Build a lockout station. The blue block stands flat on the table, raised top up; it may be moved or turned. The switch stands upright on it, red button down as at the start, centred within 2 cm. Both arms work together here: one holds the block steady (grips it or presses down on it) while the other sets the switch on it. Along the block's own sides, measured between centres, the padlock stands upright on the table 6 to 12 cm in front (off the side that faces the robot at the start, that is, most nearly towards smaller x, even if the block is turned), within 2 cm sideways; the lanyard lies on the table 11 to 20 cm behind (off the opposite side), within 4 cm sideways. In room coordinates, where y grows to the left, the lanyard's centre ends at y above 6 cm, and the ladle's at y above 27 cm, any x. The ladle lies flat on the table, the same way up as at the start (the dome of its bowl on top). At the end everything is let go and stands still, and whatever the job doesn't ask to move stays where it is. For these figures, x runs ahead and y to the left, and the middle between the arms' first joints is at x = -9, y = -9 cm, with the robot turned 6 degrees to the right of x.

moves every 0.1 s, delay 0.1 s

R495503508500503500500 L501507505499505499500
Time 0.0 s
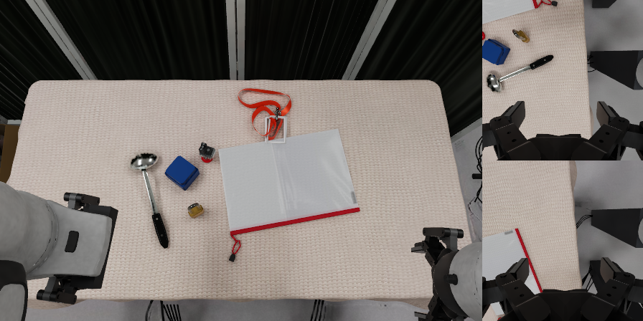C572 R568639248502600500490500401085e556555130 L443641259501600498490499401085e431554143

R491507516501505501500 L503515510499511498500
R483512528501509501494 L504522515498516498494
R477517537501512502494 L505528517498518497494
R473520542500513502500 L507530518497519497495
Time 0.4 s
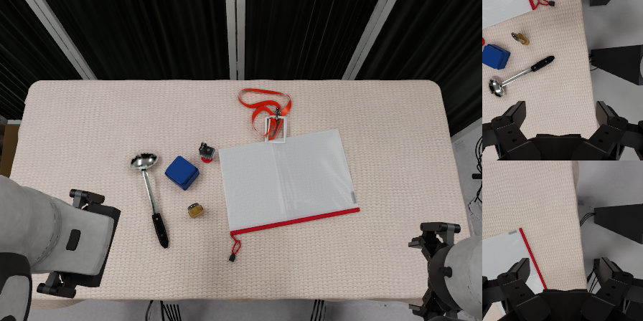C572 R567640251501600502485502401081e556554133 L443643262502600498481499402081e431553146

R472522546500514503500 L507529518497519497500
R472523547500514503500 L508528518497519497500
R472523548500515503500 L507526518497518497500
R477518538500512503500 L506519515498514497500
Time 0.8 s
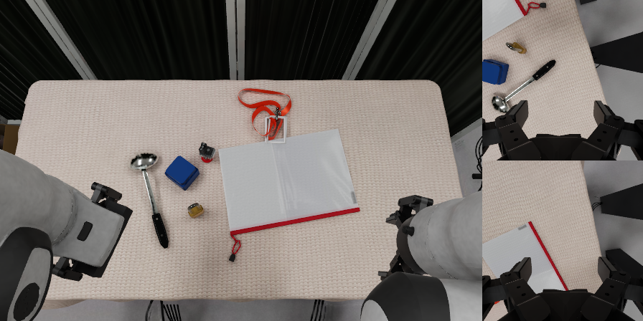C572 R560645262500600503473503404079e556550144 L444651266504600496464497407078e430550155

R476518538500512503491 L506519515498514497493
R475518540500513503491 L507519516498515497493
R473519543501514503495 L508522517498517496495
R476517536501511503500 L508519514498514497500
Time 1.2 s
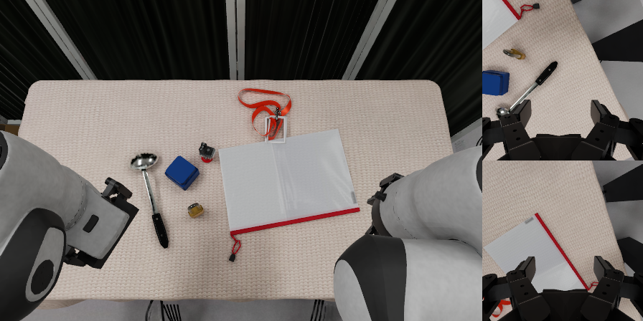C572 R554650272499600505462504408070e556547156 L445657269504600493451496413071e430548163

R476519538500511503496 L508520514497514497500
R475519539501513503495 L508520515497515496500
R473520544501514504500 L508521516498516496500
R477518537501512503500 L507518514498513496500
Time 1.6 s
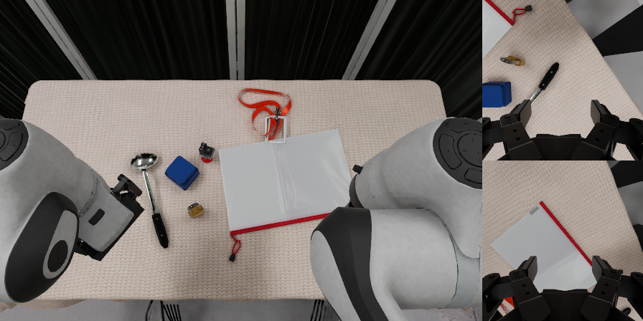C572 R547654283498600507450505413065e556547168 L446662273505599490437496422071e431547172

R476519538500512503500 L507519513498514497492
R476520540501513503500 L507519513498515496492
R474521544501514503500 L508521514498516496495
R478519537501511502500 L507518512498513497500
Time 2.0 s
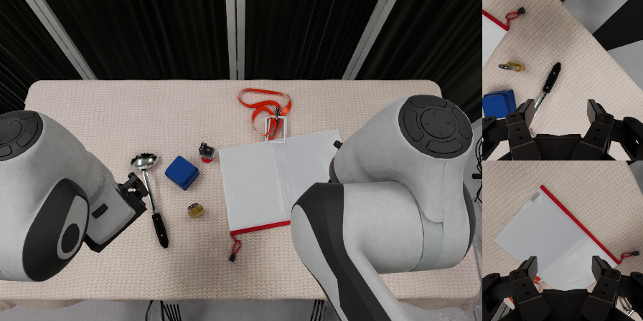C572 R541658293495600508440504420065e556548179 L446667276506599488427496432063e432547179

R478520538501511502491 L507518512498514497500
R478521540501512501491 L507518512498515497500
R476522544501513501495 L507520513498516496500
R479519538501510500500 L506517511498513497500
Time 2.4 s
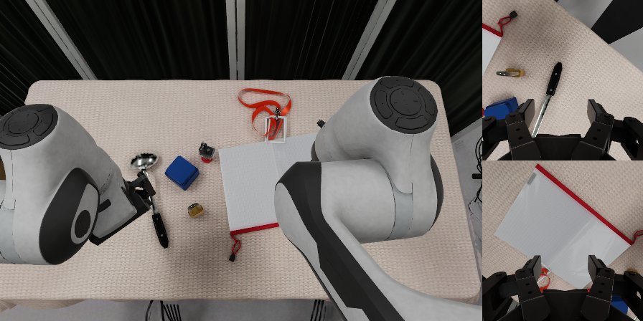C572 R535662302493599510431503427057e556550189 L447672278506599485418497443063e433547186

R478520539501510500496 L506518511498513497493
R478521541501512501495 L506518511498513497493
R476522545502513501500 L507520511499514496495
R480519539502511501500 L506517510499511497500
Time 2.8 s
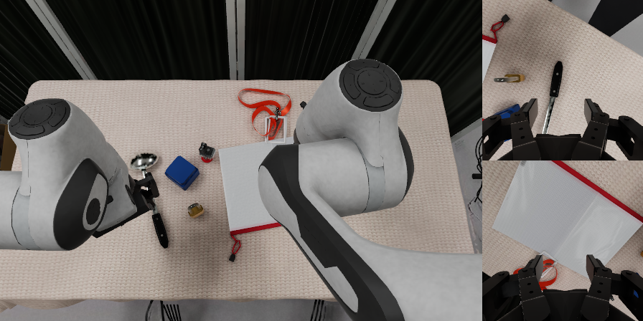C572 R528667312493599512424502435052e556554199 L448676280506598483412498453056e435548192

R480521540502511500495 L506523510499509498500
R480523541502513500495 L506529511499507498500
R479524545502514500500 L507535512499507498500
R482521539502512500500 L507531510499506498500
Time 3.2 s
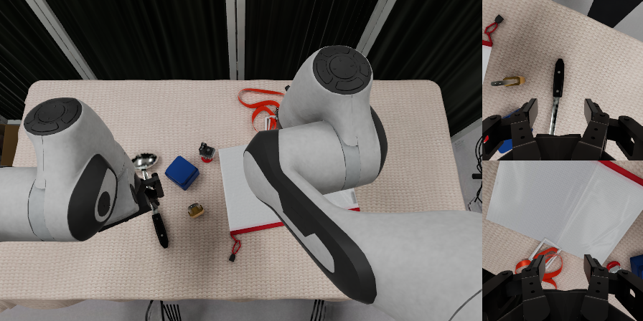C572 R523670320493599513418502443047e555558207 L449681282506598482409498460056e437549197

R482524540502513501495 L506528508499505499500
R482526541502516501495 L506524506499505499500
R482528543503517501500 L506521505500504498500
R482530541503515500500 L506515504500503498500
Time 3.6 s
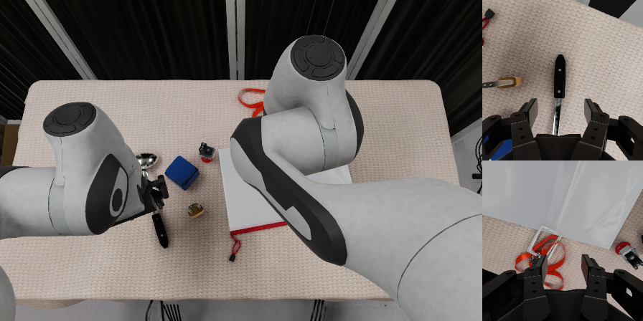C572 R517676330492598516410500457042e552565217 L449689284506598480407499464056e439551204

R484531536502512500500 L505510503
R487529531502509499500 L505506502
R491525527502507499500 L505503502
R494521524502506499500 L505503502
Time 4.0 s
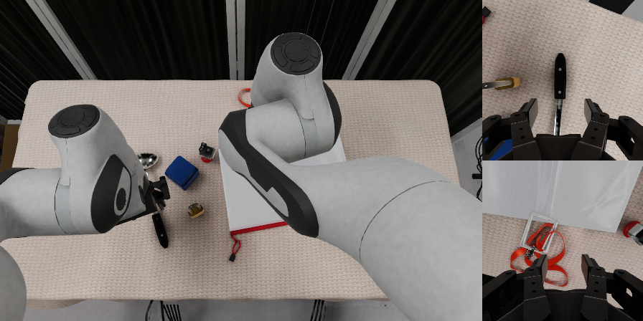C572 R512683336492598517406499465042e549572223 L449691284506598480406499465056e439552206

R496515519502504499500 L505503502
R498513515502504498500 L505503502
R498513512502503498500 L505503502
R498514510502503498500 L505503502
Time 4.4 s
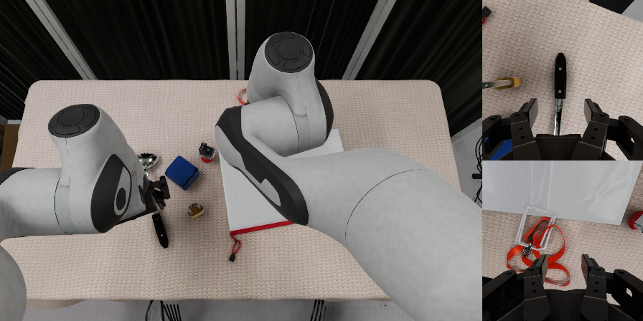C572 R511686340492598517405498469042e548576227 L449691284507598480406499465056e440552206

R498515509502503498500 L504503501
R499515509502503498500 L503503501
R499514509502503498500 L501502500
R500511508502503498500
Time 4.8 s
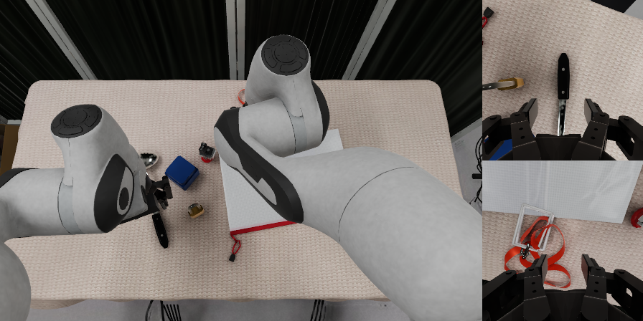C572 R510689341493598518404498471042e547577228 L451691284507598480406500466056e440552207

R500509508502502498500
R501507507502501498500
R501505506
R501505506
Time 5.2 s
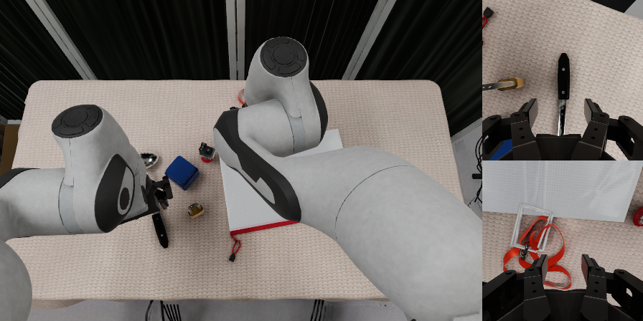C572 R510690341493598518404498472042e546578229 L451691284507598480406500466056e440552207

R501505506
R501505506
R501506506
R501506505
R500506505
R500505504
R500504504
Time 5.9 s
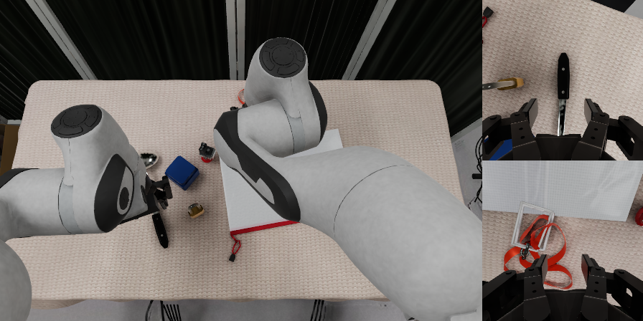C572 R510690342493598519404499472042e546578229 L450691284507598480406500466056e440552207

R500503504
R500503504
R500503504
R500504503
R501504503
R500504503
R500503503
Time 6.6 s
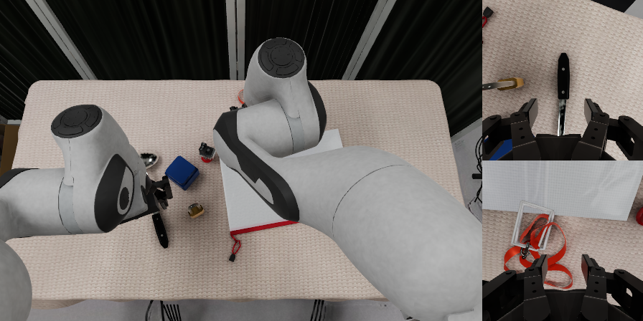C572 R510691342494598519404499472042e546579229 L450691284507598480406500466056e440552207

R500502503
R500502502
R500502502
R500502502
R500502502
R501502501
R500510502501501500495 L500508499500500500495
R499517503501502500495 L500515497500500500495
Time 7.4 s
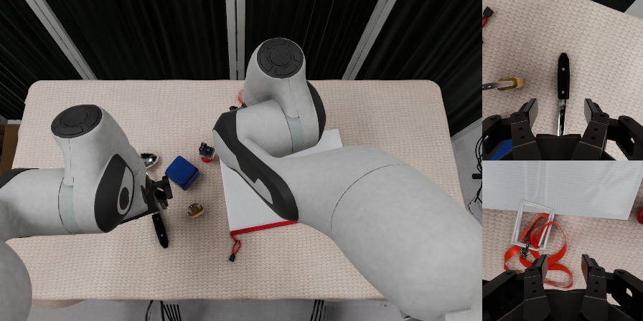C572 R510691342494598519404500472041e546579229 L450692284507598480406500466056e440552207

R498530504500502500490 L500527495500501500489
R497539505500503500493 L500535492500501500493
R497539506500502500493 L501536491500501501493
R497536506 L502532491
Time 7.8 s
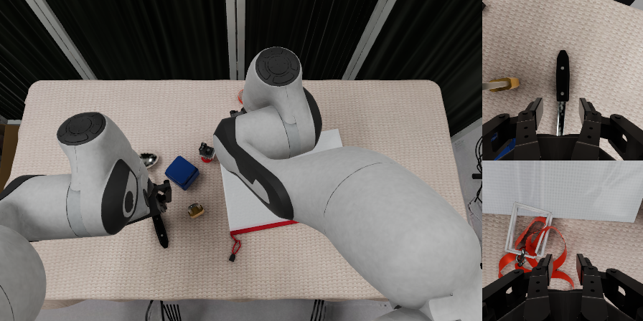C572 R510700343494598519403499474029e545583232 L450700284507598481406500466043e442554211

R498527506 L503524492
R499519506 L504518494
R499512505 L504512495
R500508504 L504509496
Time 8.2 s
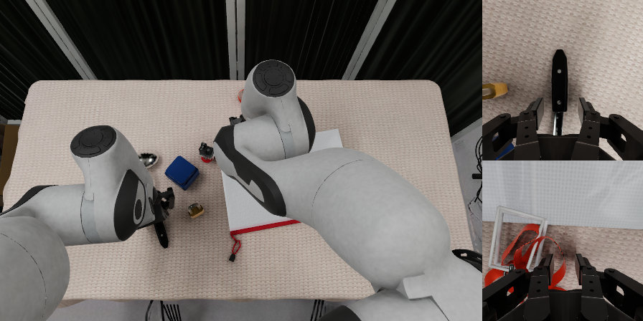C572 R509707343494598519403499475027e544588235 L450706282506598480406499466042e443557216

R500506503 L504506496
R500506503 L503505496
R500505502501501499495 L503504496500500499495
R500504502501501499495 L503503496500500499495
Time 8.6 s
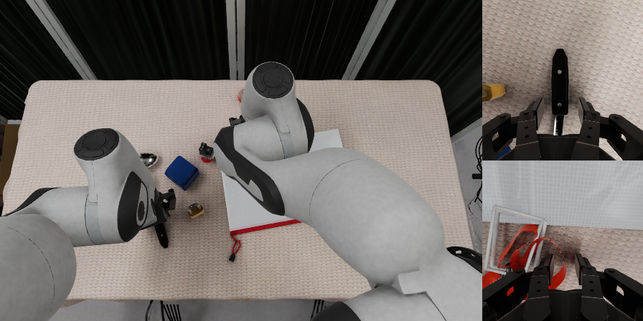C572 R509708344494598519403499475025e543589235 L450708282506598481406499466041e444558217

R500504502 L503502496
R499504501 L503501496
R499504501 L503501496
R499504501 L502500496
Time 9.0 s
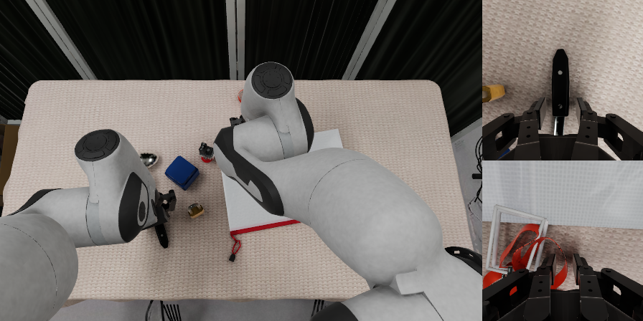C572 R509708344495598520403500475022e543589235 L451708282506598481406499466037e444558218

R499504501 L500500497500500499463
R499504501 L499500498500500499463
R499504501500500500478 L499500499500500500466
R499505501500500500478 L499500499500500500475
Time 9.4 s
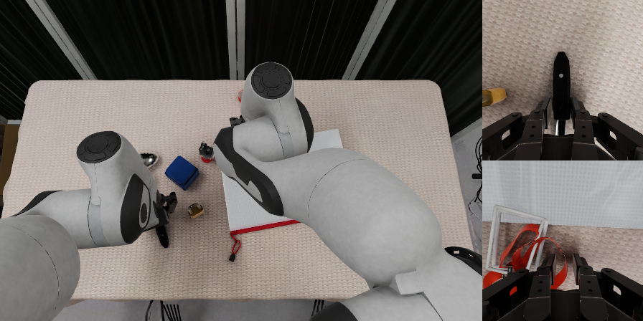C572 R509708344495598520403500475018e543589235 L451709281507598481406500467021e444558218

R500505501500500500482 L499500499500500500479
R502505501500501500492 L499500499500500500479
R502505500500501500495 L495492498500500500479
R502505499499500500495 L492484498
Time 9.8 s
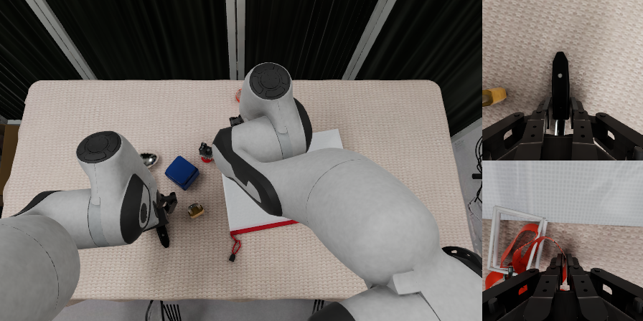C572 R509708344495598521403500476005e543589235 L451709281507598481406500467021e444558217

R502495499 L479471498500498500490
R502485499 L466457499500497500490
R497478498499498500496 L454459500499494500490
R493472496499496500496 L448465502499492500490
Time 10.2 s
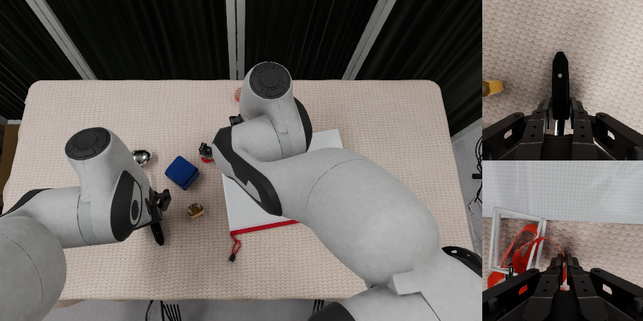C572 R508707346495598522403500476004e542589235 L445703283507598482407500464021e441556215

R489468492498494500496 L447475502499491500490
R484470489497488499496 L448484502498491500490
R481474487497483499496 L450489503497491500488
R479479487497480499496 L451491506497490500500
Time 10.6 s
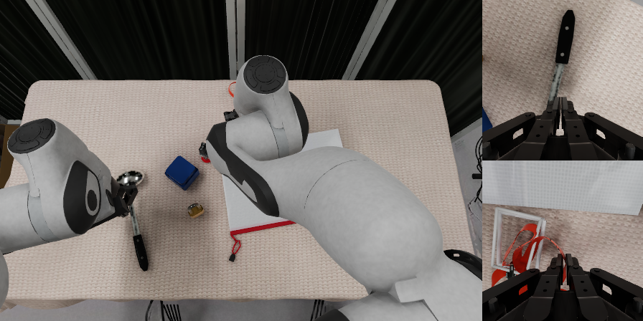C572 R503701346493597522405501469004e542588234 L430699285510598484411501454001e436554212

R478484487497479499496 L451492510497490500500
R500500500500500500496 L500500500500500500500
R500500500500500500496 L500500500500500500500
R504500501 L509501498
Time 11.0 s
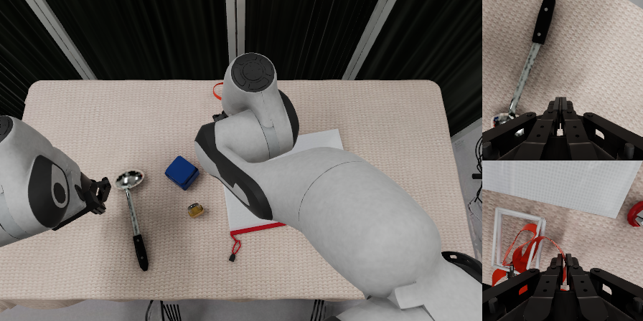C572 R499700345492597522408501461004e541587234 L422698286511598485414502449001e434554212

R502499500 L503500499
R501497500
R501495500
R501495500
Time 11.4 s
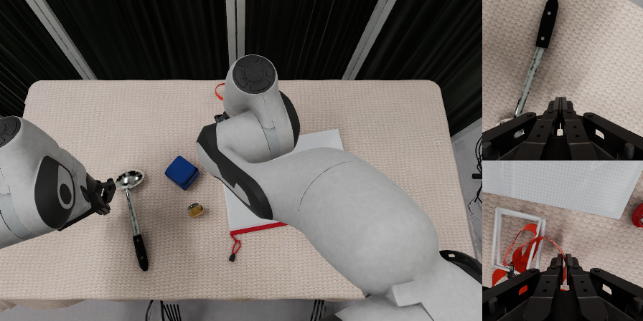C572 R499701345492597522408501461004e541587234 L423698285511598485414502450001e434554212

R501495500
R496490499500497500496 L504495495501500501514
R490485498500496500496 L509491492502502502506
R482484496499489500496 L518483483505506503523
R476484493499482500496 L526475475507509504515
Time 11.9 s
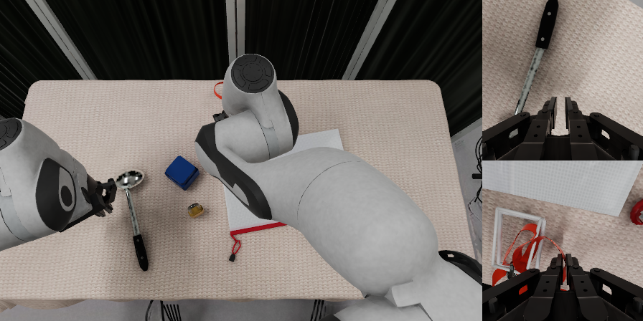C572 R498700345492597523408501460004e541587234 L423698285510598485413501450011e434554210

R480487491498482499496 L524474475507509504516
R477489490497479499496 L527472470509511504532
R475490489497476499496 L528471468511514505524
R479492491497480499496 L523477473509512504523
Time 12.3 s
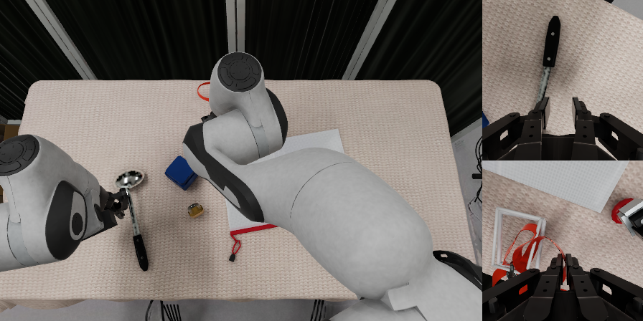C572 R489697344488597522418503444004e540587233 L431693279504600492408501460036e434550199

R475493491496478500496 L525482471507509503520
R472494491496475499496 L526488470506507503511
R467494491496472500496 L520498476505505503500
R464494492497471500496 L515505481504504502500
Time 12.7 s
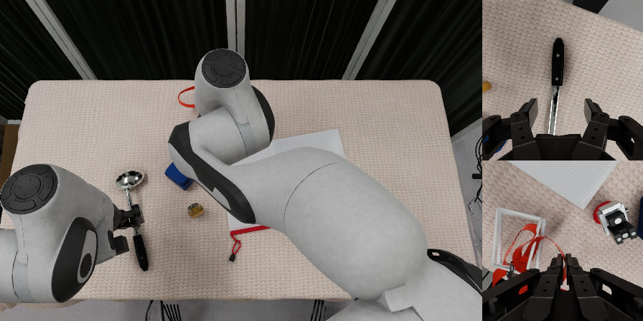C572 R480696341485597518432503427004e539589234 L438690271501600498405501468056e433548189

R464494493497470500496 L508505489503503502500
R466495493497469500496 L503502494
R469496494497469500496 L501499498
R472497495497469500496 L501497500
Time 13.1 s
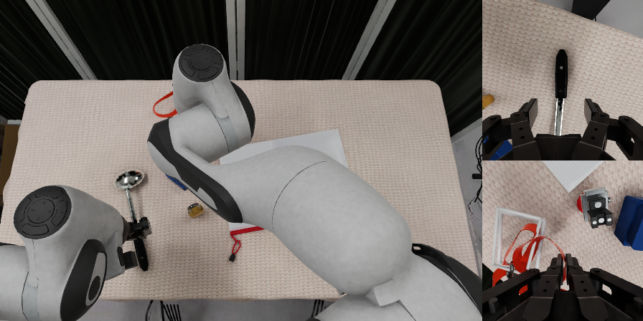C572 R470695339483598513451503413004e537592235 L440692269501600499405501469056e433547187

R475498496497473500496 L501496501
R478499497497478501496 L501496500
R481499498497482501496 L501497500
R486498498497486501496 L501497500
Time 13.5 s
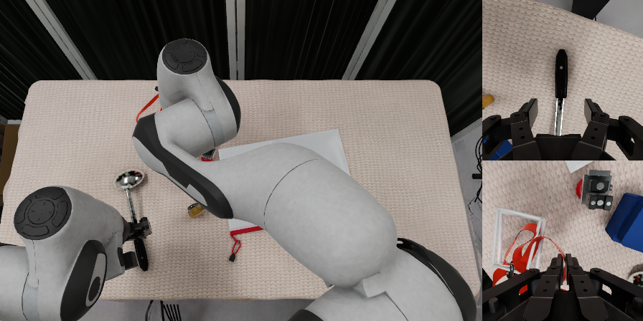C572 R462696337481598507474502403004e535597237 L440692269501600500405501469056e433547187

R489499498498490501496 L501497500
R491500498498493501496 L501497500
R491500497498495500496 L501497500
R491501496498496500496 L501497500
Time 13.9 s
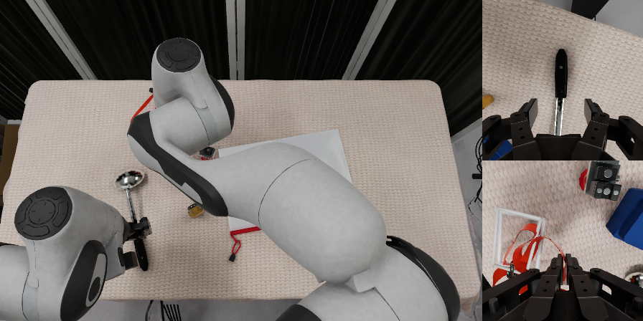C572 R459698337480598506479502402004e534600238 L440692269500600500405500470056e433547187

R491501496498496500496 L501497500
R493500496498496500496 L501497500
R496498497498497500496 L500497499
R498496498498497500496 L500498499
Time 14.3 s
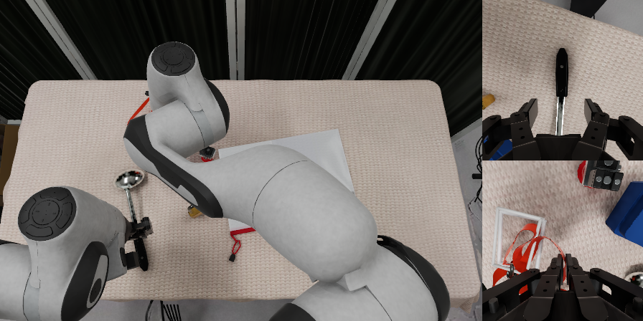C572 R457700337480598506480502402004e533602238 L441691269500600501405500470056e433547187

R499494498498497500496 L499499498
R500493498498497500496 L499500498
R500493497498497500496 L499500498
R500494497498497500496 L499500498
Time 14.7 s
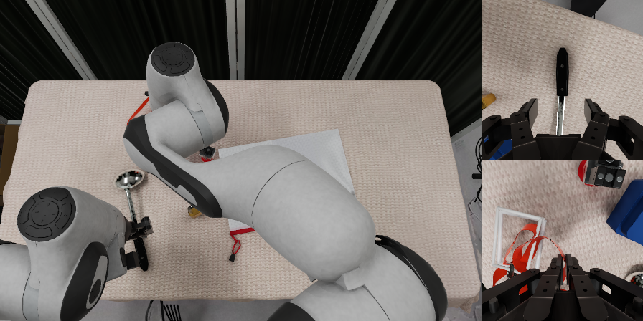C572 R457699337480598506480502402004e532603238 L441691269500600501405500470056e433547186

R500494497498497500496
R500494497498497500496
R500494497498497500496
R500494497498497500496
R499495497498497500496
R499496497
R499497498
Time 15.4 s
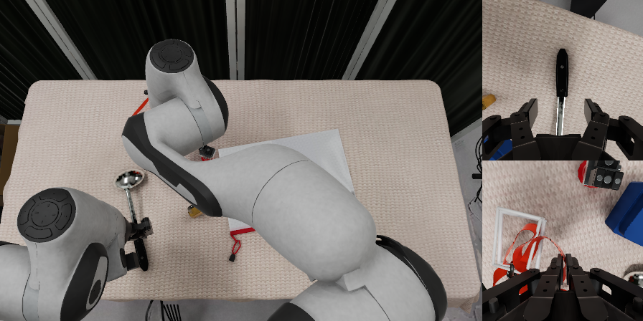C572 R457698337481598504482501402004e532603238 L441691269500600501405500470056e433547186

R500499498
hold
hold
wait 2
R500506498 L499508500499499500495
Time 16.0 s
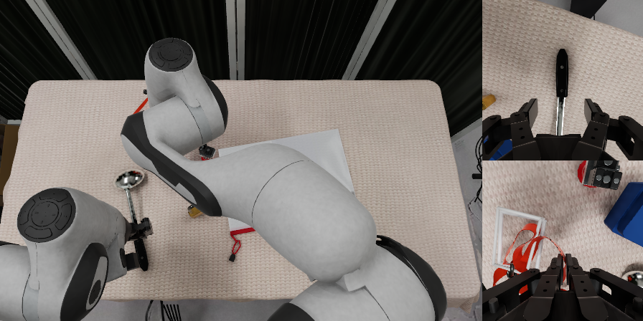C572 R457698336481598504482501402004e532603238 L441691269500600501405500470056e433547186

R500512499 L499515500499499500495
R500517499 L500527499499499500490
R500520500 L500538500500499500493
R499519502 L501542502500499499493
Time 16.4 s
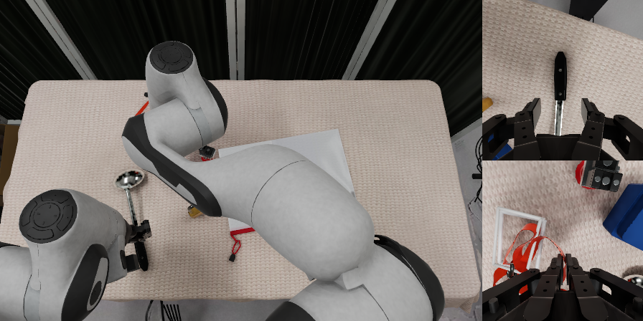C572 R457702335481598502483499401004e532604239 L440694267499600500405499470044e434548189

R499516504 L501541503
R498511506 L502535505
R498509506 L503529506
R498509505 L503522508
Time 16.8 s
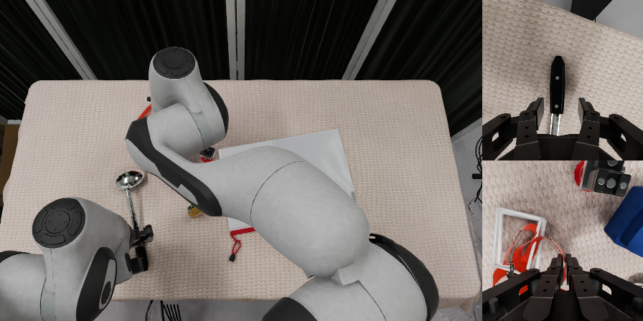C572 R457705335481598502483498401004e532606239 L440702266500600499405500468042e436549197

R498510504 L503518509
R498509504 L503514510
R498509503 L502513511
R498509503 L502511511502502500495
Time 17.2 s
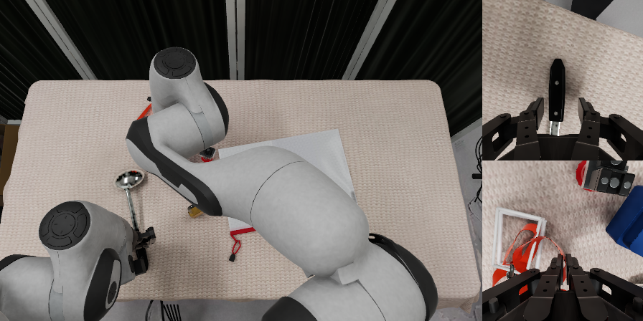C572 R457705335481598502483499401004e532606239 L440706265500600498405500468042e437550201

R498508503 L502511510502502500495
R498507503502501501523 L502510510
R498506503502501501523 L502509509
R498506503502501501521 L502509509
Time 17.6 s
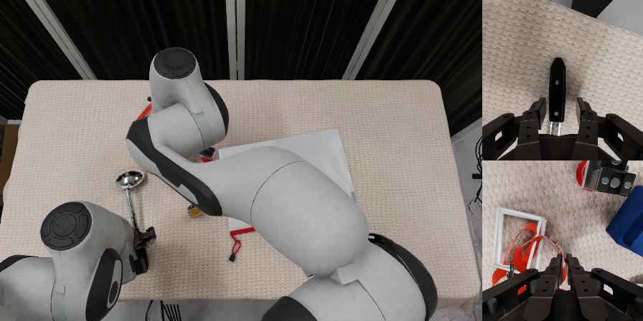C572 R457706335481598502483498401016e532606239 L440706266500600499405500468037e437551202

R498504504502501501511 L502508509
R498494504 L502509509501502500463
R498485504 L502509509501502500463
R499470503 L502509509501502500466
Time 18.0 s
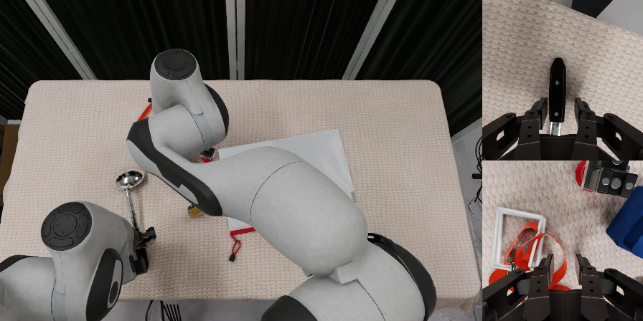C572 R457706335480598502483499401027e532606239 L440706266500600499405500468025e437551202

R501458501 L502509510501502500475
R503455498 L501509509501502500479
R511452492500501500540 L501509509501502500480
R518452486499501500540 L501509509501502500480
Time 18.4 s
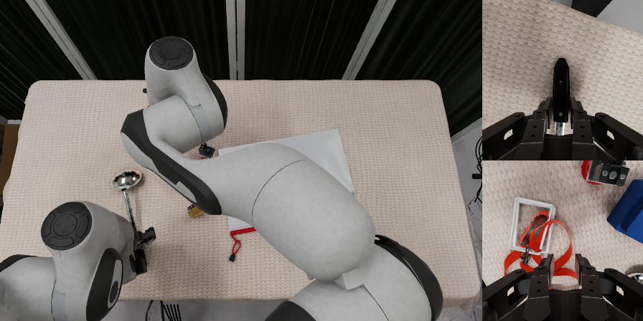C572 R456695338480598505483502401031e533602238 L440706266500600499405500468020e437551202

R520460483498501500537 L501509509
R521468480497501500540 L498501507
R520474479497501500536 L495492504
R515484480497501501526 L484482502501499501490
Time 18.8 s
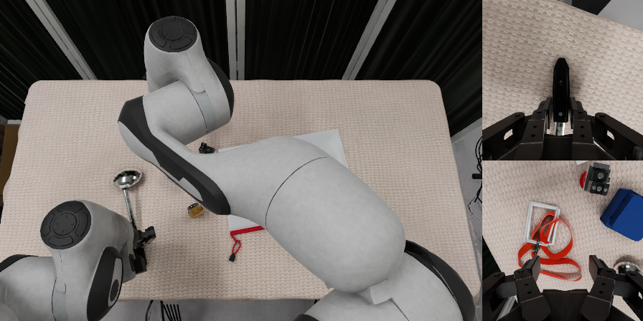C572 R460684337480598506483502401068e536594236 L440706267500600500405500469020e437550202

R511491483498500501517 L473472501500496501490
R507496485498500501507 L469466500500495500490
R505498487 L462469504500490500490
R503499489 L457476507501487500490
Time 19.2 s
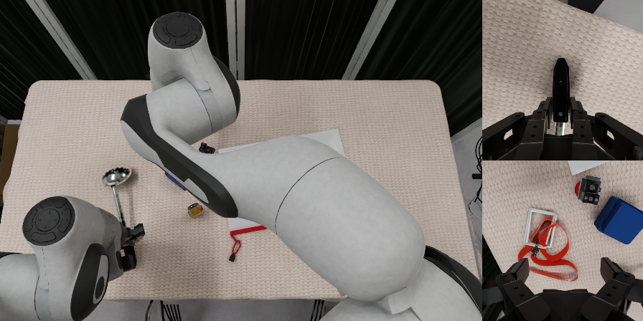C572 R462682335481598505483502401085e537591235 L434702268500600500406500466020e435550199

R503498490 L453483509500485500490
R503497491 L463489506500488500490
R503496492 L463492508499487500490
R503496492 L461494510499486500490
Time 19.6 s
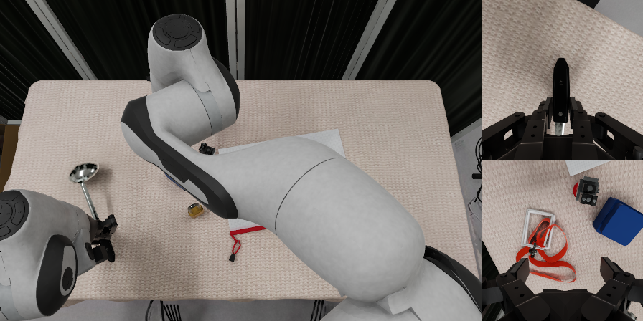C572 R462683335481598504484501401085e537591235 L420698270500600501411501454020e431549195

R503496492 L458496512498484500490
R503496492 L465498510498487500490
R503496492 L469501510498487500490
R503496492 L473504509498488500490
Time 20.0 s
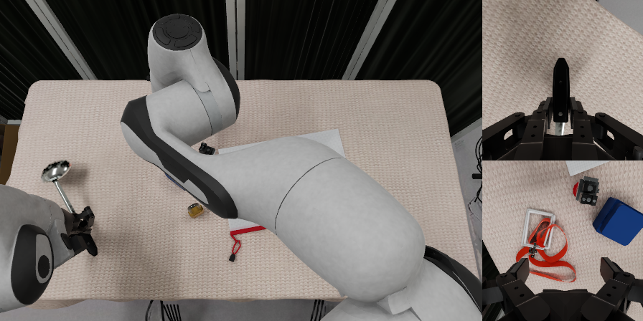C572 R462682334481598504483501401085e538590234 L410697273500600502418501443020e430549197

R503497493 L476505508498489500490
R503499495 L477504507498490500490
R502501496 L480503506498491500490
R501503498 L484504505498494500490
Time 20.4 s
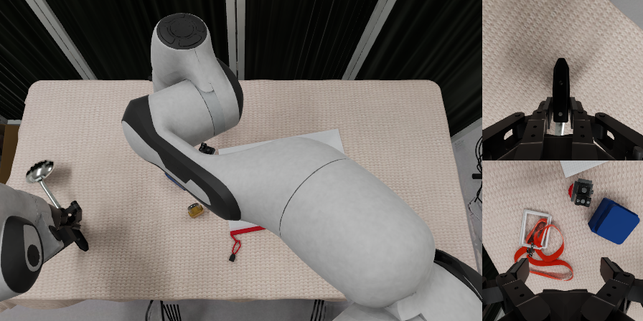C572 R463681333480598503483500401085e538588234 L404698275500600501422501437020e429550200

R500503500 L488505504498495500490
R499502501 L490506503499497500490
R499501502 L490507503
R499501503 L489507503
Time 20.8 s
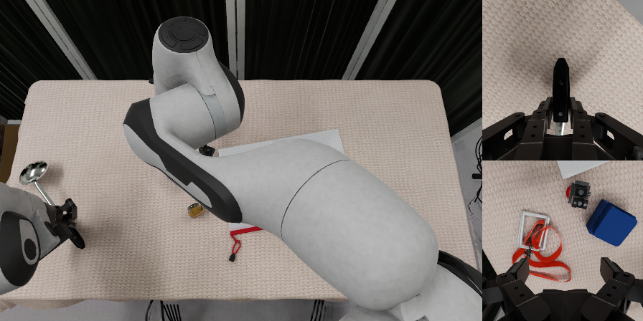C572 R463681332480598503483500401085e539587233 L401700275500600500425500434020e429551204

R499501503 L490506504
R499501503 L491504504
R499501503 L493502504
R499501503 L495500504
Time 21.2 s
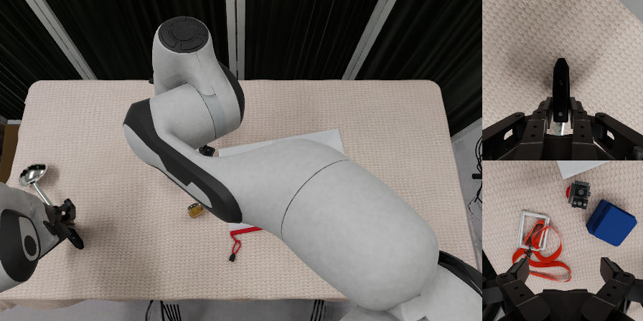C572 R463681332480598503483500401085e539587233 L400701275500600499425500434020e429552206

R499501503 L496499504
R499501503 L496499503
R499501503 L496499503
R499501503 L496499503
R499501503 L496499503
R499501503 L496499503
R499501503 L496500503
R499501502 L497500502
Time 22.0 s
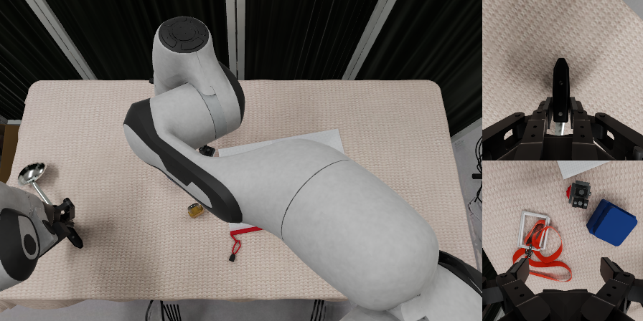C572 R464681332480598503483500401085e539587233 L399701276500600500425500434020e429552206

R498501502
R498502502
R498502501
R498502501
R498502501
R498502501
R498502501
R498502501
R498502501
R498501501
R498501501
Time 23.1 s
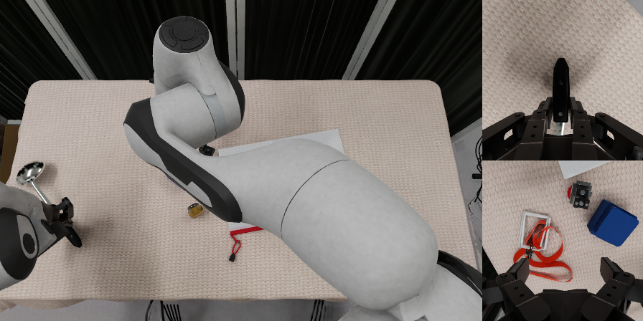C572 R464681332480598504483500401085e539587233 L399701276500600500425500434020e429552206

hold
hold
hold
hold
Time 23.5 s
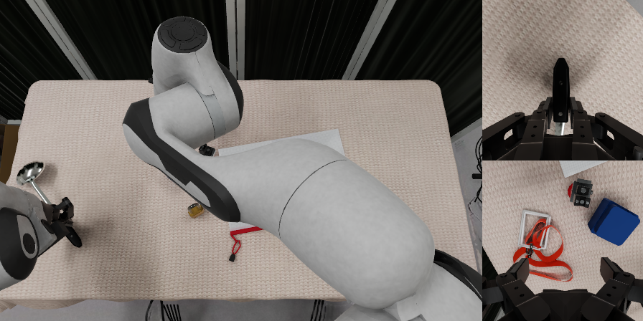C572 R463682333480598504483500401085e538588233 L399701276500600500425500434020e429552207

hold
R506501496500500501500 L500506500
R512502493500500502500 L500513500
R524505486501499505492 L500517499
R536508477501498507492 L500519499
R534505476500498505495 L499514499
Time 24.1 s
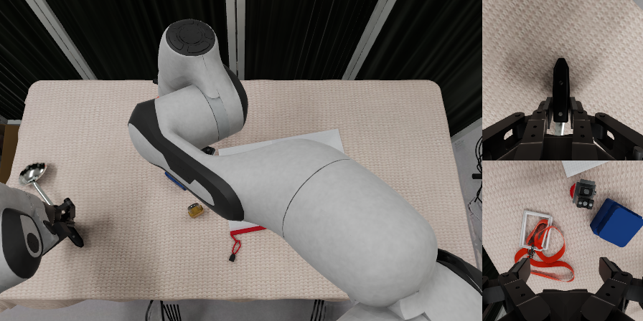C572 R466684333475597505483501401077e541587233 L399704276500600501425500433020e429553209

R538502469500498506494 L499511500
R537500465501498507494 L499508501
R500500500500500500500 L500500500
R500500500500500500500
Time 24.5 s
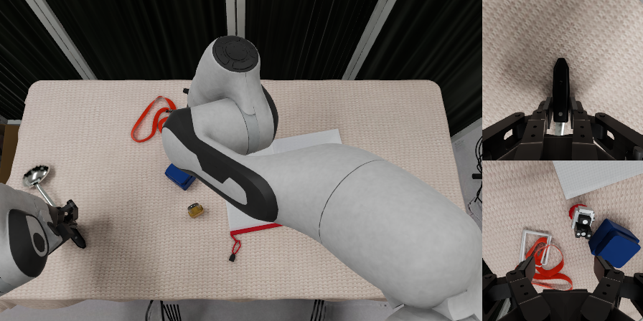C572 R476687330469595505484500401070e547583232 L399706276500600501425500434020e429554211

R491498503
R491499501
R496501499
R500502498
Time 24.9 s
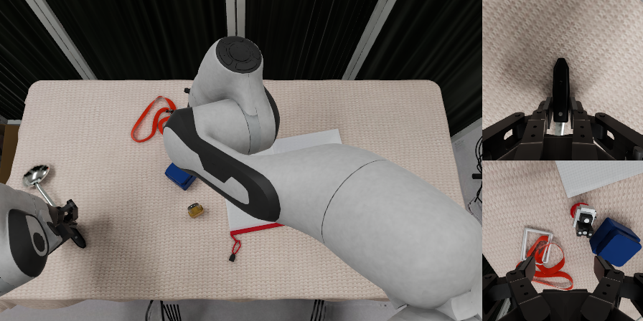C572 R473686332469595506484501401070e548583232 L399706276500600501425500434020e429554211

R502502498
R502501497
R502501497
R501500497
R501500497
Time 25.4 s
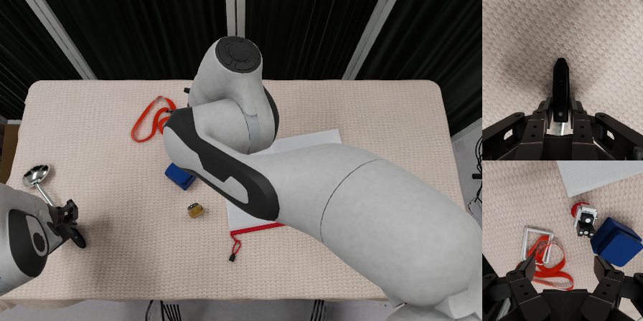C572 R473686332469595506484501401070e547583233 L399706276500600501425500434020e429554211

R504501492 L500499499500500500522
R508502487 L500498499500499500522
R514502478498500500500 L500498499500499500522
R520503470 L500498499500499500514
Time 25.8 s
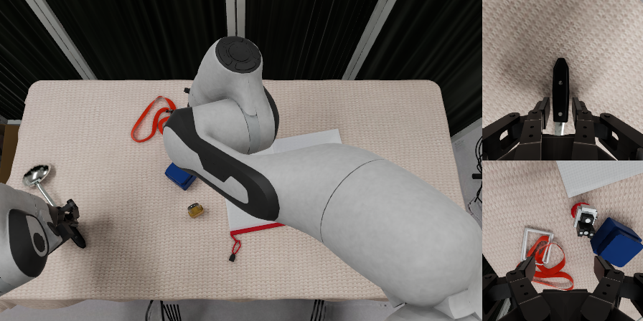C572 R473687331469595506484501401070e548583232 L399706276500600501425500434037e429554211

R522500468499499501500 L501498499500499500505
R520497468 L501498499
R514493473 L502489500
R509492477 L504479501
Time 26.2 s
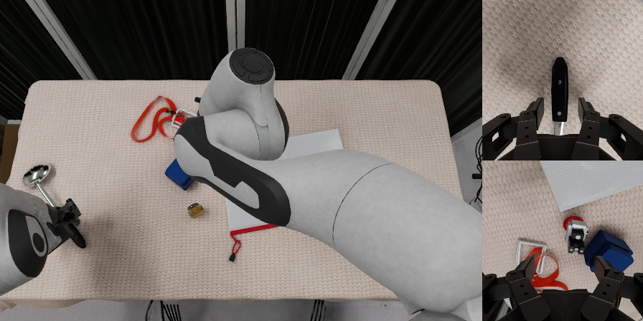C572 R479689327468595505484500401070e550580231 L398706276499600501425500434042e429554210

R504492481 L511468507498499498500
R502493484 L519459512497498495500
R502494486 L519464511497498495500
R503495487 L525469516493497491509
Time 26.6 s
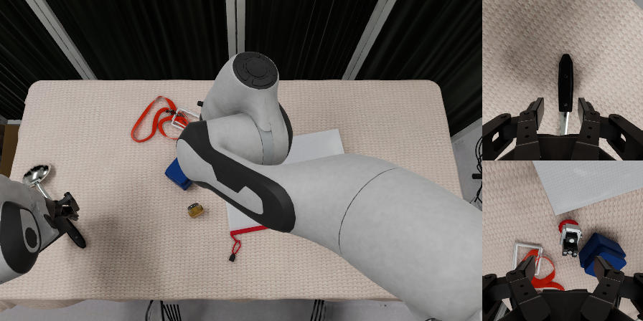C572 R479688326468595505484500401070e551578230 L401698280501600499425500434042e429552207

R503495487 L530477519489496487509
R503495487 L528484518489496488507
R503495488 L532489526488496487507
R503495488 L536496530487496486507
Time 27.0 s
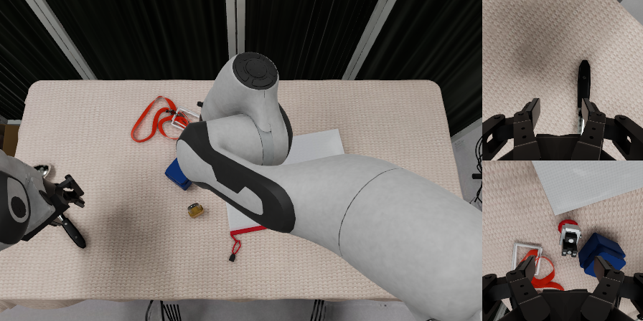C572 R479689325468595505484500401070e551578230 L407691284511599490427501432051e430552207

R503495488 L537500532487496486507
R503495488 L539502536486496485507
R503495488 L540503538486496485507
R503495489 L538502537486496485505
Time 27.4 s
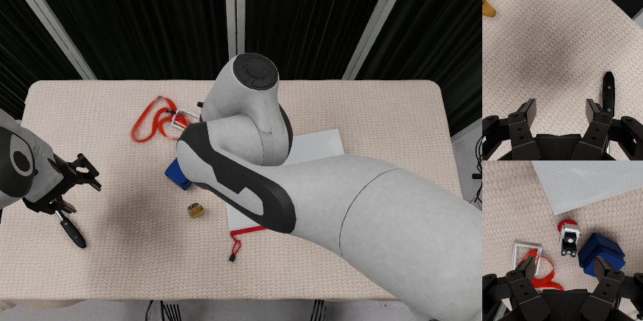C572 R479688325468595505485500401070e551578229 L418689292524595478430502429065e431557216

R503496491 L538501539486496485506
R502498494 L538500539486495484506
R501500497 L535500537487495484505
R500501498 L536501537485495482507
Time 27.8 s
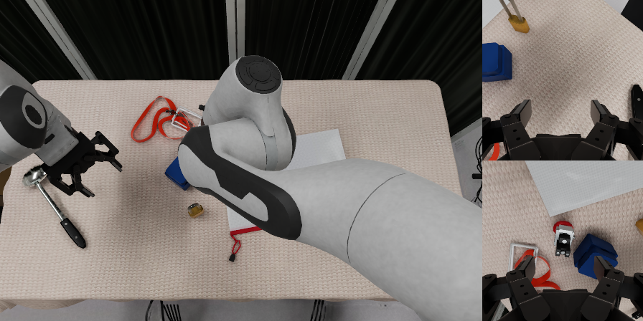C572 R480687323468595505485500401070e552576228 L428688302536587467432501427071e432564228

L538501537484494481507
L531501532487495484507
L532503532486495483507
L534502530485495481506
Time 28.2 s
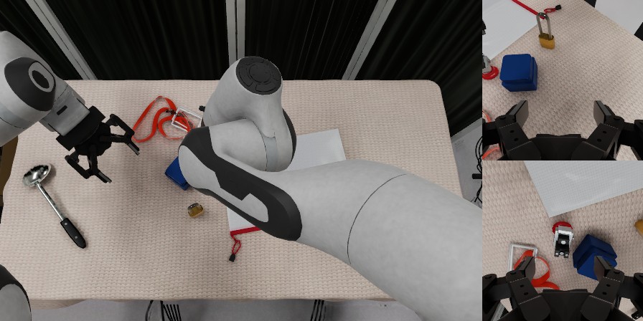C572 R480687322468595505485500401070e552576228 L437689309549576458435499424080e430575238

L527501525488495483500
L526504523491496487500
L525504520494497489500
L526502518495497491500
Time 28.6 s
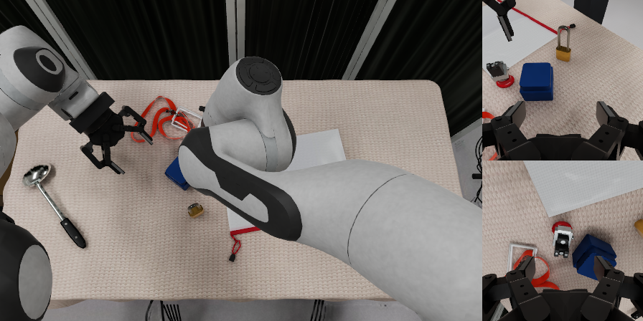C572 R480687322468595505485500401070e552576228 L443690314557567452437498422084e428584245

L525500517496498491500
L521498514497498492500
L517499511498497493500
L514499508498497493500
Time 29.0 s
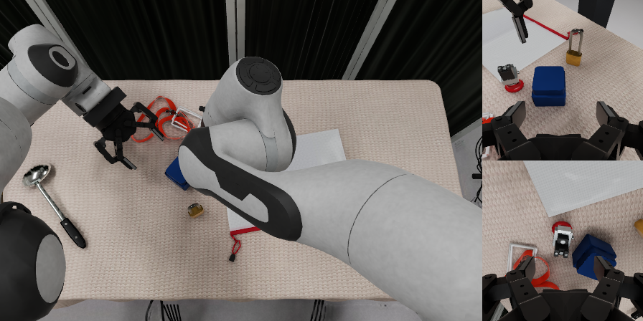C572 R480687322468595505485500401070e552576228 L449693317560563450438497422084e428590249

L513500505498497493500
L514500504498497493500
L514500503498497493500
L513499504498497493500
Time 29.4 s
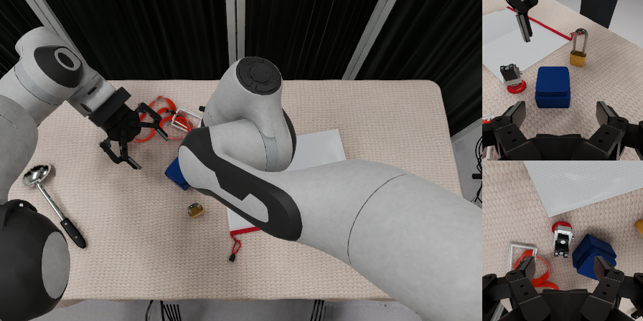C572 R480687322468595505485500401070e552576228 L450694317561562450438497422084e428591250

L511497504499498494500
L509495505499498494500
L508494505499498494500
L507493505499498494500
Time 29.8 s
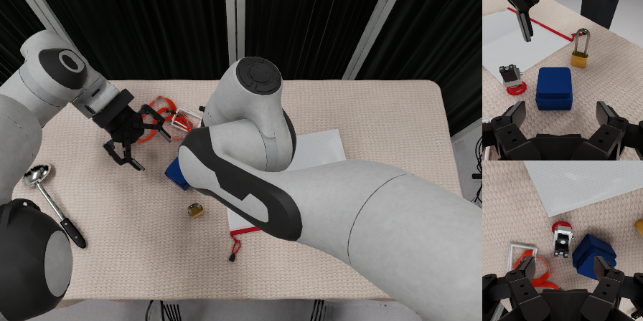C572 R480687322468595505485500401070e552576228 L452695317561561449438497422084e428592250

L507494505499497494500
L507494505499497495500
L507494505499497495500
L507493505500498495500
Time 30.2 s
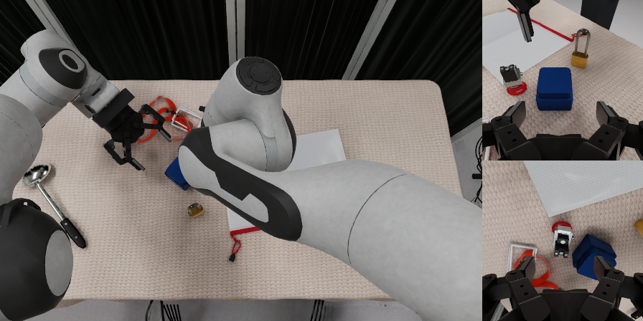C572 R480687322468595505485500401070e552576228 L452695317561560449438497421084e428592250

L507493505500498494500
L507494505500498494500
L506494504500498494500
L506494504500498494500
L506494504500498494500
L507494504500498494500
L507494504500498494500
L505495504500498495500
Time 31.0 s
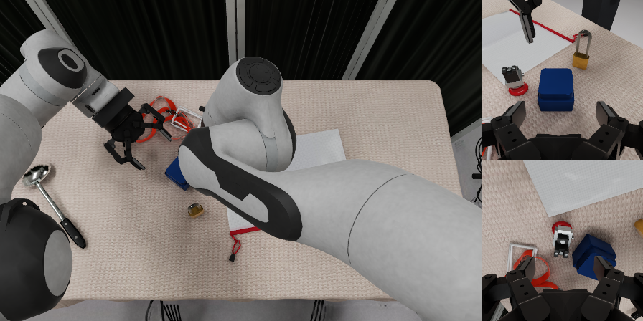C572 R480687322468595505485500401070e552576228 L453695317563560450439498421084e428593250

L503497503500499497500
L501499502
hold
hold
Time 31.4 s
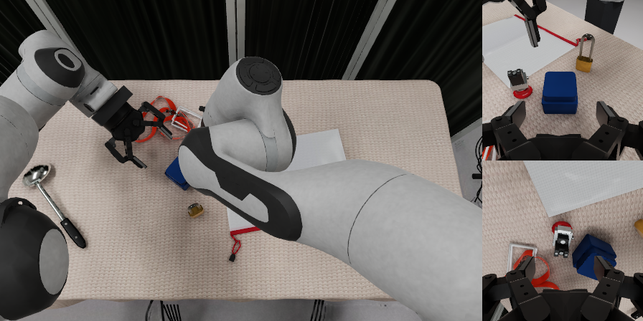C572 R480687322468595505485500401070e552576228 L453694318565558450440499420084e427593251

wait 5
L504506497
L508512494
L514521489500500500495
L519529485500500500495
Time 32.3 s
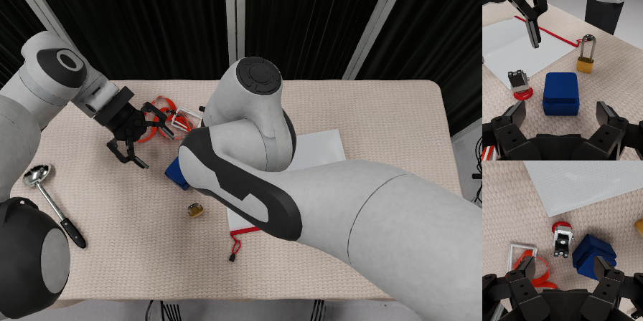C572 R480687322468595505485500401070e552576228 L455695317565556450439499420082e427594251

L519531484
L518530485
L514524487503501502500
L510518489503501502500
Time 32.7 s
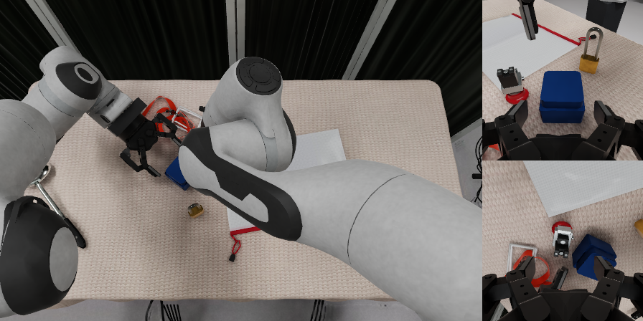C572 R480687322468595505485500401070e552576228 L460703314566555448439498420079e428596252

L507513491503500502500
L505510493503500502500
L504509494503500502500
L503508494503500502500
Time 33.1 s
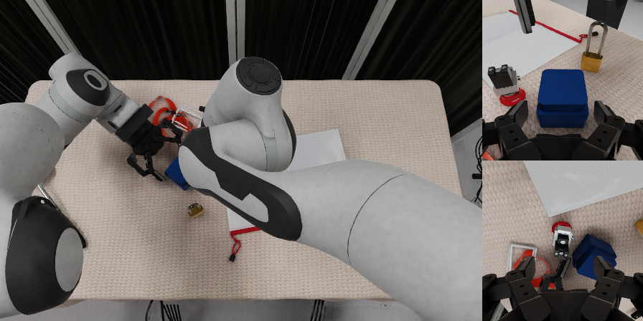C572 R480687322468595505485500401070e552576228 L462705313566555448439498421079e429596252

L503507495503500502494
L503507495503500501494
L502506495503500501500
L502506495503500502500
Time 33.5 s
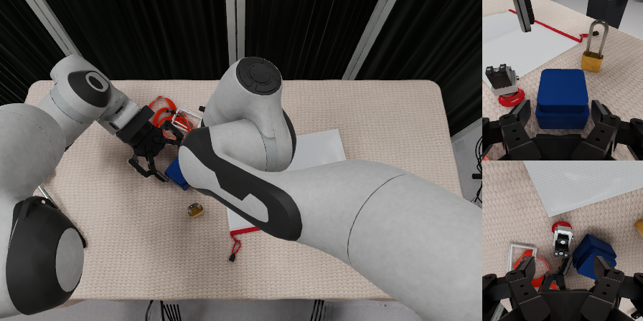C572 R480687322468595505485500401070e552576228 L462706312566555448439498421073e429596252

L501506496503500502500
L501505496503500502500
L501505496503500502500
L501505496503500502500
L502505496503500502460
L502506496503500502460
L502506496503500502460
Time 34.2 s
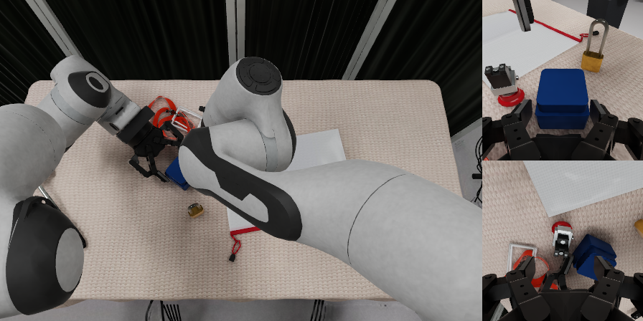C572 R480687322468595505485500401070e552576228 L463706312566555449439498420065e429596252

L502505495503500502460
L502506495503500502460
L502506495503500502460
L501506495503500502460
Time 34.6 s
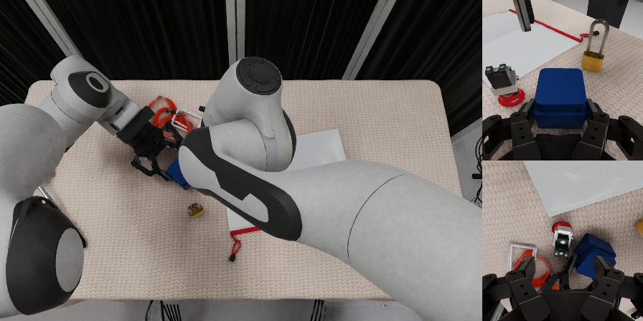C572 R480687322468595505485500401070e552576228 L463706312566555449439498420056e429596252

L501506495503500502490
L501506495503500502490
L501505495503500502490
L501497494503500502490
L501489492503500502490
R498503501499506500494 L502488491503493502490
R497506501499512500494 L502487490502485502490
R496515501499516500490 L501488489502478502490
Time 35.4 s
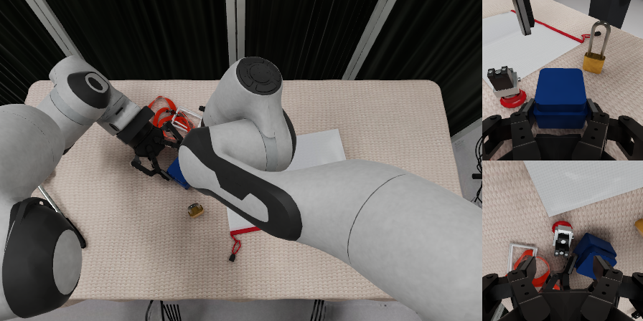C572 R480687323467594505482499402064e552576228 L464705313569555453443500418056e429593251

R496524500500517499494 L498489486500475502490
R498532498500513499492 L496489484499473503490
R499536497500508498500 L495489483499472503490
R501532498499505498500 L496490483499472503490
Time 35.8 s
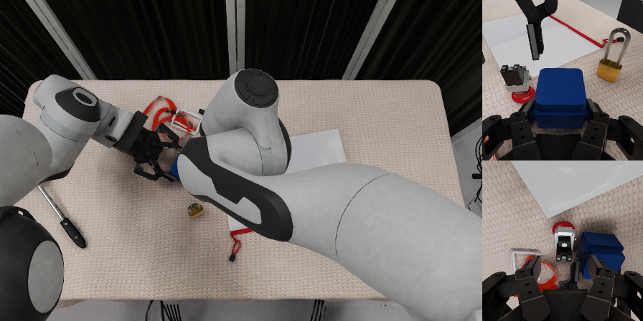C572 R478693323467594509472499404056e551578229 L464705313577555469462501408056e428586247

R502526499500504498500 L497490482499472503490
R503519500500504498500 L499489481498472502490
R503517500500503497500 L499485483499472501490
R504518498499503497500 L500486483499472502490
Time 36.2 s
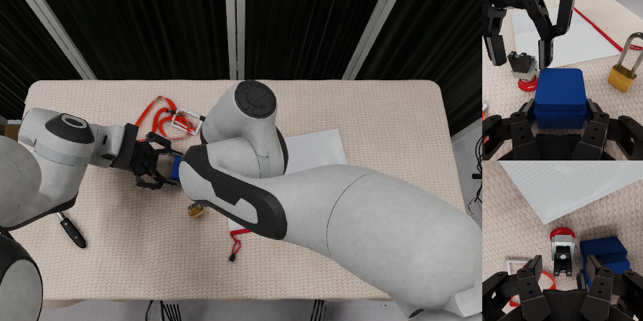C572 R478698323466594510470499404054e550581231 L464706311582556491489500401056e428579242

R504519498499503497500 L500486484500473502490
R504519497499503497495 L499487486501473502490
R504518497499502497495 L498488487501473502490
R503514498499502497500 L496490487501476502490
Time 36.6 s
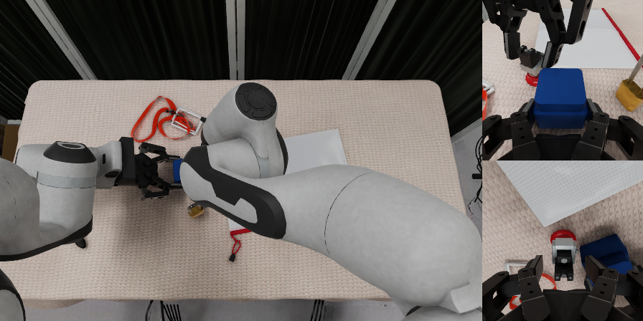C572 R478701323466594509470499405049e550582232 L464705310581556517521498402056e429572236

R502508499500502497500 L496494485501479502490
R502507499500502497500 L496497486501487502490
R502506499500502497500 L496501487501493502490
R502506499500502497500 L496504488501497502490
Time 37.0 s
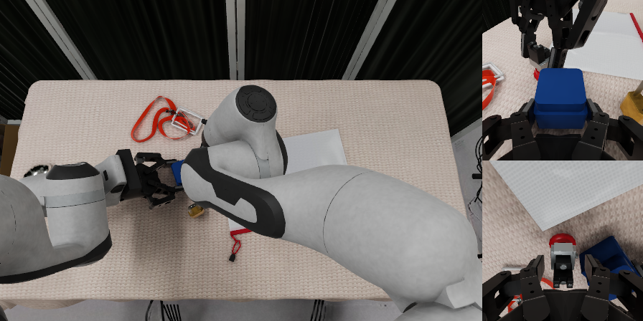C572 R478702323466594509470499405049e550583233 L465706308577556530538498407056e430568233

R502506499500502497500 L495506489
R502506499500502497460 L495507489
R502507499500502497460 L495508490
R503507499500502497460 L495508490
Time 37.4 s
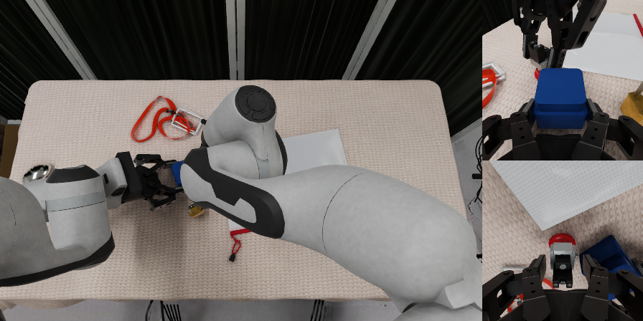C572 R478702323467594509470499405040e550583233 L465706308577556532539499408056e430568232

R502505500500502498464 L495508490
R502503500500502498470 L495508490
R502503500500502498470 L495508490
R502503500500502498470 L496508490
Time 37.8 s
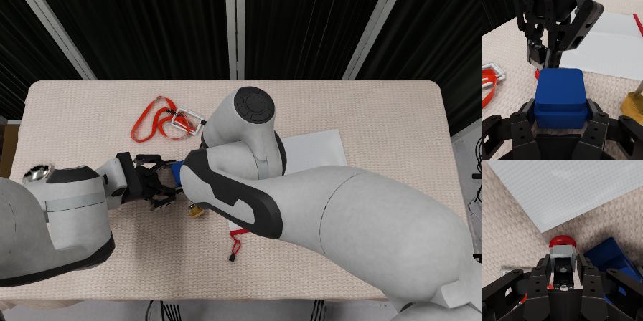C572 R478703323467594509470499405031e549583233 L465706308577555532539499408056e430568232

R502503500 L496508490
R502503500 L496508490
R502503500 L496508490499501503490
R502494500 L496508490499501503490
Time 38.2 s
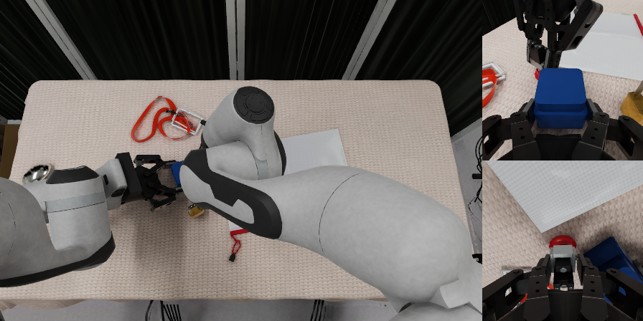C572 R478703323467594509469499405031e549582232 L465706308577555532539499408056e430568232

R503485500 L496508490499501503490
R501470498 L496508490499501503490
R499455495 L496508490499501503490
R497446492 L496508490499501503490
R490446481498497498490 L496508490499501503490
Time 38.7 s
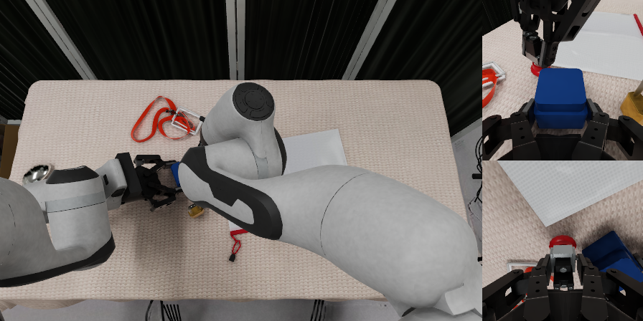C572 R478698324467594511468500405031e549581231 L465706308577555532539499408056e430568232

R483450471498494498490 L496508490499501503490
R479457463498492498490 L496508490499501503490
R485470466498493498490 L496508490499501503490
R486484466498492498490 L496508490499501503490
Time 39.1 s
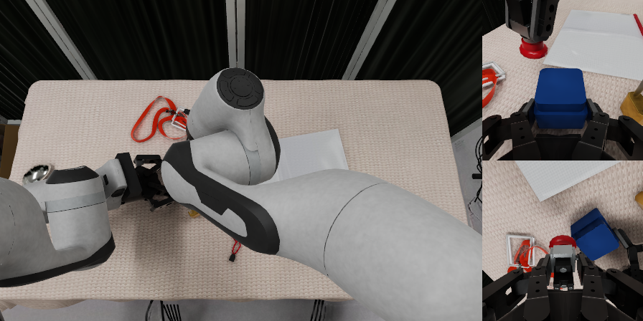C572 R470684319467594510474501403031e548574226 L465706308577555532539499408056e430568232

R489495468498493498490 L496508490499501503490
R490501470498492499490 L496508490499501503490
R491502473498492499490 L496508490499501503490
R492500477499493499490 L496508490499501503490
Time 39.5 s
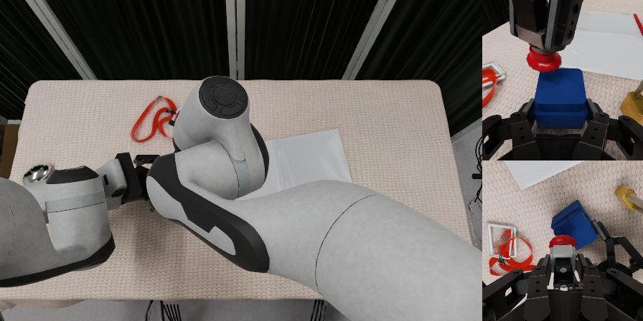C572 R466684313467594507479500402031e547572224 L465706308577555532539500408056e430568232

R495497483499495499490 L496508490499501503490
R498499487500496499490 L496508490499501503490
R500501490 L496508490499501503490
R502503492 L496508490499501503490
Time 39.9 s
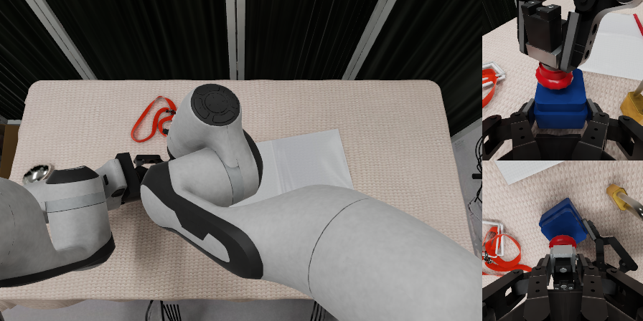C572 R464686310467594505482499402031e546572223 L465706308577555532539500408056e430568232

R502505493 L496508490499501503490
R501506494 L496508490499501503490
R501506496 L496508490499501503490
R501504497 L496508490499501503490
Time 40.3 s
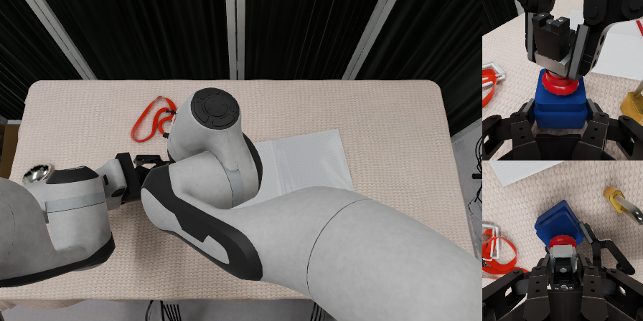C572 R464688308468595504483498402031e546573224 L465706308577555532539500408056e430568232

R501502498 L496508490499501503490
R501499498 L496508490499501503490
R501498498 L496508490499501503490
R501498498 L496508490499501503490
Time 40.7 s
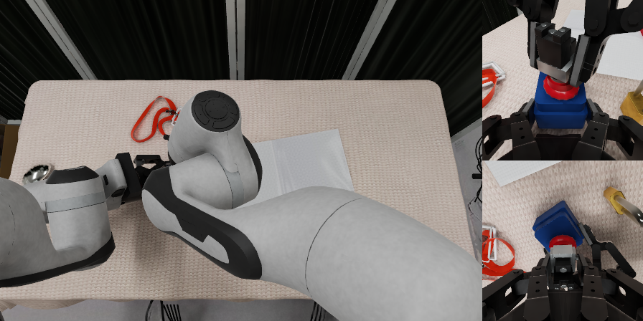C572 R464689308467594504483498401031e546573224 L464706308577555532539500408056e430568232

R502498498 L496508490499501503490
R502498498 L496508490499501503490
R503498498 L496508490499501503490
R503498498 L496508490499501503490
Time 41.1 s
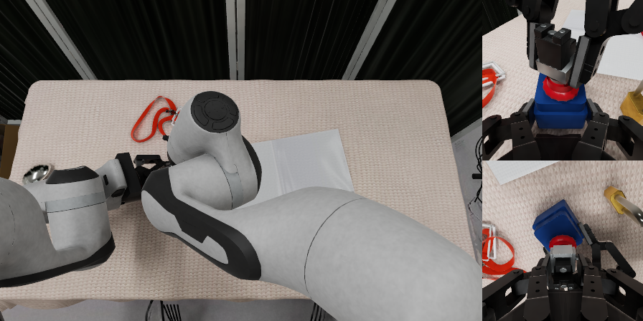C572 R464689308467594504484499401031e546573224 L464706308577555532539500408056e430568232

R503498499 L496508490499501503490
R502497499 L496508490499501503490
R502497499 L496508490499501503490
R502497499 L496508490499501503490
R502497499 L496508490499501503490
R502497499 L496508490499501503490
R502497499 L496508490499501503490
R502497498 L496508490499501503490
R501498498 L496508490499501503490
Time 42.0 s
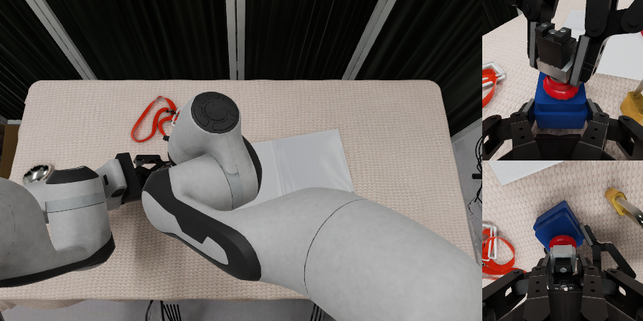C572 R464688308468594505484500401031e546573224 L464706308577555532539500408056e430568232

R501499498 L496508490499501503490
L496508490499501503490
L496508490499501503490
L496508490499501503490
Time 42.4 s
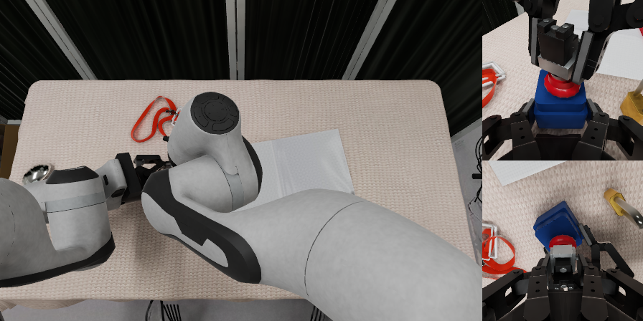C572 R465688308468595505485500401031e546572223 L464706308577555532539500408056e430568232

L496508490499501503490
R501501501 L497506493499500502490
R502502502 L498504495
R502503503 L499502497500500501490
R502503503 L500501499500500500490
R501503502
R500503502
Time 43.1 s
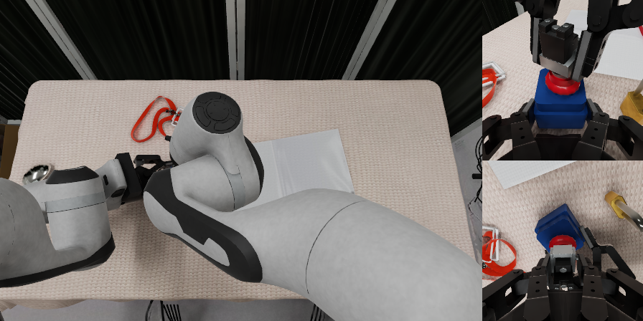C572 R466688308468595505484500401031e546572223 L464706308577555532539500408056e430568232

R499502501
R498502501
R498502501
R498502501
R498502501
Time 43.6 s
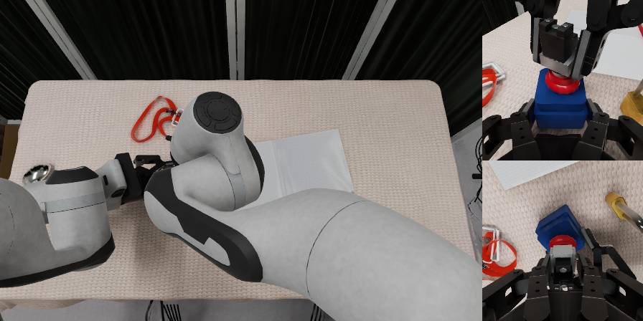C572 R466689308468595505484500401031e546572223 L464706308577555533539500408056e430568232

R498502501
R498502501
R498502501
R498502501
R498502501
R498502501
R498501502
R498501502
R498500502
R498499503
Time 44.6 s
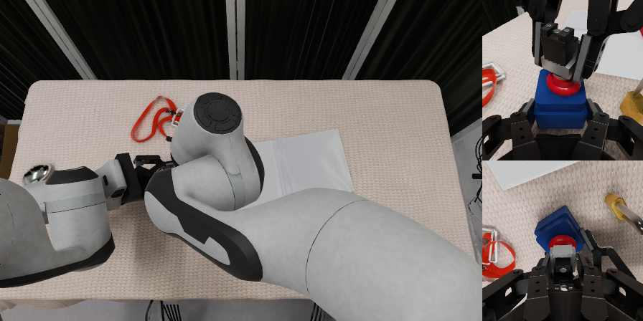C572 R466689308468595504484499401030e546573224 L464706308577555533539500408056e430568232

R498499503
R498498503
R498498503
R498499503
R498499503
R498499502
R498499502
R498499502
R498499502
R498499502
R498500502
R498502502
R498503502
R498504501
R499503501
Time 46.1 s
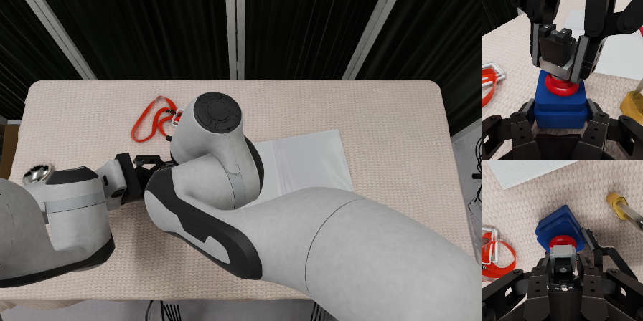C572 R465689309468595504484499401030e546573224 L464706308577555533539500408056e430568232

R499503501
R499503501
R499503501
R499502501500500501524
R499502501500500501524
R499502500500500500524
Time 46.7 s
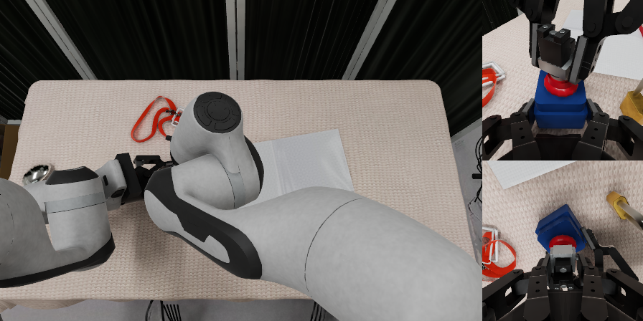C572 R465690309468595505484500401039e546573224 L464706308577555533539500408056e430568232

R499501500500500500515
R500500500500500500506
hold
R500491500
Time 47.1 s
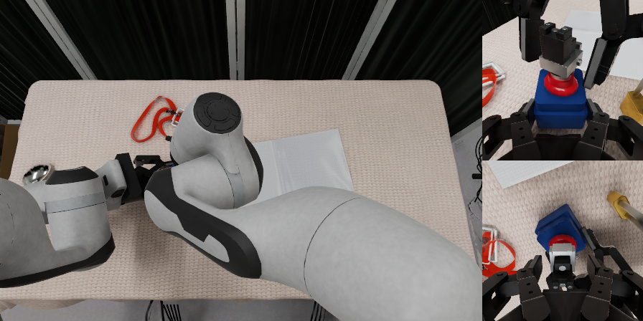C572 R465690309468595505485500401054e546573224 L464706308577555533539500408056e430568232

R500483500
R502469499 L500500500500500500524
R504456496 L500499500500500500524
R507453493 L500499500500500500524
R515450487498500499521 L501497502500500499518
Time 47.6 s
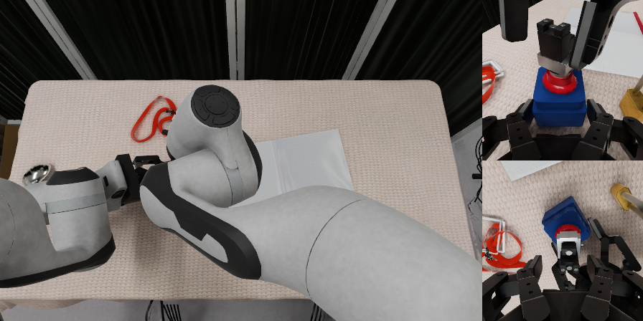C572 R463682311467594507484501401054e546571222 L464708307576556532539499408071e430568233

R522450484497500499521 L502492505501500499509
R525458482497500499518 L502489508
R527466480497500498518 L502488508
R526474478498500498509 L502488508
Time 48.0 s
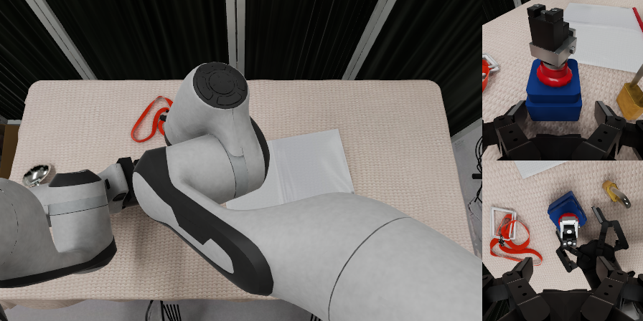C572 R467669311466594507484501401077e548565216 L464709306576557531539499408080e430569233

R520484479498499498509 L497482506
R515491481497499498500 L492476504
R512496483497500498500 L483465501
R510499485497500498500 L475455497
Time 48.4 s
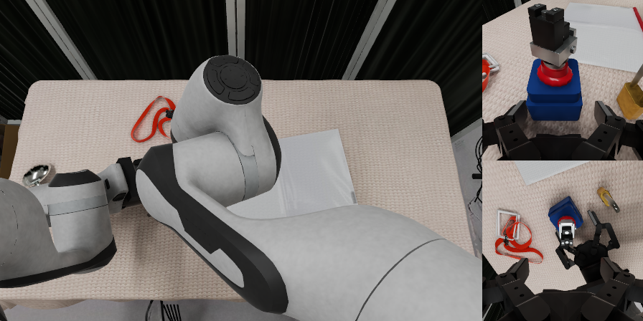C572 R469665309466594507484501401085e549562213 L463709306576557532539499408080e429568232

R509499486497500498500 L474451495
R509498487498500498500 L476449493500500496500
R509497487 L482451492500500495500
R509497487 L487455492500500495500
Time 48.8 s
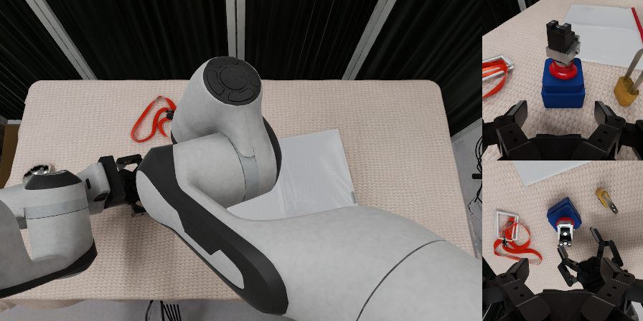C572 R470666309466594506484501401085e549562212 L455701305574558533539501408080e427564227

R509497487 L490460492499500495500
R509497488 L493463493499501495500
R509497488 L495467495499501495500
R509497489 L496469496499500495505
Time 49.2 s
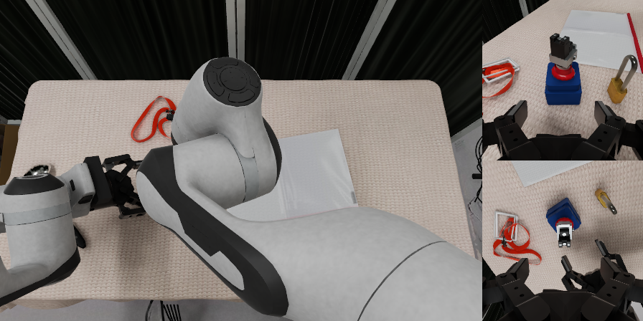C572 R470666308467594506484501401085e549562212 L451696303575558533539502408080e427561222

R508497490 L496470496499500496505
R507498491 L496471496499500496500
R507498491 L496470496499501496500
R506498492 L496471497499501495500
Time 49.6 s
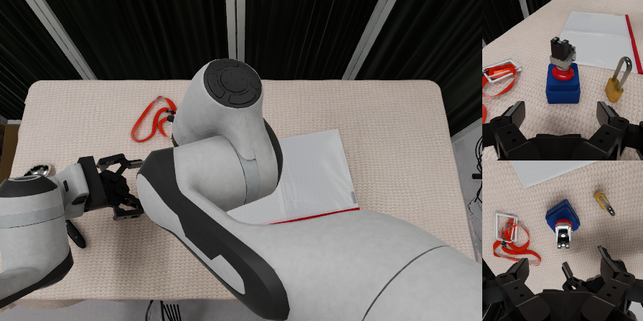C572 R470665308467594506484501401085e549562212 L450694302574558533539502408085e427559220

R506498492 L498473498499500495500
R506498492 L500475498499500495500
R506498492 L501477498499500495500
R506498492 L502477499499500495500
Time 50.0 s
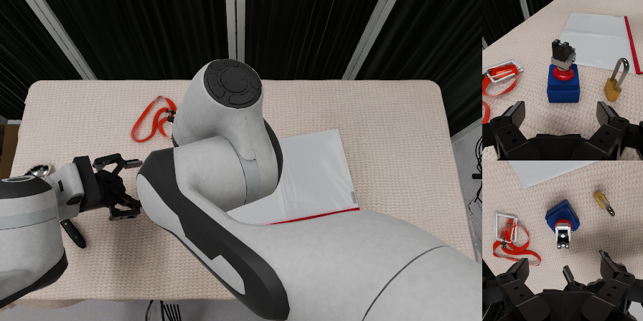C572 R470666307467594506484501401085e550561211 L449693302575558533539501408085e426559219

R505497493 L502478499499500495500
R504497495 L501478500499500496500
R502498497 L501478500499500496500
R501499498 L501478500499500496500
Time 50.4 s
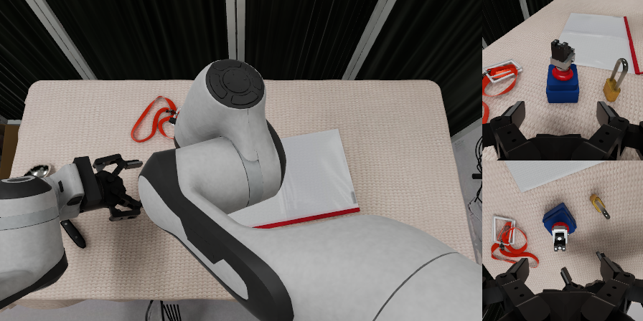C572 R472665306468595505484500401085e550561210 L449693301575558533540501408085e426558219

L501478500500501496500
L501478500500501496500
L501480500500500496500
L501483499499500497500
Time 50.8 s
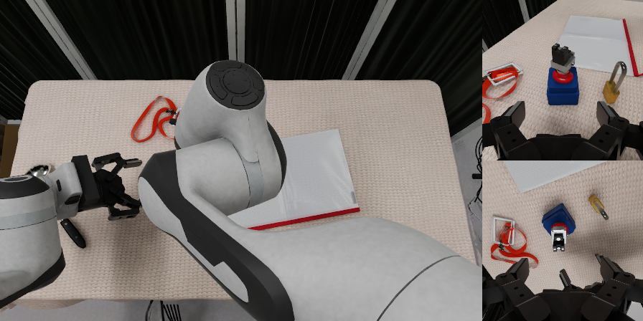C572 R472665306468595505484500401085e550560210 L449691302575557533539501408085e427558218

L502486498499500497500
L501487498499500497500
L501487499499500497500
L501487499499500497500
L501487500499500497500
L501487500499500497500
L501487500499500497500
L501487500499500497500
L501487500499500497500
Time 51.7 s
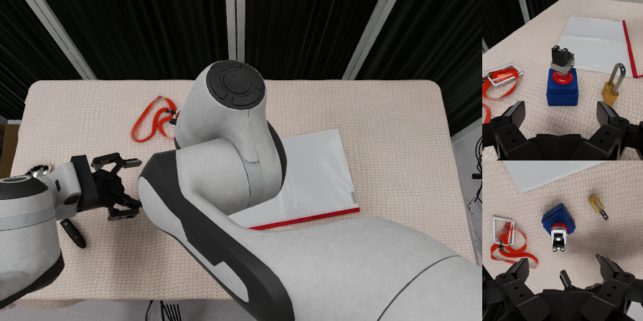C572 R472665306468595505484500401085e550560210 L449690301576557533539500408085e427558217

L501488500
L500491500
L501495499
L501498499
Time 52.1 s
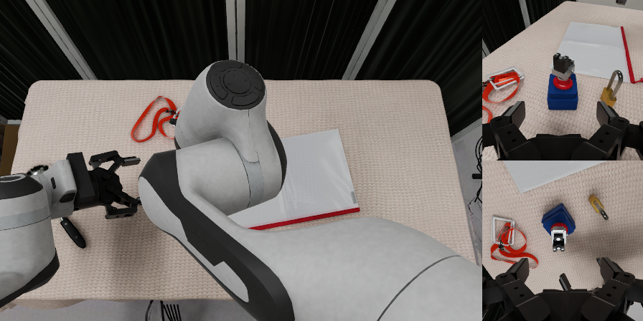C572 R472665306468595505484500401085e550560210 L449688302577555533540499408085e427557216

hold
hold
hold
hold
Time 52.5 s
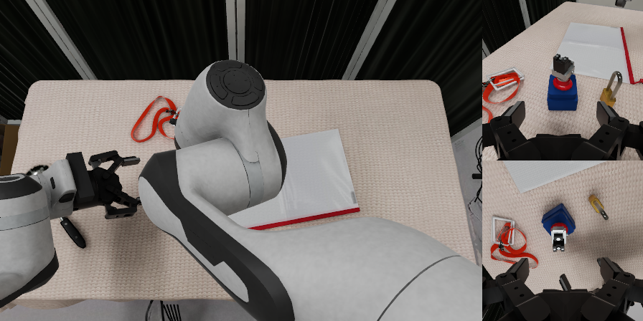C572 R472665306468595505484500401085e550560210 L449687302577555533540499408085e427557216

hold
hold
hold
hold
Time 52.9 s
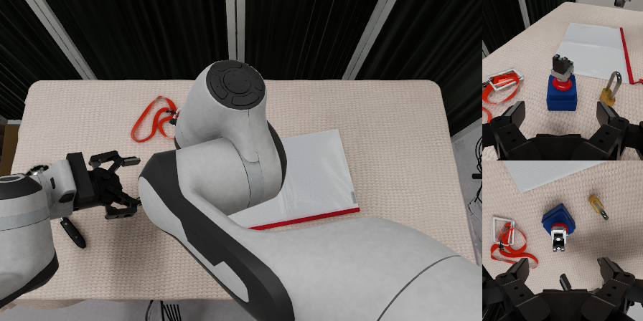C572 R472665306468595505484500401085e550560210 L449687301577555532540499408085e427557216

hold
hold
hold
hold
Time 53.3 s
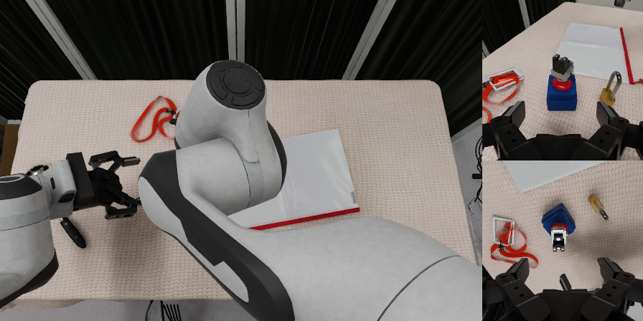C572 R472665306468595505484500401085e550560210 L449687301577555532540499408085e427557216

done
